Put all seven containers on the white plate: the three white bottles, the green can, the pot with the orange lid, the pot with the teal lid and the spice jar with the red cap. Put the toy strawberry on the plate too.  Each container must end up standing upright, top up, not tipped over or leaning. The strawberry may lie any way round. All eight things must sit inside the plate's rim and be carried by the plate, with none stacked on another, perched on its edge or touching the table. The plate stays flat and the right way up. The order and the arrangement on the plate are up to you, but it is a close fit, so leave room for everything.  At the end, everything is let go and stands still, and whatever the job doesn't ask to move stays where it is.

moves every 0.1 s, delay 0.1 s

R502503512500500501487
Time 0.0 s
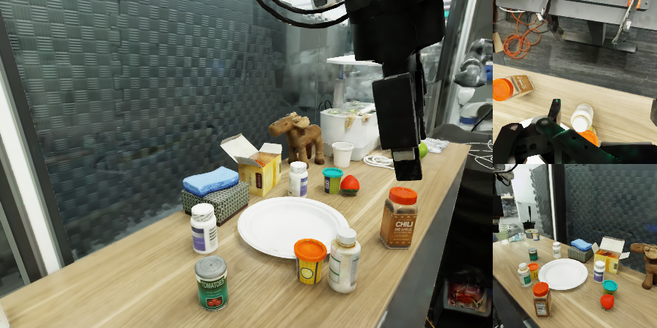C521 R540530325530595501450516415082e625433276

R505506524500499502487
R509515549500499505490
R513523569500498506500
R516531583500497507500
R517535587500497507500
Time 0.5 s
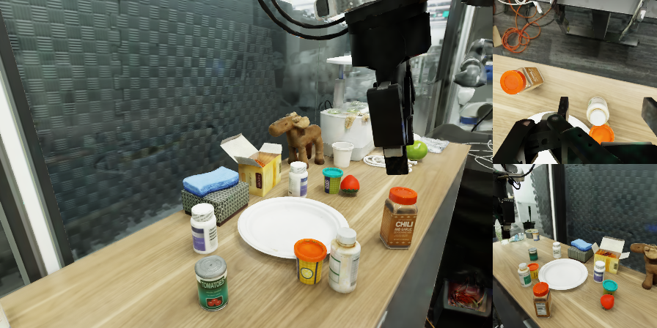C521 R542534337526597500450514414069e624433279

R516538587500497507500
R515539586500497506500
R514539585500496506500
R512538586500496506500
R511537588500496506500
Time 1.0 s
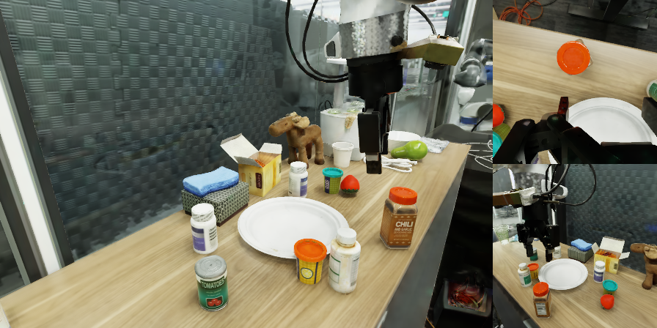C521 R550548368516599500450508414069e617433291

R510537590500496506500
R509538591500496507500
R508540590500497508500
R506538585499497508500
R505536579499497508500
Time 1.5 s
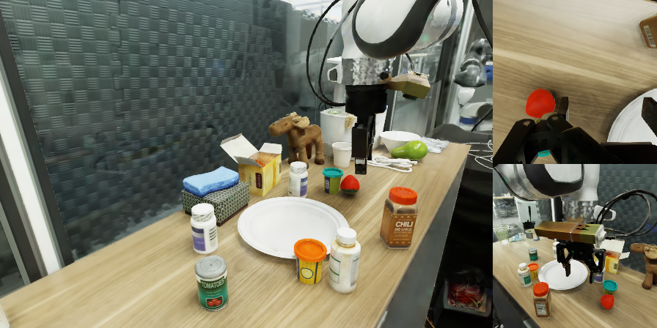C521 R557562398509600500453504412069e608439309

R501528564500497507500
R498521552500497507500
R495511534501498505500
R493504522501498504500
R493499513501499503500
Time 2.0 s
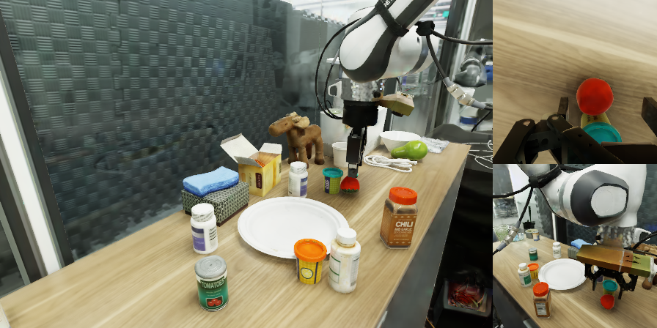C521 R560572416503600499455500411069e603446323

R493497508
R495497507
R495497506
R496498505
R498499504
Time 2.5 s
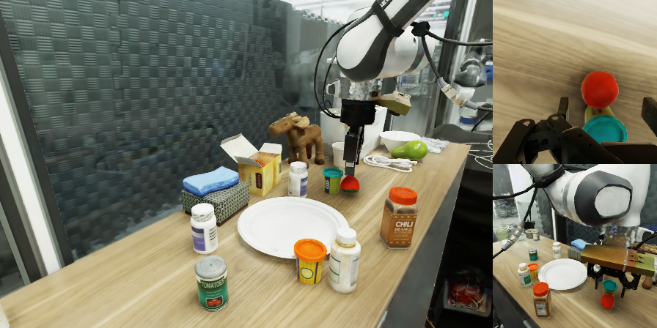C521 R558571418501600500455500411069e602447324

R499501502
hold
hold
hold
hold
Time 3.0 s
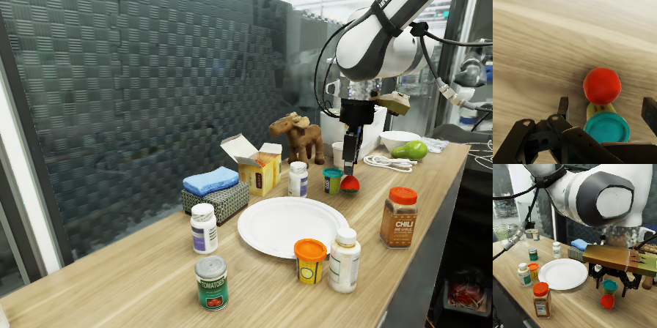C521 R558571418500600500455500411069e602448325

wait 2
R501512499
R501524499
R501532499
R501535498
R502527497500500500460
R501518497500500500460
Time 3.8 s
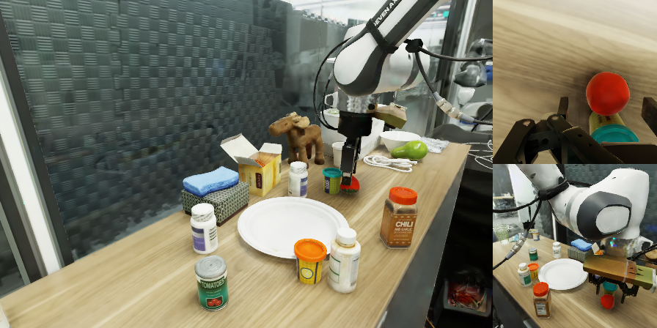C521 R558579419500600500455500411067e601450328

R501508497500500500460
R501502497500499500460
R501499497500500500460
R502499496500500500461
R506485493500500500461
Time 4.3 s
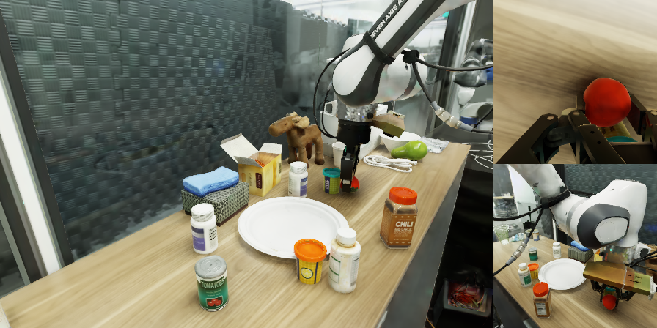C521 R558583419500600500455500411039e600452329

R510472490500500500461
R497464473500502500490
R484460455499504500490
R466466433498506499490
R454473420498508498490
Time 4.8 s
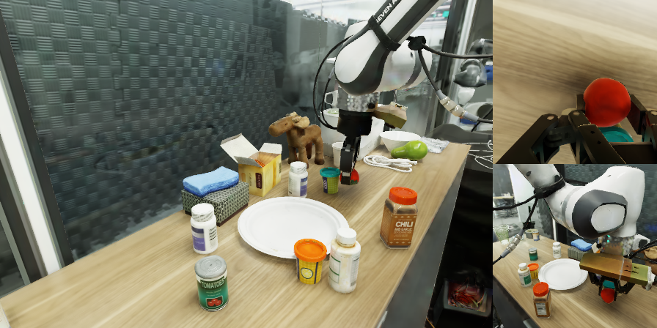C521 R555576416498600501454500411039e601448325

R450482415499509498490
R453489416499509497490
R463496428500509497490
R471500441501509497490
R486509462502508497490
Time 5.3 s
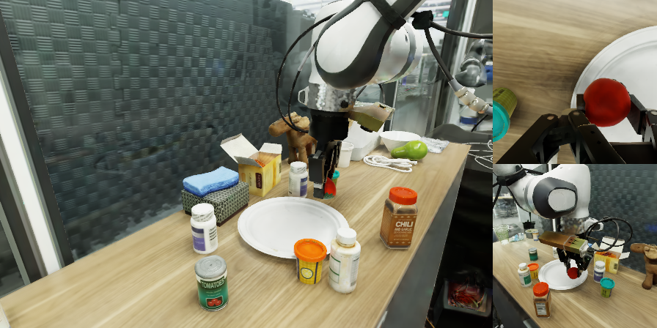C521 R532571388498600498447497416039e599443314

R496516479502507497490
R508520491502505498490
R513521499502504498490
R512517501502503498490
R511510502502502498490
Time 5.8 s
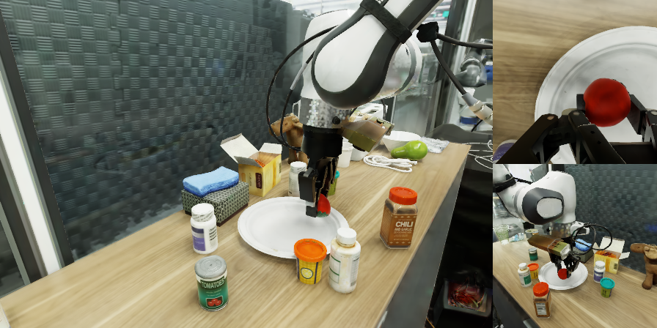C521 R529577381498600498442497419039e597443312

R508505501502502498490
R507501501502502498490
R507500500502501498490
R507500500502501498490
R506500500
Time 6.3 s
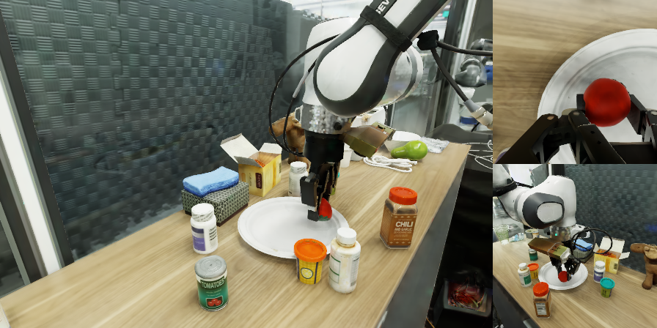C521 R530579381499600499441498419039e597444313

R505500499
R503499498
R501498498
R500497498
R500497499
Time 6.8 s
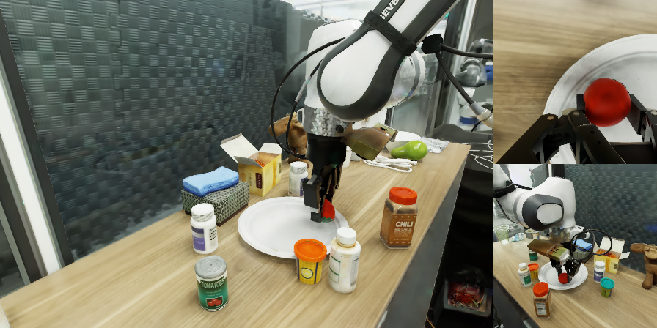C521 R532579381500600500441500419039e597443313

R500497499
hold
hold
hold
hold
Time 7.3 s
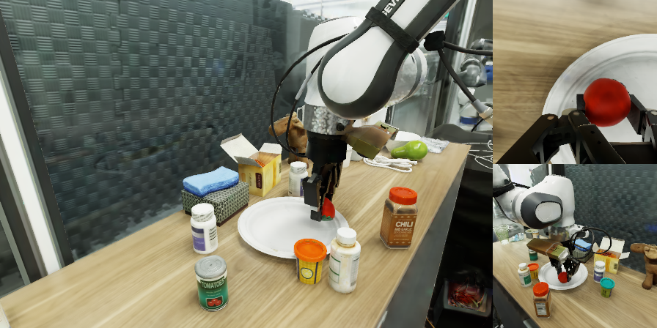C521 R532578381500600500441500419039e597443312

hold
R498506502
R496511505
R496510505499500499514
R496509505499500499510
R496497505500500500510
R495485506
R497470510
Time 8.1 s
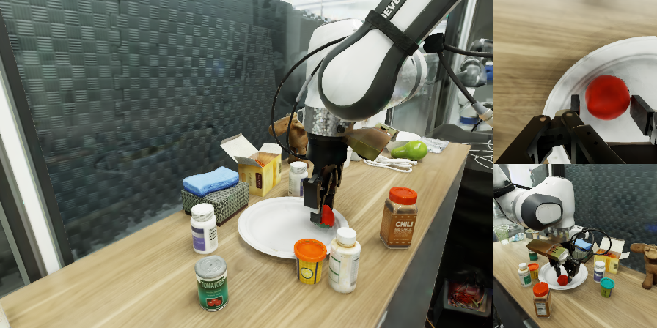C521 R532579381500600500441500419049e597443312

R500457513499501499500
R511461534499502499528
R520470554499503499528
R528487571499504499524
R531501581498503499515
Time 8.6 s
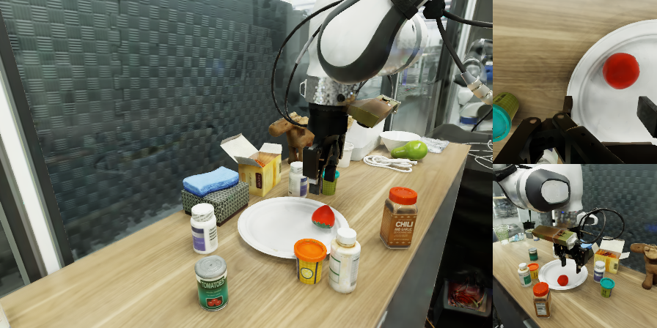C521 R534566390499600502438501422066e601441311

R526511578497502499506
R519517572496502499500
R509518556496501500500
R502517543496501501500
R496513526496500501500
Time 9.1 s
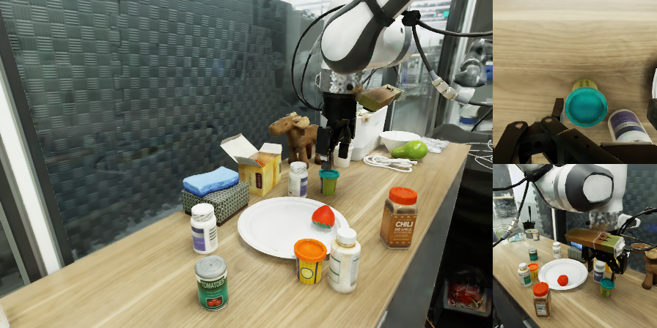C521 R547567415501600503433503425077e600446321

R493509515496499502500
R492507508496498502500
R493505505496498502500
R494505504496498502500
R494506503497498502500
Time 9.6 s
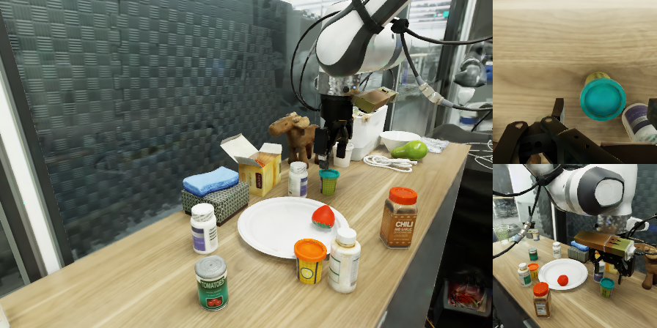C521 R547568419502600502433503426077e598449325

R495506504497499501500
R496505503
R497503502
R497501501
hold
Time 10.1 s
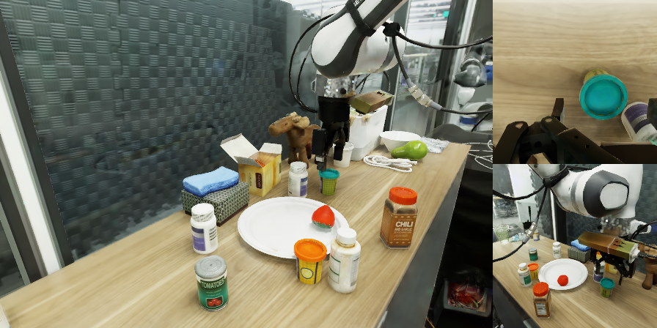C521 R545570420501600499434500425077e597451327

R500498498
R501498498
R502498498
R502498498
R502498498
R501498498
R501498498
R501498498
R501507499
R500516500
R500521500
R499525501
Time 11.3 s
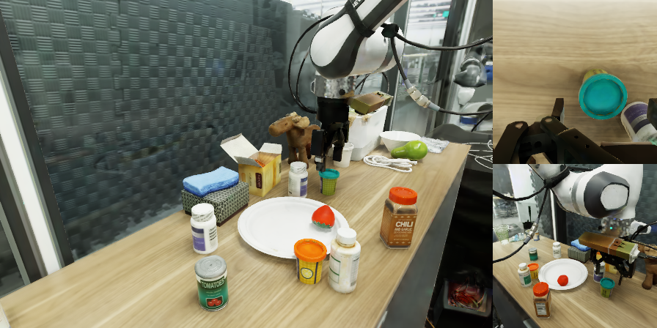C521 R545571420501600499434499425077e597452327

R498524503502500501460
R497520505502500501460
R497515505502500501460
R497510505502500501460
R497508506502500502460
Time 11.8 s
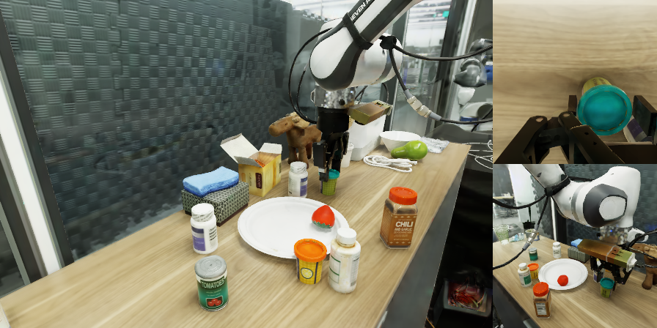C521 R546576419502600498434499425052e596453329

R497507505502500502460
R499496502502500501460
R502484498501500501460
R496469487
R490454476
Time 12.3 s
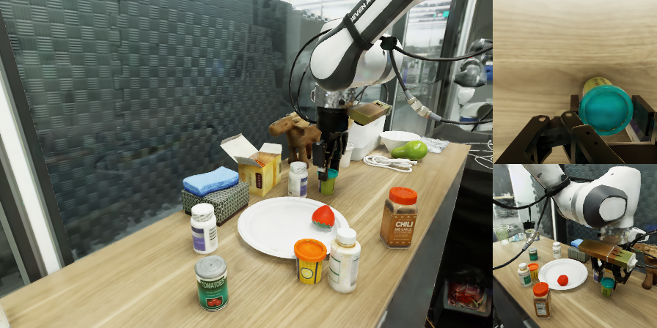C521 R545575420500600499434500425050e596453328

R478454455
R469459437
R464476430
R465490430499501497490
R474503442500501497490
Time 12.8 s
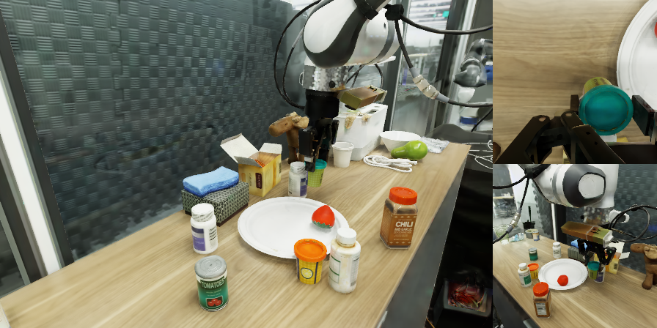C521 R533564406497600499435498424050e598447320

R483510454501501497490
R493515471502501497490
R500518482502502497490
R505517489502502498490
R506516493502501498490
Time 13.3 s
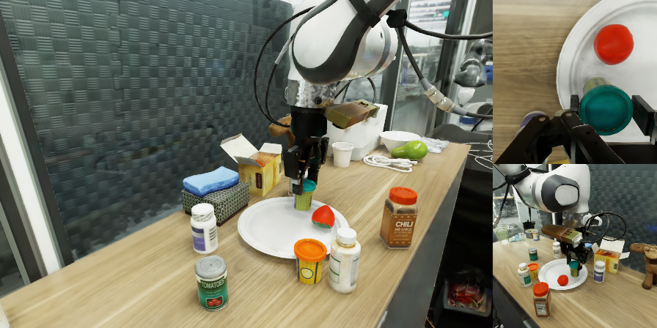C521 R525570391499600498435497424050e596445316

R505511497502501498490
R503505499502501498490
R502500500502501498490
R501498501503501498490
R501497501503501498490
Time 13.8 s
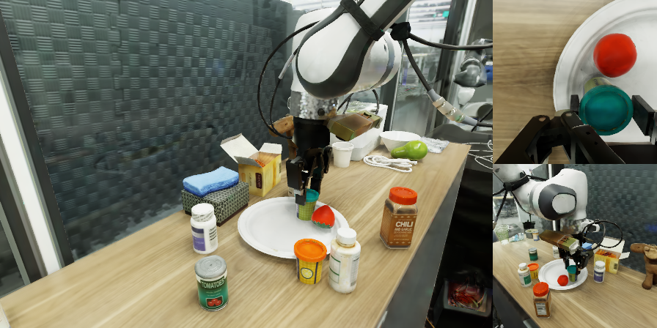C521 R526574389499600498434497425050e595446316

R501498501
R501498500
R502498500
R503498501
R503498501
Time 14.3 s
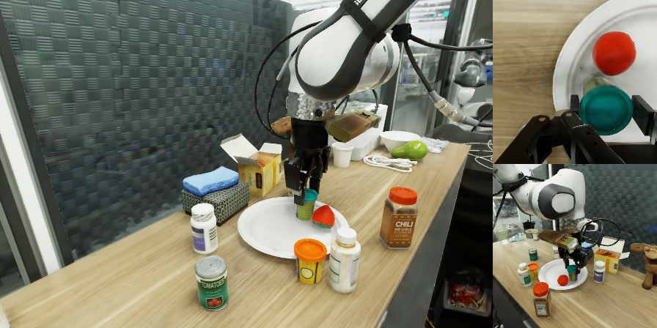C521 R526574389500600500434500425050e595446316

R503498501
R502498500
R501498499
R500498498
R500498498
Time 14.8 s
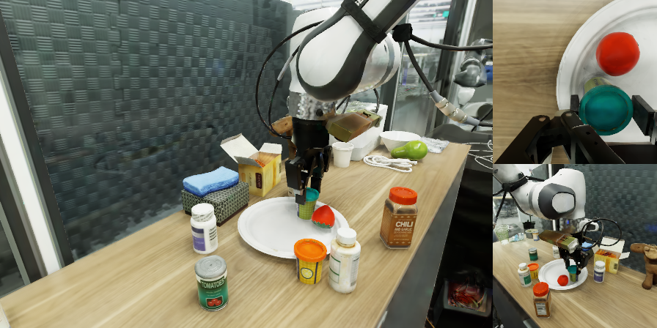C521 R526574390501600500433501425050e595446316

hold
hold
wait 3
R501504501
R502508501
R501507501499500501518
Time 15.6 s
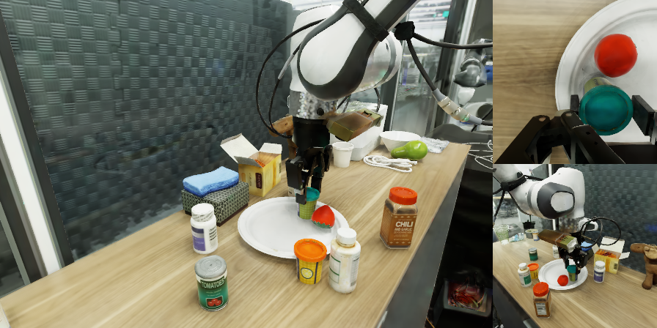C521 R527574389501600500434501425050e595445315

R500505502499500501518
R499493502499500501518
R498482502500499501511
R496474490
R495469478
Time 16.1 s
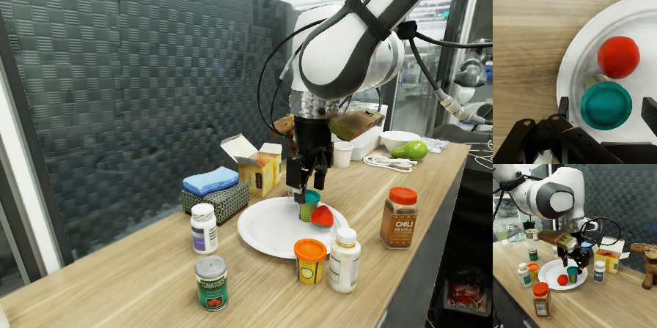C521 R527572390500600501433501425068e596444314

R492477451498500499509
R489486428498500499509
R488497414498500499506
R489504409
R491508419
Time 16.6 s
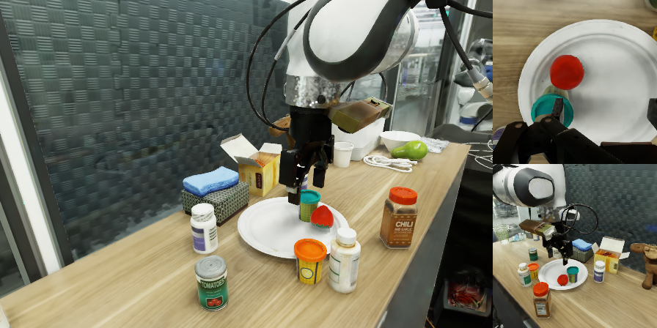C521 R522566371500600500434500425078e600440305

R493509431
R496508450
R497506465
R499503481
R499501492
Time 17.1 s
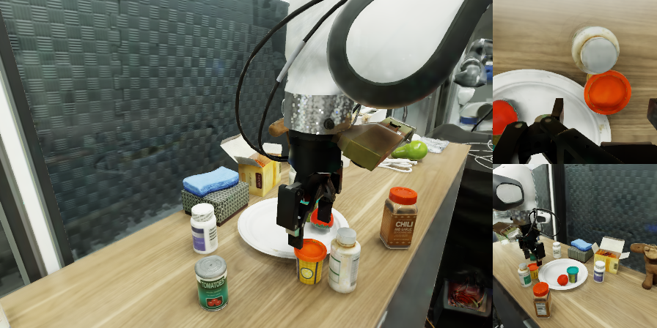C521 R519569348500600500434500425078e603437298

R499500498
hold
hold
hold
R497509501
R496518502
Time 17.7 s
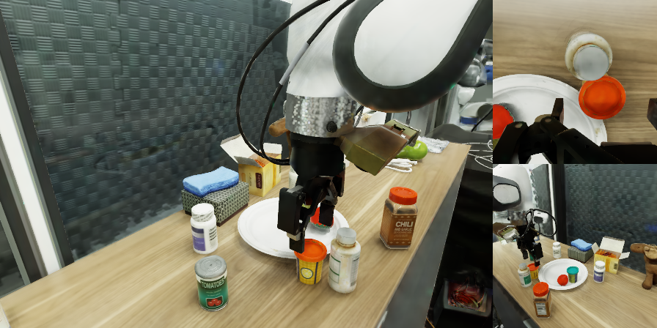C521 R519569346500600500434500425078e603437297

R497523502
R497527502
R497524502499500499460
R497520503499500499460
R497513503499500499460
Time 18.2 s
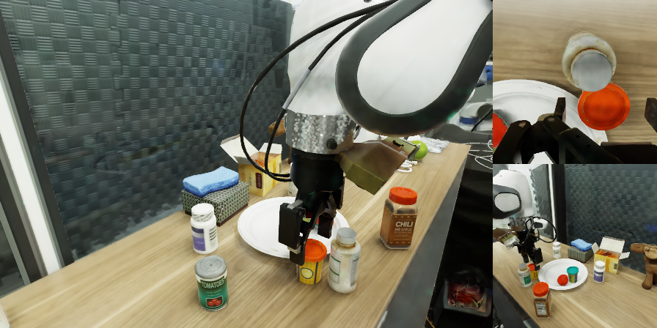C521 R519575346500600501434500425069e601438299

R496509504499500500460
R496506504499500500460
R496506504499500500460
R497493501499500500460
R497479498499500500460
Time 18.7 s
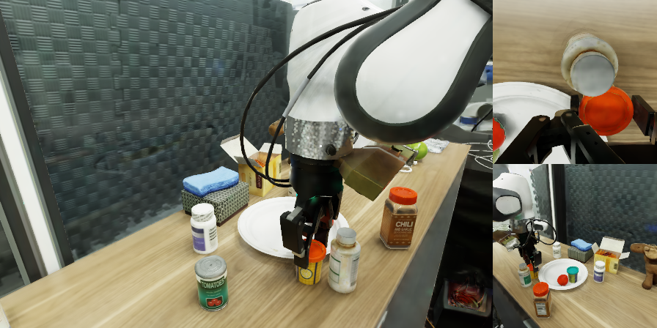C521 R519576346500600501434500425050e600438299

R498464501499503500490
R499450505499507499490
R510457526498518499490
R519469546498528500490
R523491555497531500490
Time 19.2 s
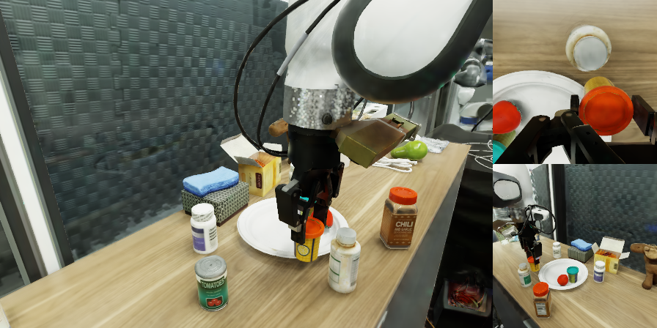C521 R519565350499600502427501431050e604436297

R523509556497531499490
R515521542496524499490
R505529529496517499490
R498529518497510500490
R496527512498506500490
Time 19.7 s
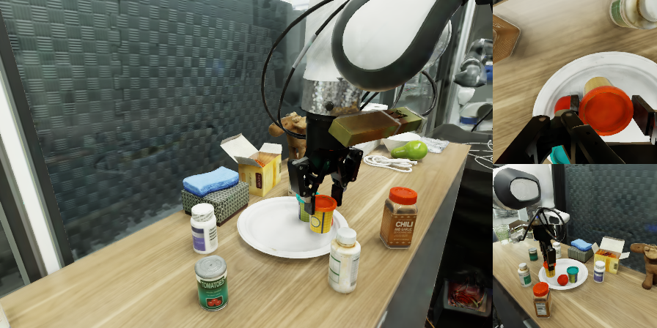C521 R528568367500600502410501457050e604437301

R495518508498503500490
R495510506
R494504506
R495501506
R495501505
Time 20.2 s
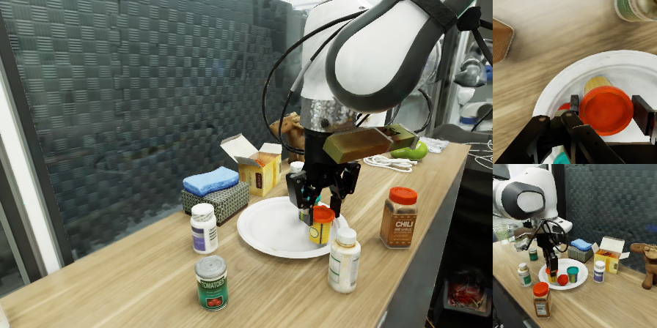C521 R528573368501600501409501459050e600439305

R496501504
R497502502
R498502500
hold
R501500498
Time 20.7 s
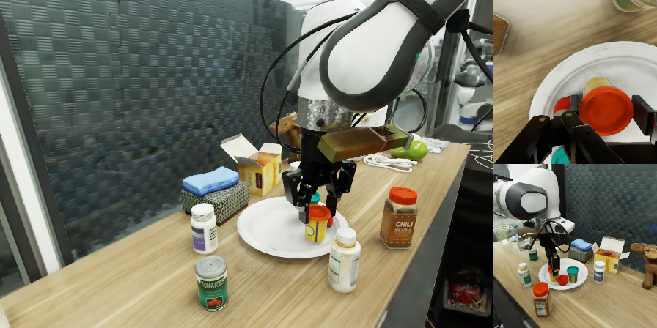C521 R527574370500600500408500461050e599440306

R501499498
R502498498
R501498498
R501498498
R501498498
R501498499
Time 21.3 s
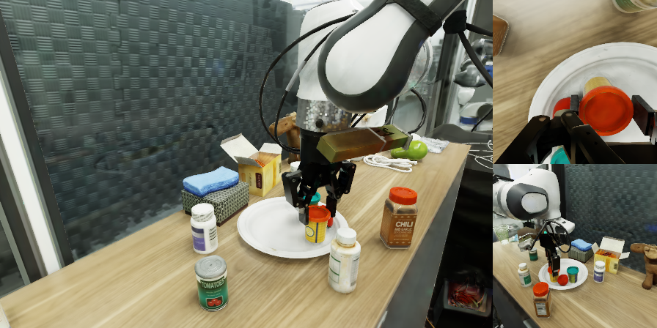C521 R527574370501600500408500460050e599440306

R501498499
R501498499
R501498499
R500501498
R500504497
R500503497500500501518
R501503497500500501518
R501492498500500501518
R502482498501500500510
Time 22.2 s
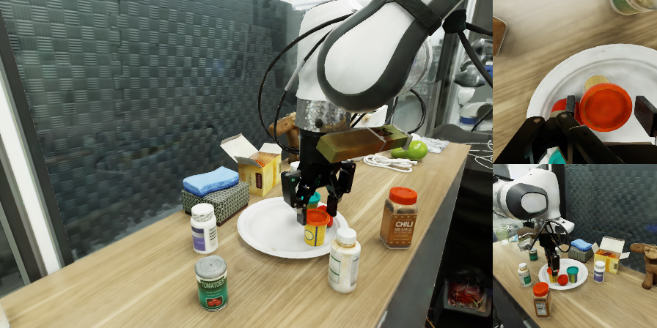C521 R526574369500600499408500460062e599440306

R492474491501497500500
R482469484501495500500
R463475471500490500500
R448484460500487500500
R437494453500484500500
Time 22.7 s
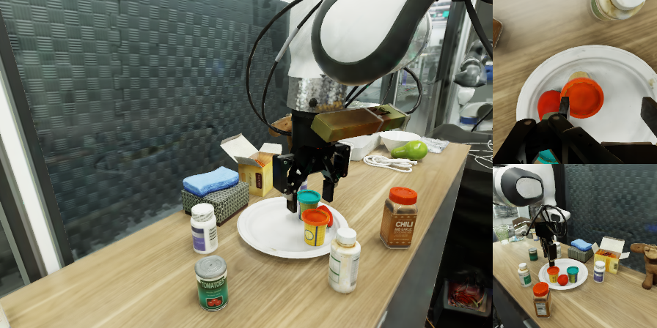C521 R520565364500600500411500454068e601438302

R432502452500484499500
R431510455500484499500
R430515459500484499500
R436517466501485498500
R442517471501486498500
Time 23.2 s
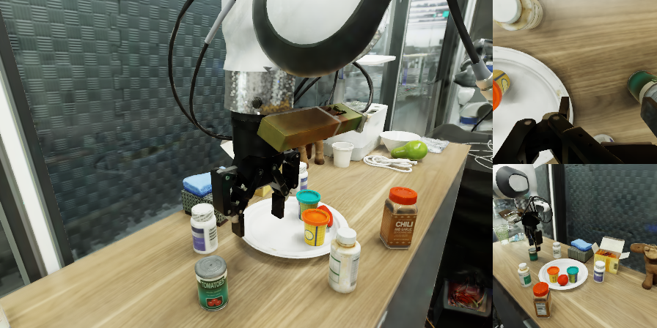C521 R497562344498600499423498436068e594441300

R454516481501488498500
R464514488501489499500
R477512497502492499500
R486510503502495499500
R493508505
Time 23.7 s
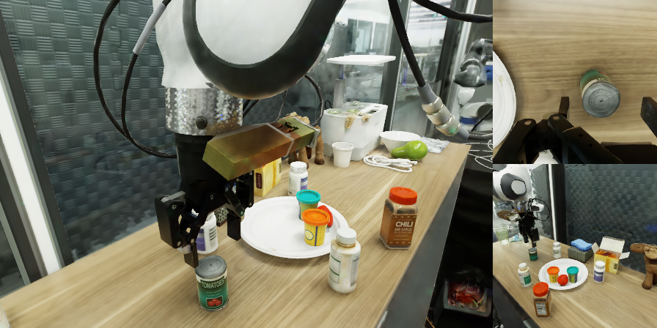C521 R483565335499600499433498426068e585445302

R495507505
R496507504
R496507504
R497507503
R497506502
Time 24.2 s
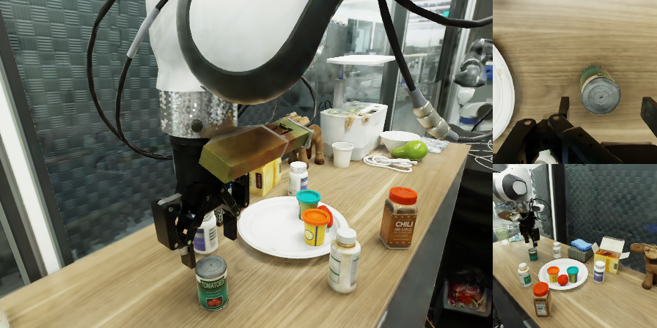C521 R482565336500600500434500424068e584446303

R498503502
hold
hold
hold
R501499499
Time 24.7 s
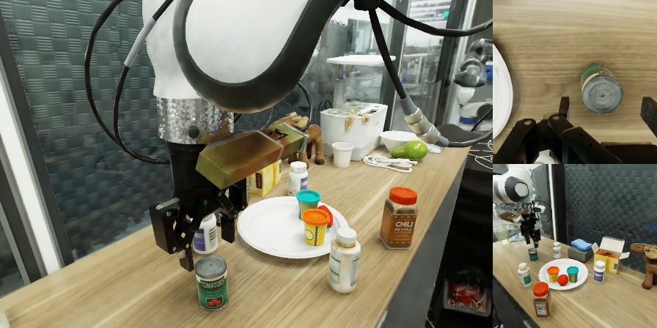C521 R481567336500600500434500425068e583447304

R501499499
R502499499
R502499499
R502499499
R502499499
R502499499
R501510500
R500520500
R499526500
R497530500
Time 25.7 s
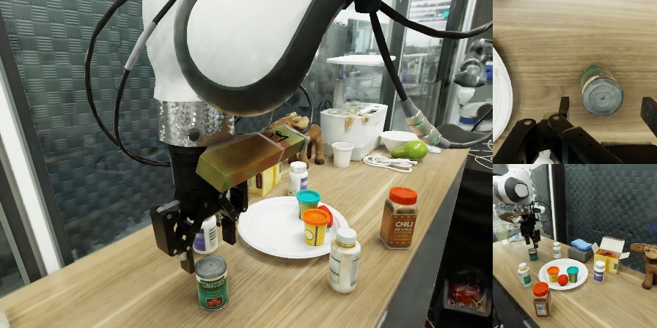C521 R482568336501600500434501425068e582448304

R496526501500500501460
R496520501500500501460
R496512502500500501460
R496507503500501502460
R496504503501501502460
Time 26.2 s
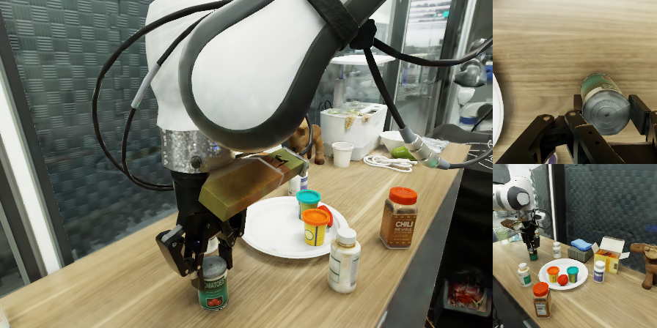C521 R482575335502600499434501425044e580450306

R496505503501500502460
R499492501501500502460
R502479499500500501460
R515471512500494501490
R529464525500487501490
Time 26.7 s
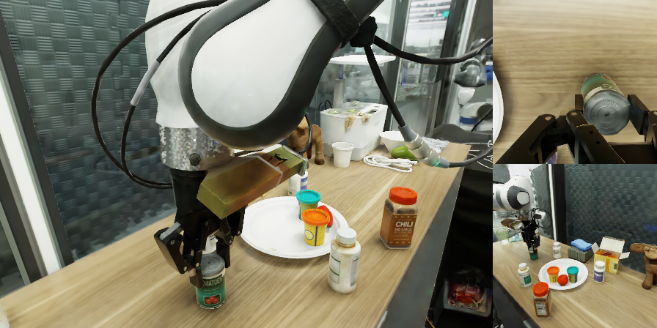C521 R481573336500600500434500425043e581449306

R547468543500480500490
R560474554499475499490
R565484555498473499490
R563492552497473499490
R555499541497475500490
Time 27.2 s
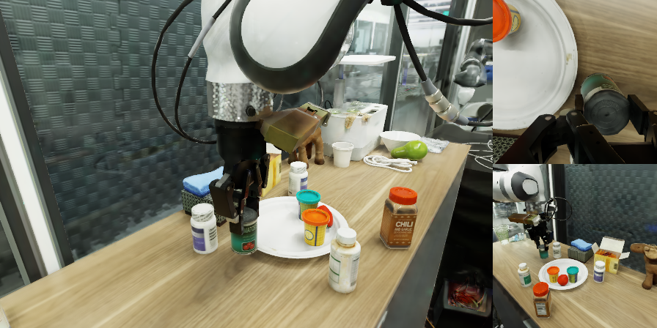C521 R496565355501600502454502411043e590444307

R546504533497476500490
R533511518498481501490
R523516508498485502490
R516518498499491503490
R513518494499494503490
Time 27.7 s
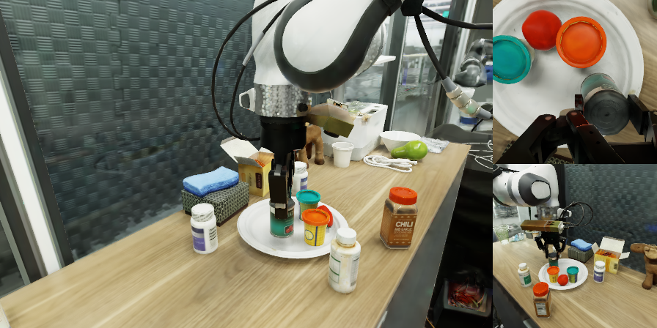C521 R511568368503600501476501403043e595443309

R509512494499496503490
R505506496499498502490
R502501499
R500498501
R500498501499499503490
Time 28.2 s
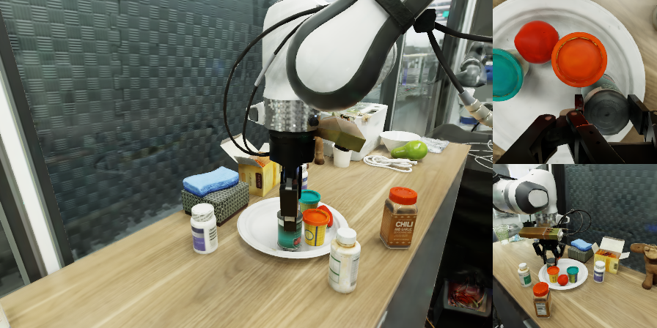C521 R514573366502600500479501402043e595443310

R500498501499499503490
R501498500
R501498500
R501498499
R501498498
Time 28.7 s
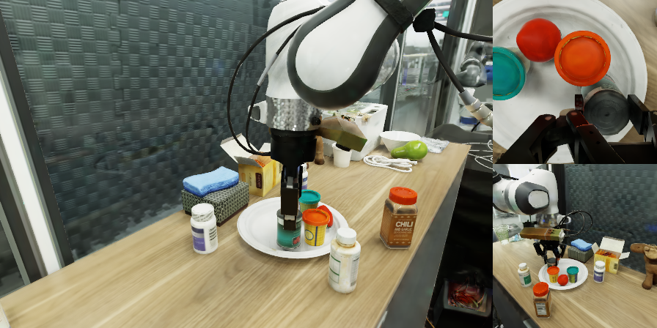C521 R514573366500600499480499402043e596443310

R500498498
hold
hold
hold
hold
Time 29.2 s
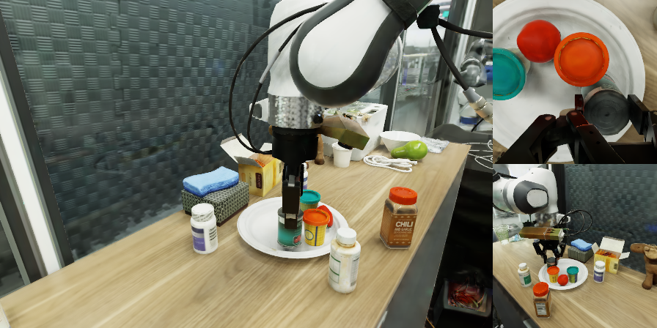C521 R514572366500600499480499402043e596442309

hold
R500505500
R500509501
R500508501500500499519
R500506502500500499519
R499492503501500500518
R498480503501500500511
R502471521
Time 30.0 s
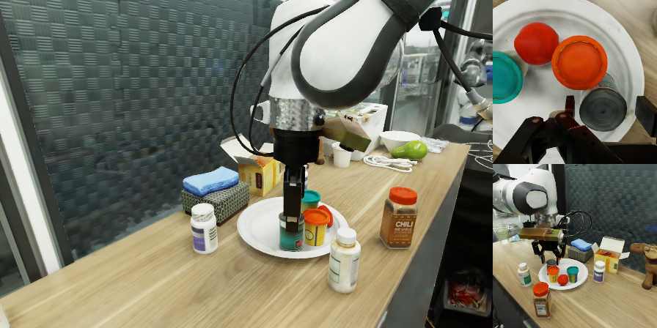C521 R515572366500600500480499402060e596442309

R507465537
R515470561499500498505
R520479580498500498505
R521489591498500498500
R519499596497500498500
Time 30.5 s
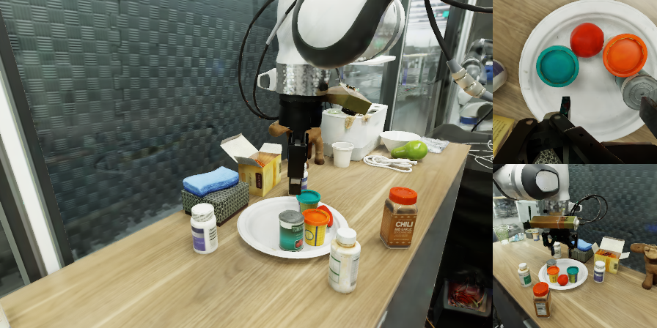C521 R519561382498600502480502402066e599442310

R514507590497500498500
R509511583497500498500
R504512566497500498500
R501510551497500498500
R497508532497499498500
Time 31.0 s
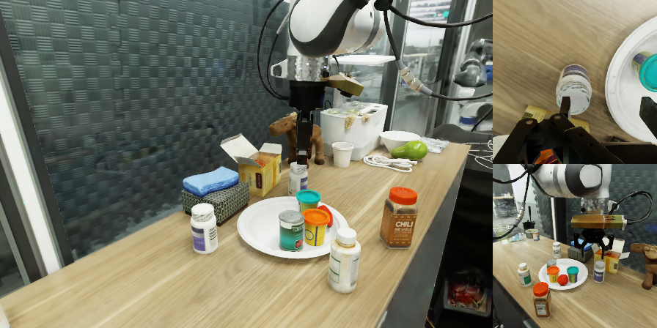C521 R526560411499600503480502402066e597448322

R496506519497499498500
R497505510497500499500
R498505507497500499500
R499505505497500499500
R500505505497500498500
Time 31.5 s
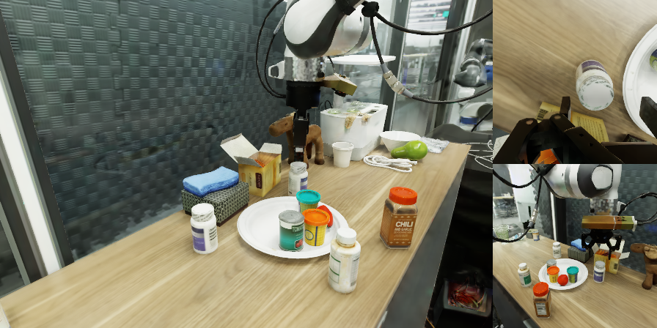C521 R526560416499600502480501402066e595452326

R500505505
R499505505
R499503503
hold
hold
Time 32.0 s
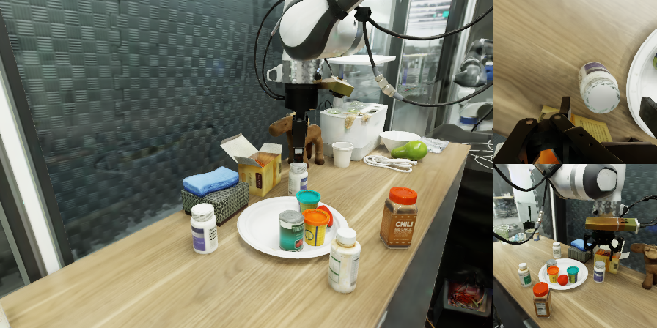C521 R526562417500600499480499402066e594454328

R500498498
R501498498
R502498499
R502498499
R502499499
R502498499
R502498499
R502499499
R501508500
R501517500
R501523501
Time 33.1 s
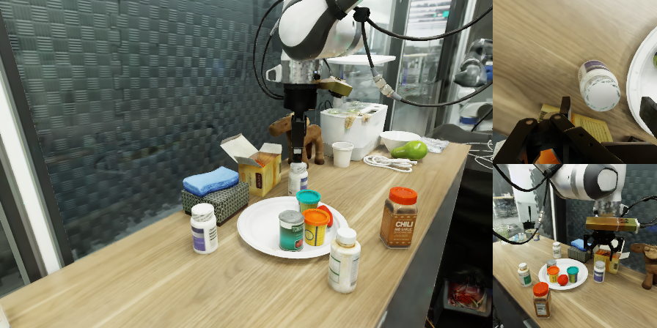C521 R525562417500600499480499402066e594454329

R500527502
R498525504502500501460
R498521505502500501460
R498515505503500501460
R498510505503500501460
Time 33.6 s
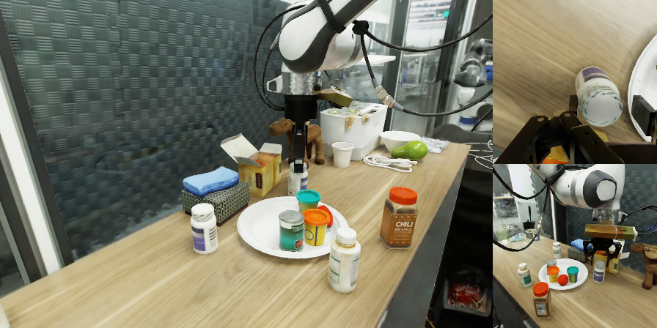C521 R526568416501600498480498402047e593456330

R497507505503500501460
R498507504502500501461
R500494502502500501461
R502481499502501501461
R495465487
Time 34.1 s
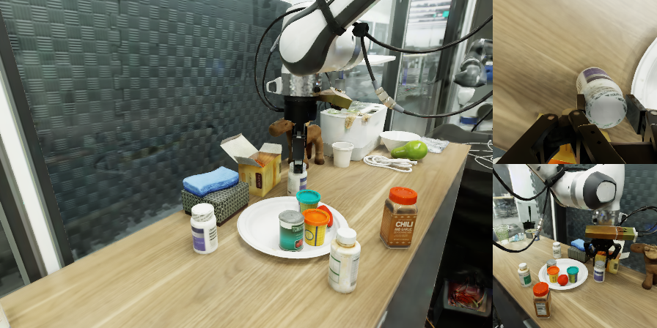C521 R526568417501600499481499402039e593455330

R488451475
R476457455
R467470440
R468491438
R473508443
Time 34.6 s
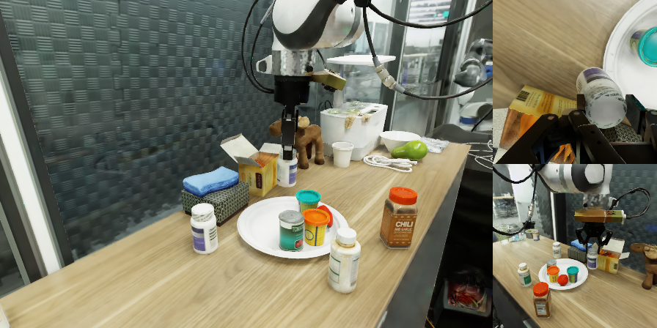C521 R517557408498600500481500402039e594451324

R489520460
R500525475
R510523485
R513520490
R510511494
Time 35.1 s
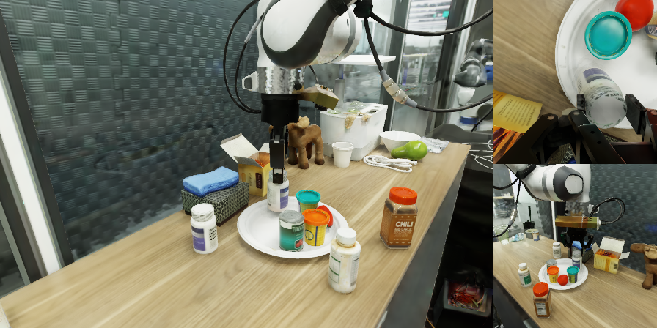C521 R512565394500600499482499402039e592449320

R508503497
R506497500
R505495501
R505495501
R504495501
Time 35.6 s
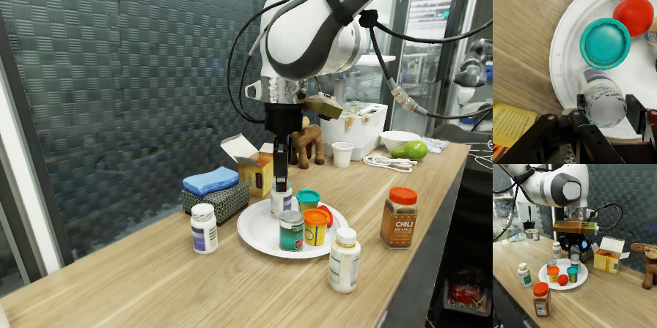C521 R513567392500600499481499402039e592449320

R504495500
R503496500
R501498499
hold
hold
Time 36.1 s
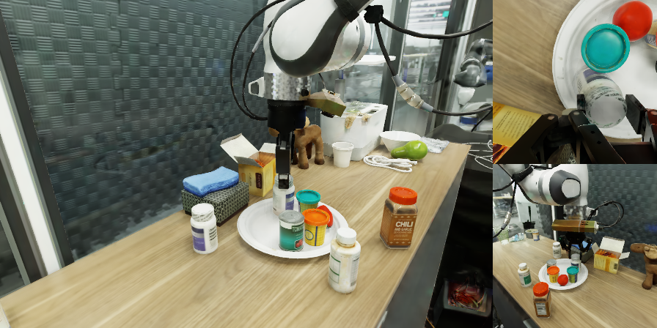C521 R514566393500600500480500402039e593448319

R498502499
R499501500
hold
hold
hold
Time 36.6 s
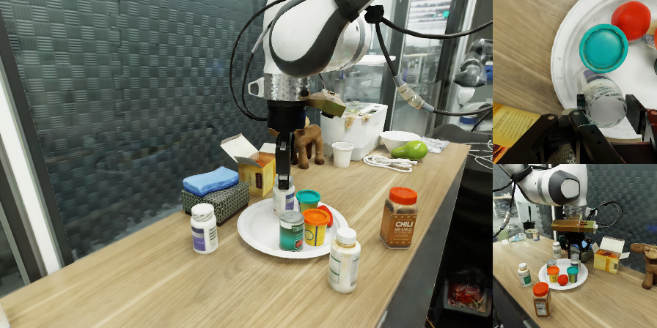C521 R514566392500600500480500402039e593448319

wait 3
R499504500
R499508500
R499507500500499500518
R499506500500499500518
R499493500500499500518
R499482500499500500511
R487473493
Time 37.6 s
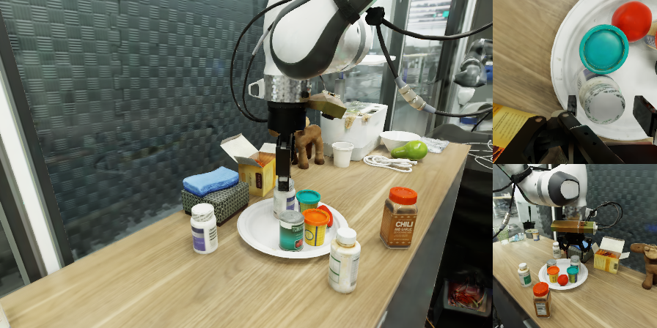C521 R514566392500600500480500402056e593448319

R476467485
R456475469498500499508
R440485457498500499508
R429497451498500498506
R425507451498500498500
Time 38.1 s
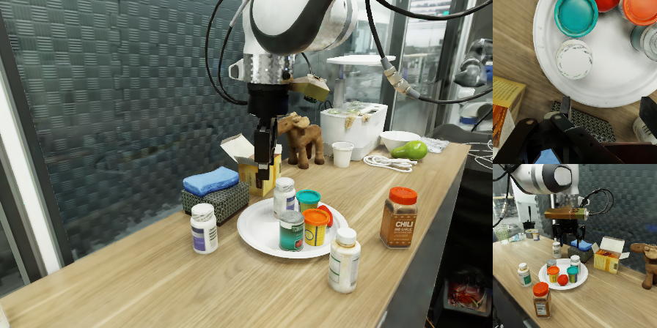C521 R502557384498600502480502402065e591447315

R430513459497500498500
R437517467497501498500
R452516479497501498500
R463513487497501498500
R477509495498501498500
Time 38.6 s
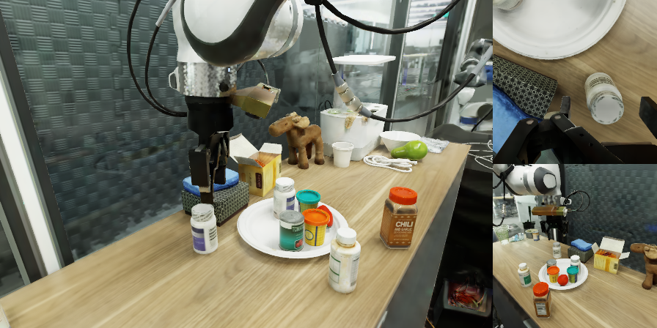C521 R479560368498600502481502402065e581453314

R487505500498501498500
R494503502498501498500
R497502502497500498500
R498502501497500497500
R499502500497500498500
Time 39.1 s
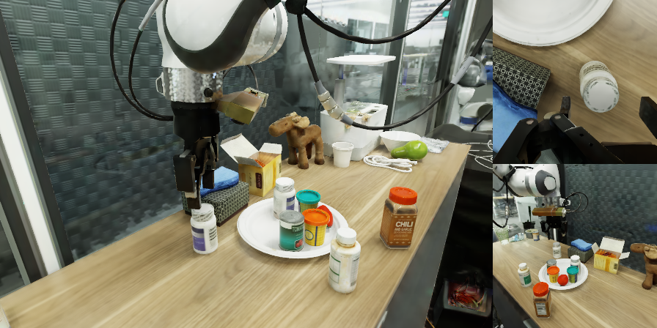C521 R475561367499600502480501402065e578456315

R498503500
R498503500
R499502500
hold
hold
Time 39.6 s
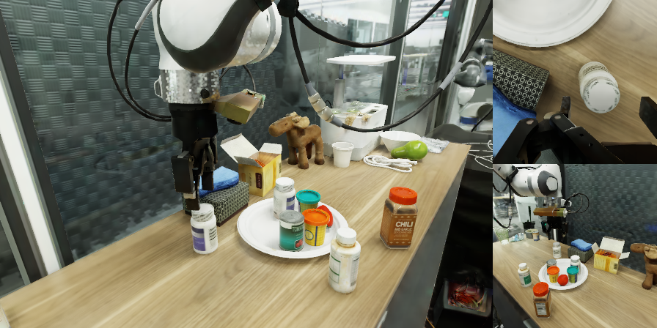C521 R475562367500600500480500402065e576457317

hold
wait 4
R501508500
R500518501
R500524501
R499527501
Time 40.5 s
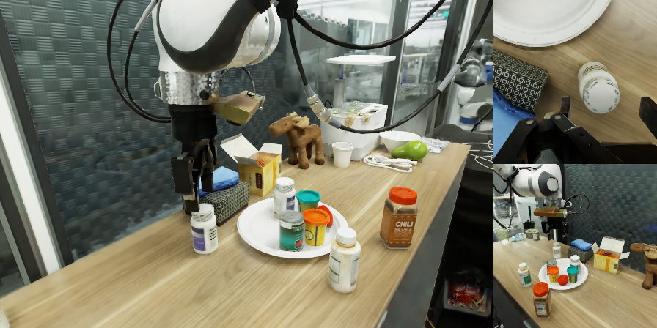C521 R475563367501600499480499402065e576458317

R498523502502500501460
R498517503502500501460
R498510503502500501460
R498506503502500501460
R497503503502500502460
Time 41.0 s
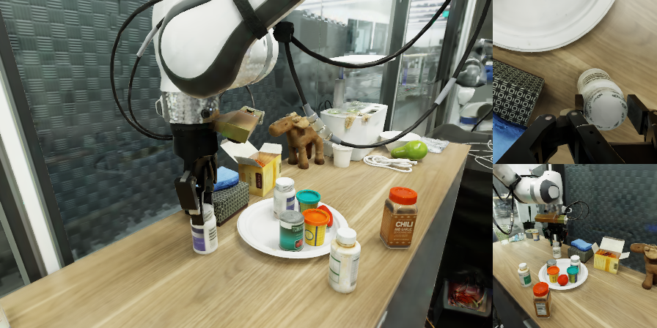C521 R475569367502600498480498402041e574460318

R497503503502500502461
R500489501502500502461
R502475499502500502461
R522463508502499501490
R540453517502497501490
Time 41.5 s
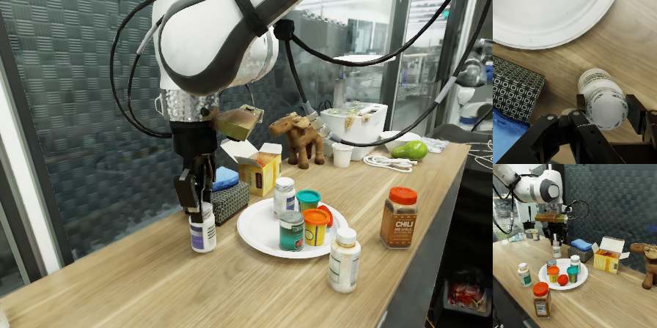C521 R474567368501600499481499402040e576459318

R563458527501495500490
R579467533500494499490
R575488530499495499490
R564506525498496500490
R544520515498497501490
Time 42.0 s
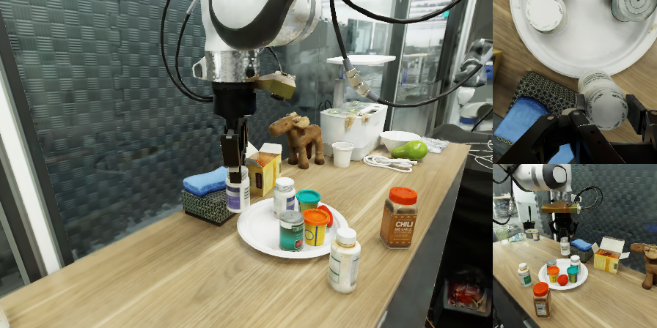C521 R493556381501600501486502401039e586451317

R528528509499498502490
R517527503
R512523500
R506515499
R503508499
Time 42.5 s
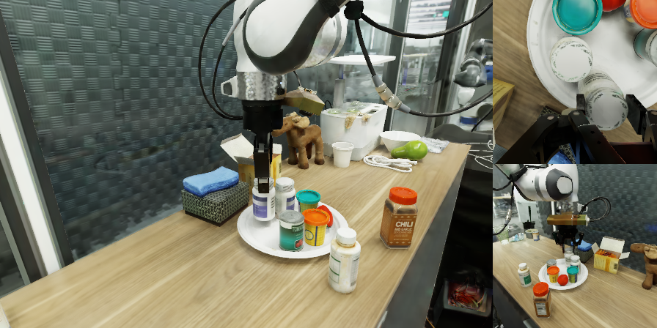C521 R504565385502600500489501401039e589450319

R501503500
hold
hold
hold
hold
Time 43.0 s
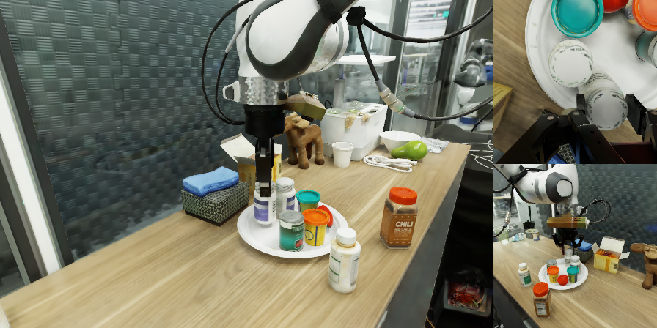C521 R504566385502600500489501401039e589450319

hold
R501498498
R501497498
R500497498
R501497498
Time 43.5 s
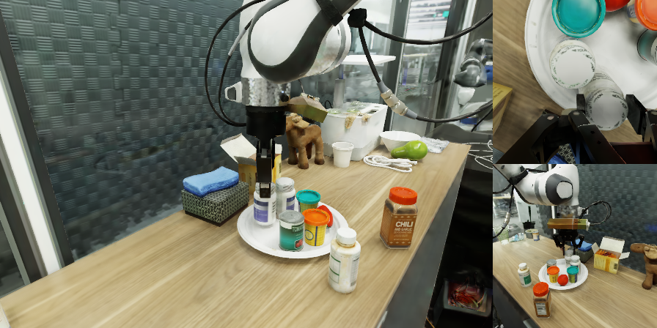C521 R504567386500600500488500401039e589450319

R501498498
R500499499
hold
hold
hold
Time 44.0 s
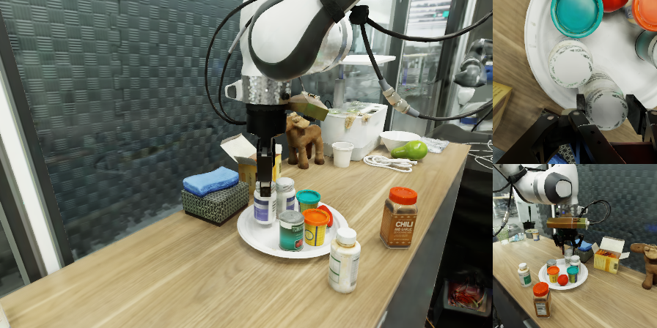C521 R504566385500600500489500401039e590449318

hold
R502503497
R503506494
R502506494
R501504496
R500501498
hold
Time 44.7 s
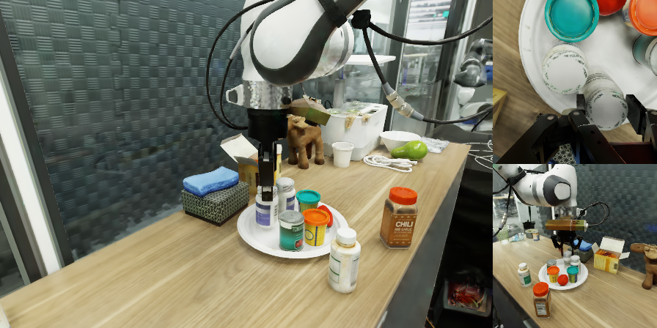C521 R505568384501600500489500401039e590449318

hold
hold
hold
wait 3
R500501500500500500514
R500502500500500500510
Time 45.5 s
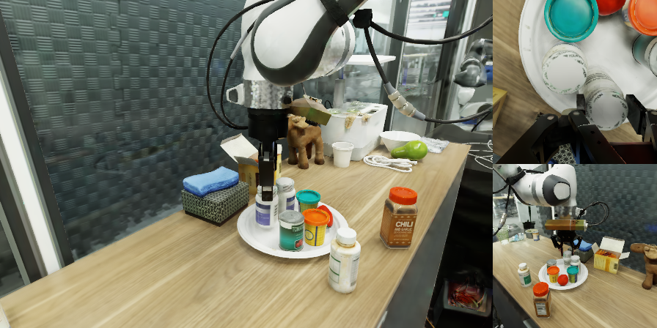C521 R505568384500600500489500401039e590449318

R500490500500500500510
R500479500
R508470487499505500500
R518466472499510499500
R532473449498516498505
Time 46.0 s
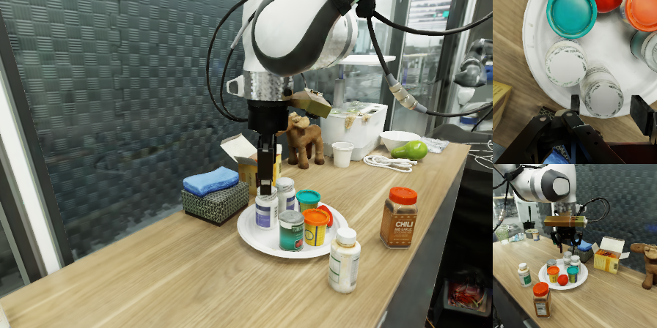C521 R505563383498600501486501401049e592447315

R544480431499520498505
R552489419499522498500
R556494415500524499500
R553498421500523500500
R550499429501522500500
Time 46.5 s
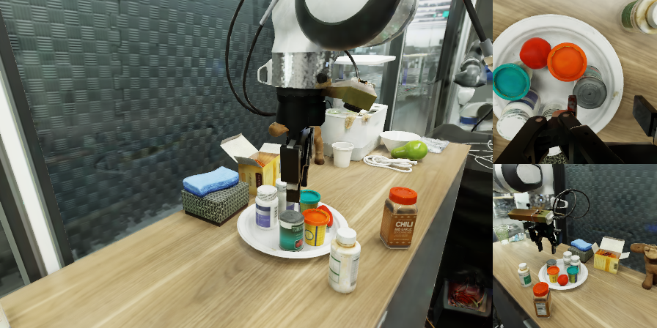C521 R518557360500600499461499408054e604437300

R539499446501519500500
R530499460502517500500
R517499477502511500500
R508499489501506500500
R501499496
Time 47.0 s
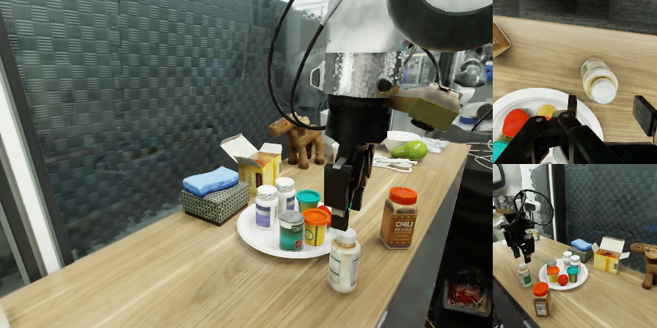C521 R531558343500600500442500419054e616433286

R497499499
R496499500
R496499500
R496499500
R496500500
R497500501
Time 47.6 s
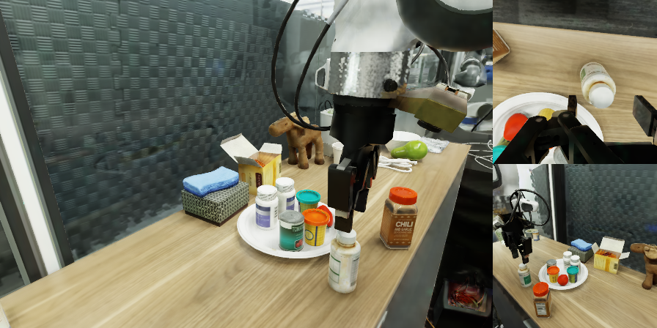C521 R531558342500600500441500419054e617433285

R498500502
R499500503
R499500503
hold
hold
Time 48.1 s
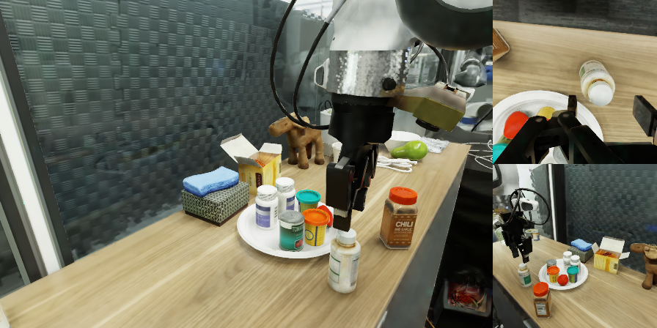C521 R531557342500600500441500420054e617433284

hold
hold
hold
hold
hold
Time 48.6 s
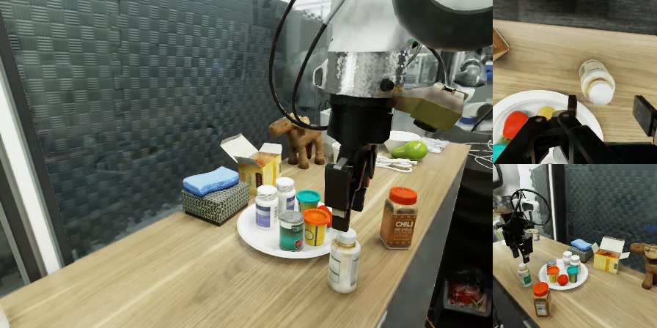C521 R530558342500600500441500420054e616433285

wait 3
R500509500
R499518500
R499524501
R498527502
R499523502501500501460
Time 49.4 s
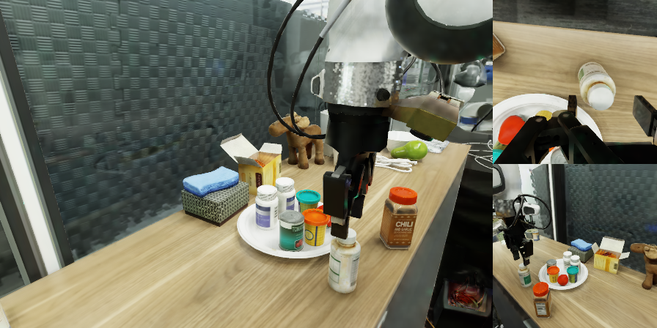C521 R530561342501600498441499420054e614433287

R500517502502500501460
R501510502503500501460
R502505502503500501460
R503503502503500501469
R503503501503500501473
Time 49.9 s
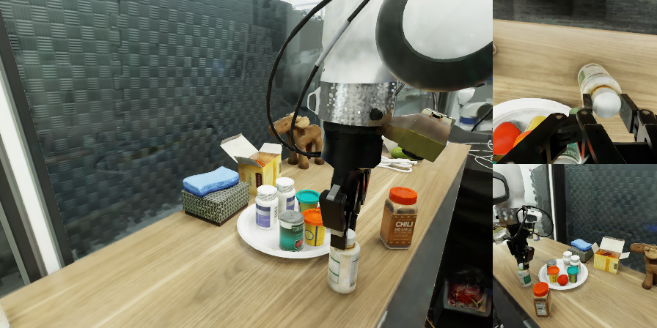C521 R529566342501600497440498420028e611434290

R505491500503500501473
R508480498503500500473
R503459503502502500490
R497440509502503500490
R484431523501507500490
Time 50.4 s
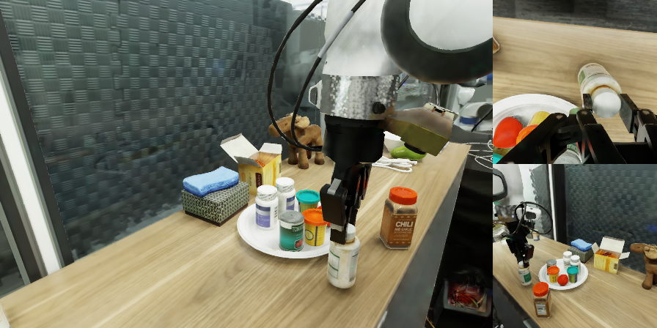C521 R529562343500600499441499420028e613433289

R472431535501509500490
R461446547500512499490
R454462555499513498490
R450483558498513497490
R448498558497513497490
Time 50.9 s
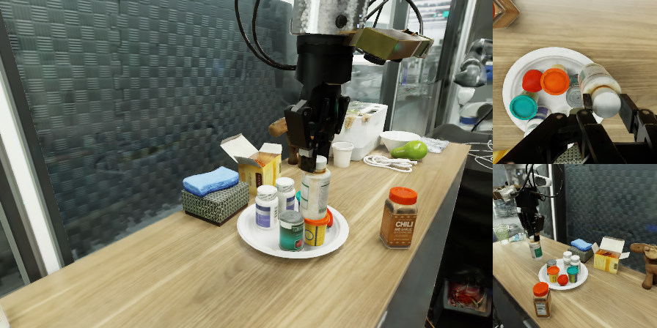C521 R518540356497600503432500427028e613434289

R453510551497511497490
R459516544497510497490
R474518529497508497490
R486518516498506497490
R494511507499504497490
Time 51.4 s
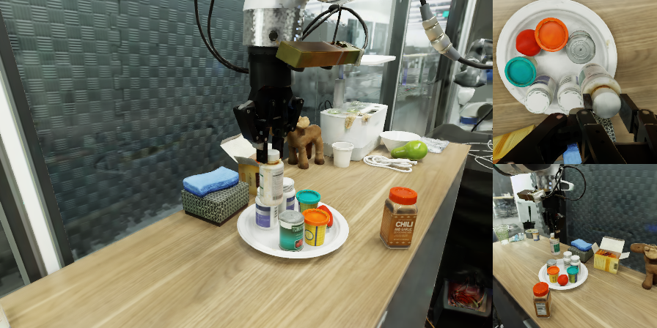C521 R504545371498600500423499436028e599440305

R498503503500502498490
R499496503
R499494503
R499494502
R499495502
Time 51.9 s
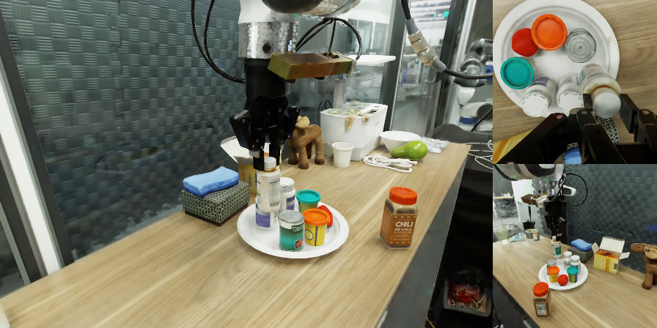C521 R504547372499600499422499437028e597441307

R500496501
R501497500
R501499499
hold
hold
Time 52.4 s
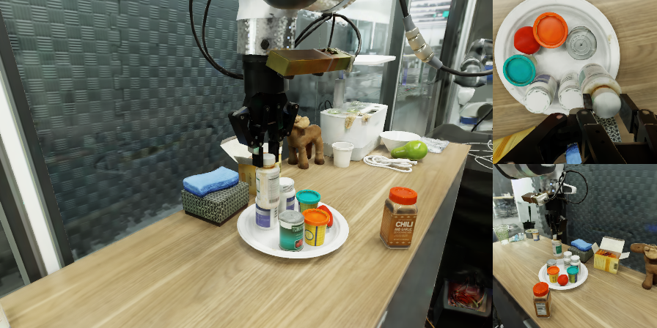C521 R503546372500600500422500438028e597441307

hold
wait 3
R500507500
R500515500
R499522500
R499527501
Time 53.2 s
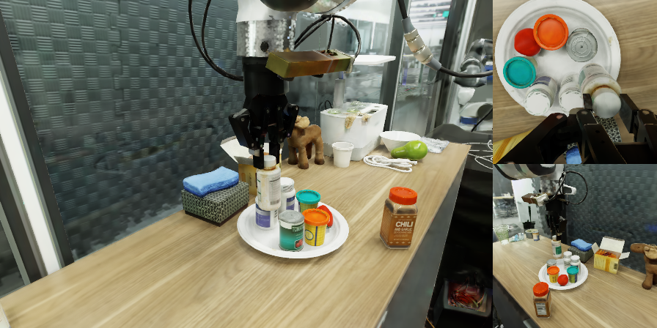C521 R504548372501600499422500437028e596442308

R497529501
R498530501
R501536500
R500536501
R499532501
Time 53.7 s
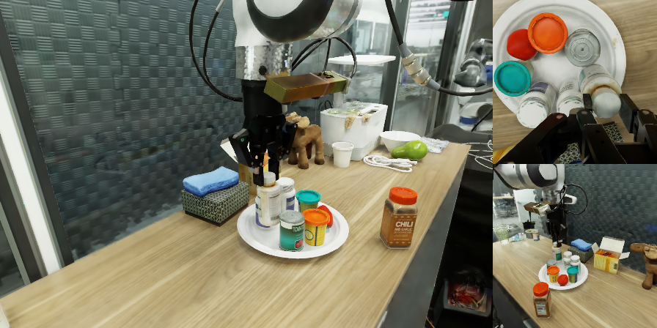C521 R504556372502600499422501437028e594444310

R498528500
R498519500
R499511500
R499505500
R499502500
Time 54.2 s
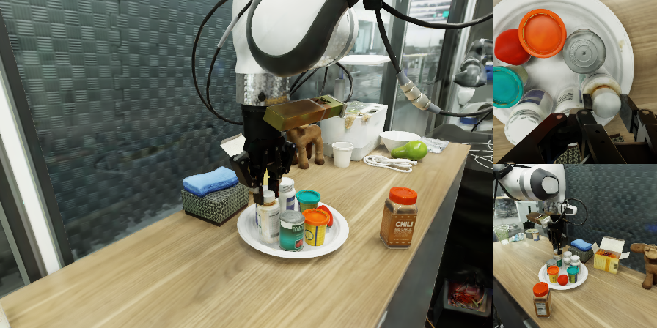C521 R503564372502600498422501437028e591446313

hold
hold
hold
R502501499
R502500499
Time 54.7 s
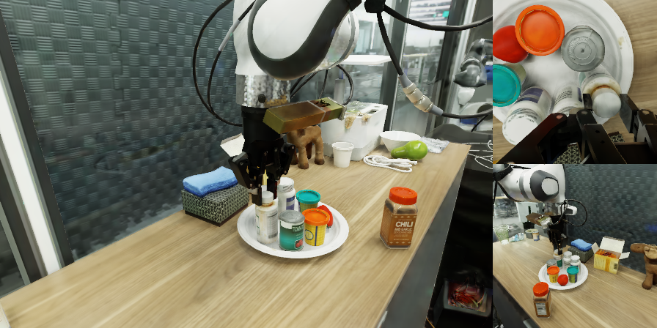C521 R503565373500600499422500437027e591446313

R502500499
R502500499
R502500499
R502499499
hold
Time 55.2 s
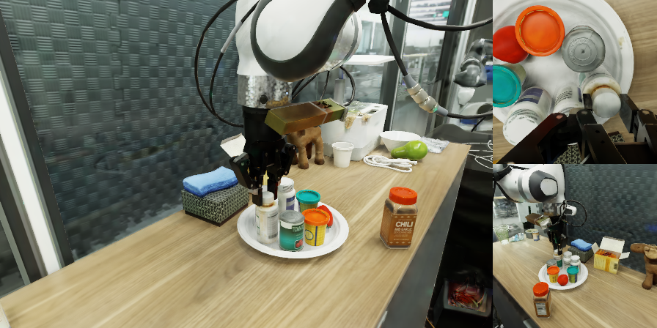C521 R503565373500600500422500437027e592446313

hold
hold
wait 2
R500500500500500500514
R500501500500500500510
R500490500500500500510
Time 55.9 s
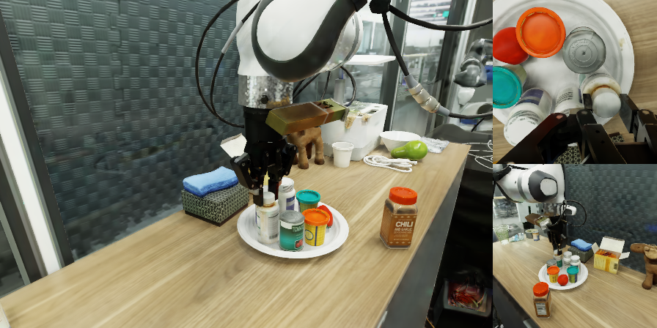C521 R503565372500600500422500438031e592445312

R500478500
R515470498500499499500
R530466496499498499500
R554473493499496499532
R574481491498494500532
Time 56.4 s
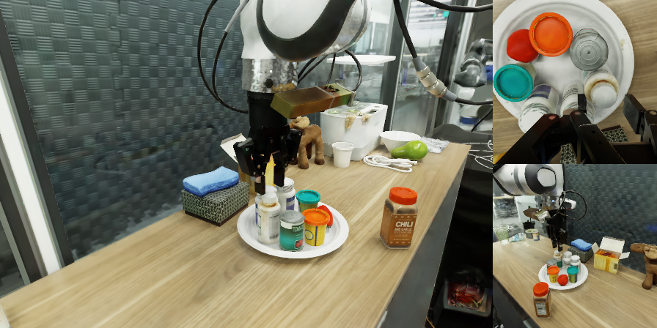C521 R507558373500600502422501437039e596442309

R588491487497492500529
R593495485498492501519
R592499484499492502510
R589500484499492503500
R580501485499492503500
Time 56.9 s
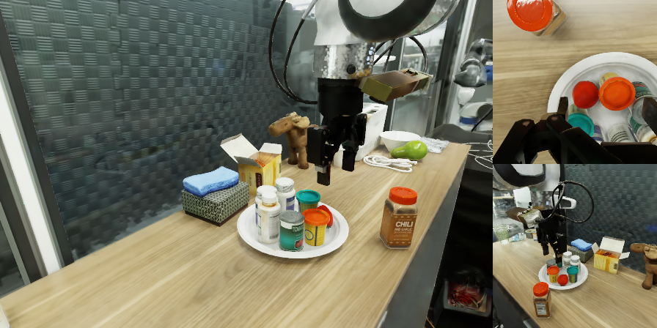C521 R538555371503600500427502432070e611435297

R571501487500492504500
R552500490500492504500
R537500492501493504500
R519498496501495504500
R507498499501496503500
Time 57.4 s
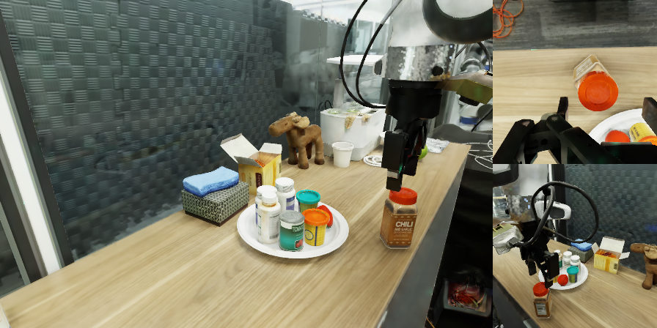C521 R562557367503600499432501427070e623432285

R500498501500497503500
R497498503500498503500
R496498505500498503500
R496498505500498503500
R497498504
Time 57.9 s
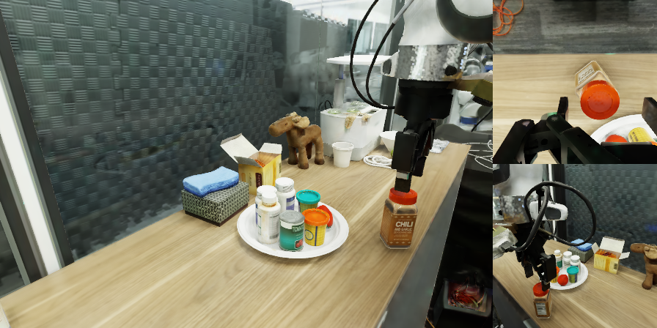C521 R564556366501600500433501426070e625432282

R497499503
R498499502
R497499501
R498500501
R498500501
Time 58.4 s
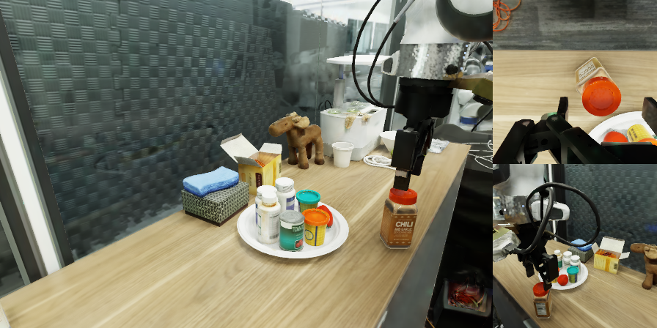C521 R563556367499600500434500425070e624432282

hold
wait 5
R499510501
R498519502
R498524503
R499527502
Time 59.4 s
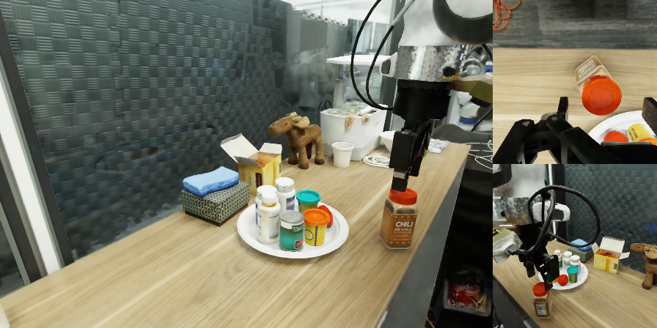C521 R563557367499600500434500425070e623432284

R500522501500500499460
R501517499500500499460
R501510499501500500460
R501505499501500500460
R502502499501500500460
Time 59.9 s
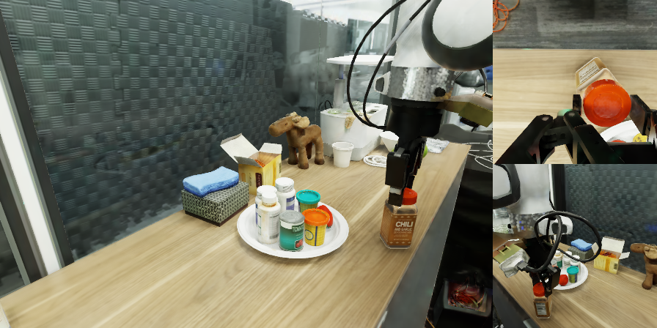C521 R562564368500600499434499425045e620433288

R502502498501500500460
R504490496501500500460
R506478494501500500460
R491465498501494500490
R476455502501488499490
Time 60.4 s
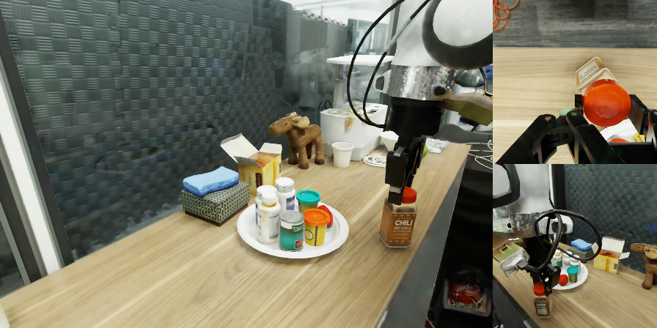C521 R562562368500600500434499425043e620433288

R455450508500481499490
R439451513500477499490
R430456516499474499490
R425463520498473498490
R428473521498474498490
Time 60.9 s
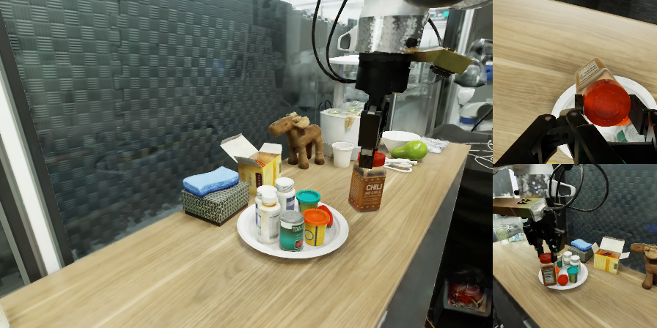C521 R544545371498600502454501411043e619433288

R431480523497475497490
R441489522498476497490
R448494521498478497490
R464503517499483497490
R478510512499487496490
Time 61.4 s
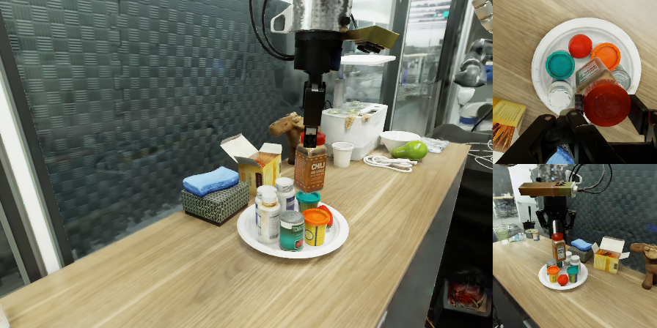C521 R521539377497600500481500402043e608436299

R491509508500492496490
R498504505500495496490
R500498503501497497490
R501494502501497497490
R502494502501498497490
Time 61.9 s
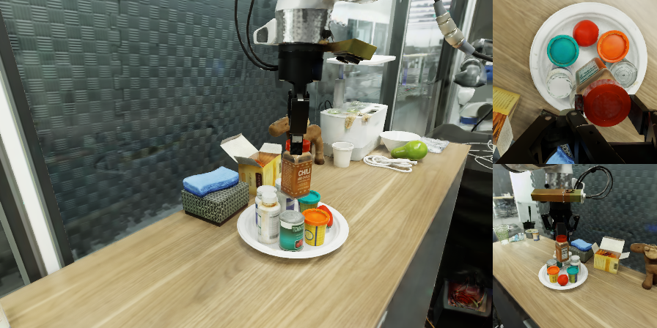C521 R517543379498600499489498401043e603438304

R502495501501498497490
R502496501501499498490
R501498500
R502499501
R502500501
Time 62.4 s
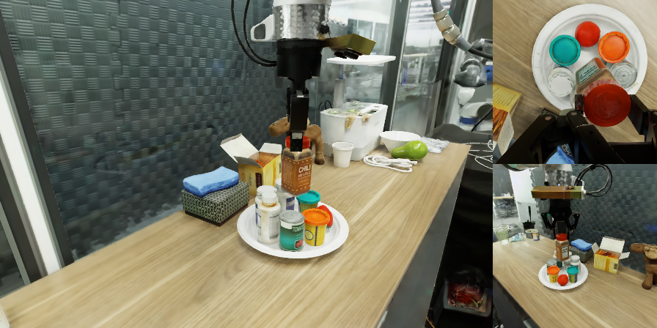C521 R517542379500600499491499400043e603438304

hold
hold
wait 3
R499507499
R499513499
R498520499
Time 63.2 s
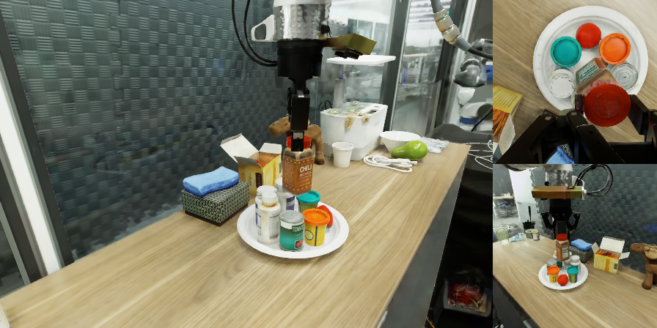C521 R518542380500600499491499400043e603438304

R498525500
R497527501
R497528502
R497527502
R497527501
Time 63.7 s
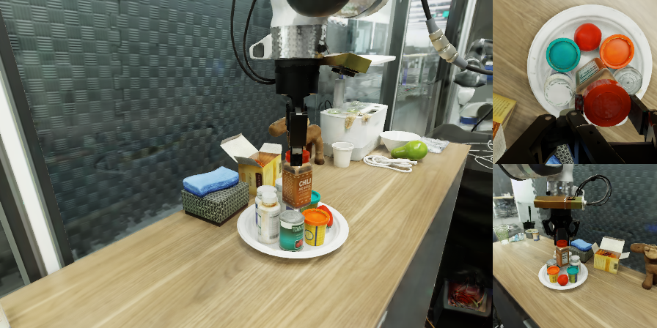C521 R517549379501600498491498400043e601440307

R497526501
R497526501
R498526501
R499526501
R499522501
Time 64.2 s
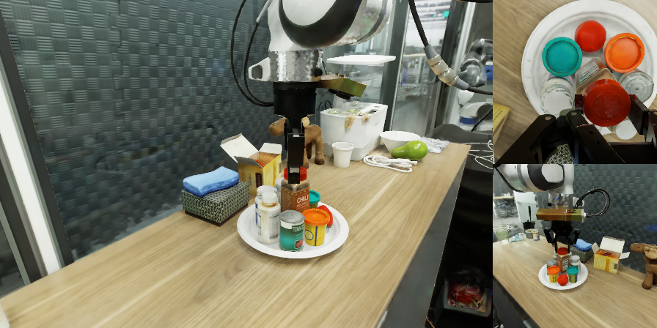C521 R517558379501600498491498400043e598442310

R499518501
R499511501
R499506501
R500504501
R500503501
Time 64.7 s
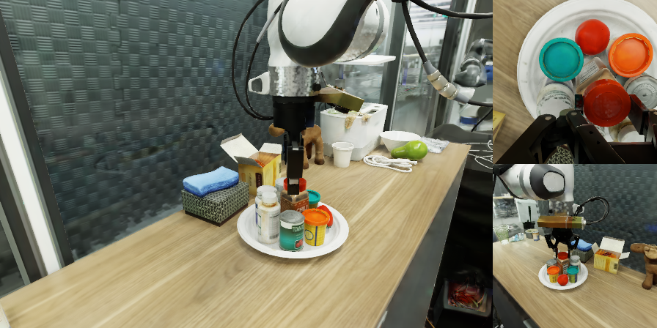C521 R516563380501600498491498400043e597443311

R501503500
R501502499
R501500499
R502500499
R502500499
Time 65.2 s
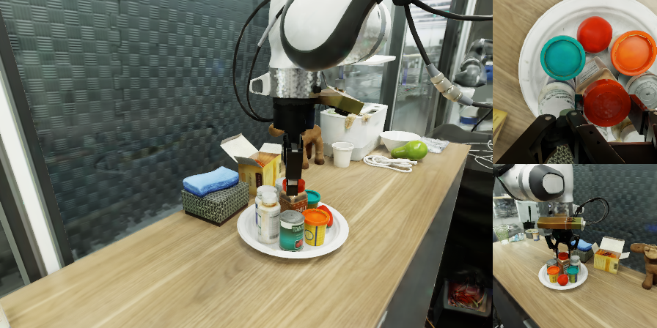C521 R516563380500600499490499400043e597443311

R502500499
R502500499
hold
hold
hold
R501501499500499499518
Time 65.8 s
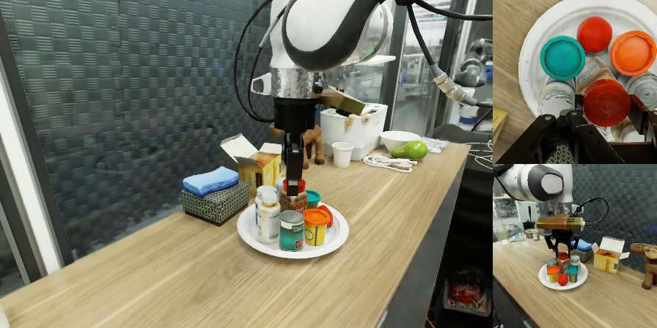C521 R516563380499600500490500400043e597443311

R501502499500499499518
R502493499500500499518
R501483499500500500511
R501459499
R502439497
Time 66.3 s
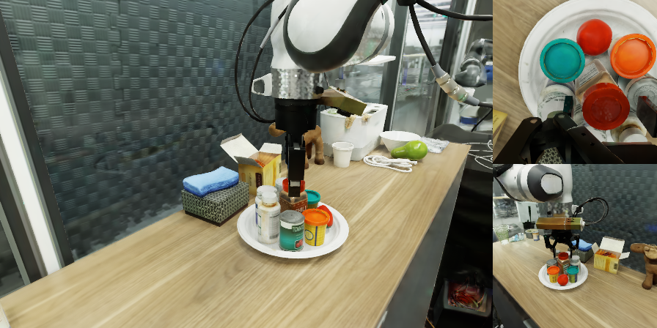C521 R517563380500600500490500400061e598442310

R506432492499500499522
R508432489498500500522
R505453490498500500519
R502473492497500500509
R498489494497500500500
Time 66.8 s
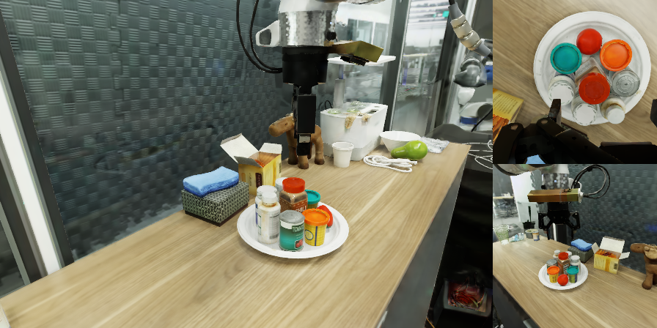C521 R520543379501600503490503401082e605437302

R496498495496500500500
R495500495496500501500
R495499496497500501500
R495499497497499501500
R495498499
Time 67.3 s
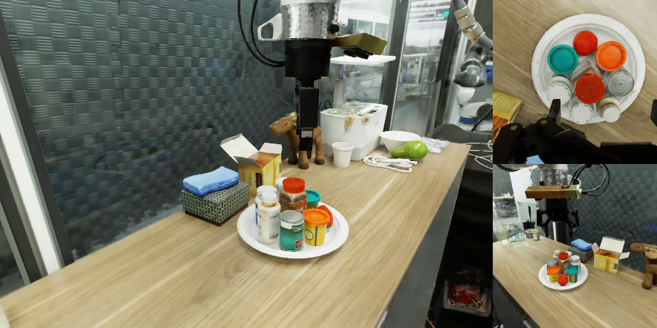C521 R520542377501600501489501401083e605437301

R495498500
R496498501
R497500502
R498501502
R500501502
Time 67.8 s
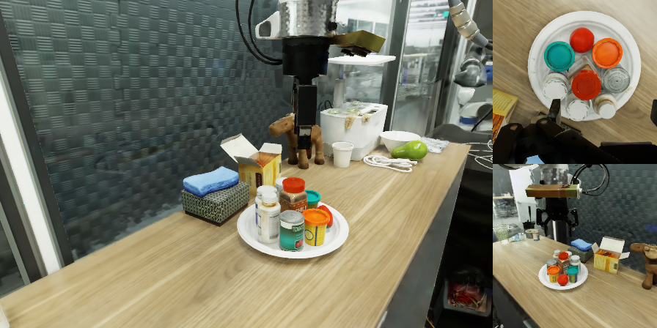C521 R519541377500600500491500400083e605437302

hold
hold
hold
hold
hold
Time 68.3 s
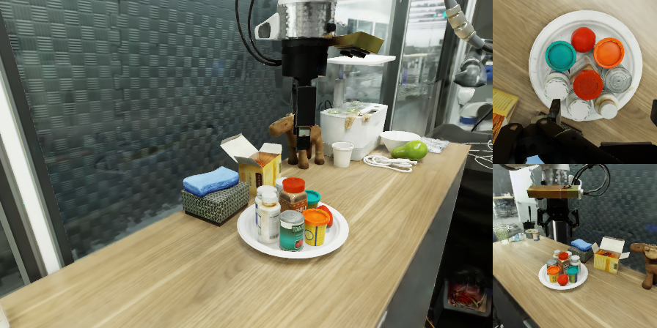C521 R519541377500600500491500400083e605437302

hold
hold
hold
hold
hold
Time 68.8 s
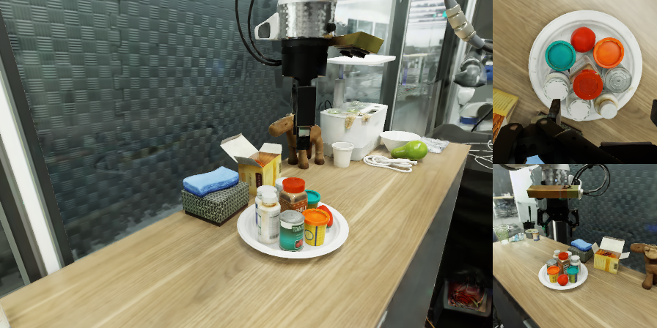C521 R519541377500600499491499400083e605437302

hold
hold
hold
hold
hold
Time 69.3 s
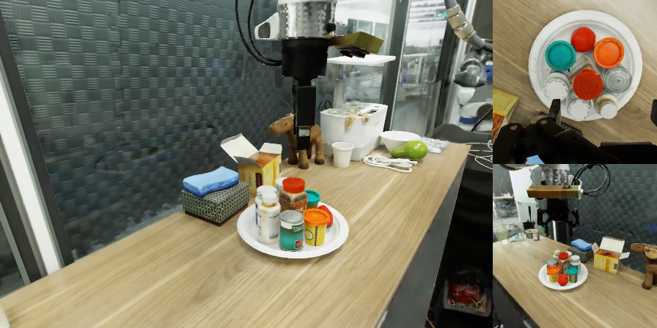C521 R519541377500600499491499400083e605437302

done
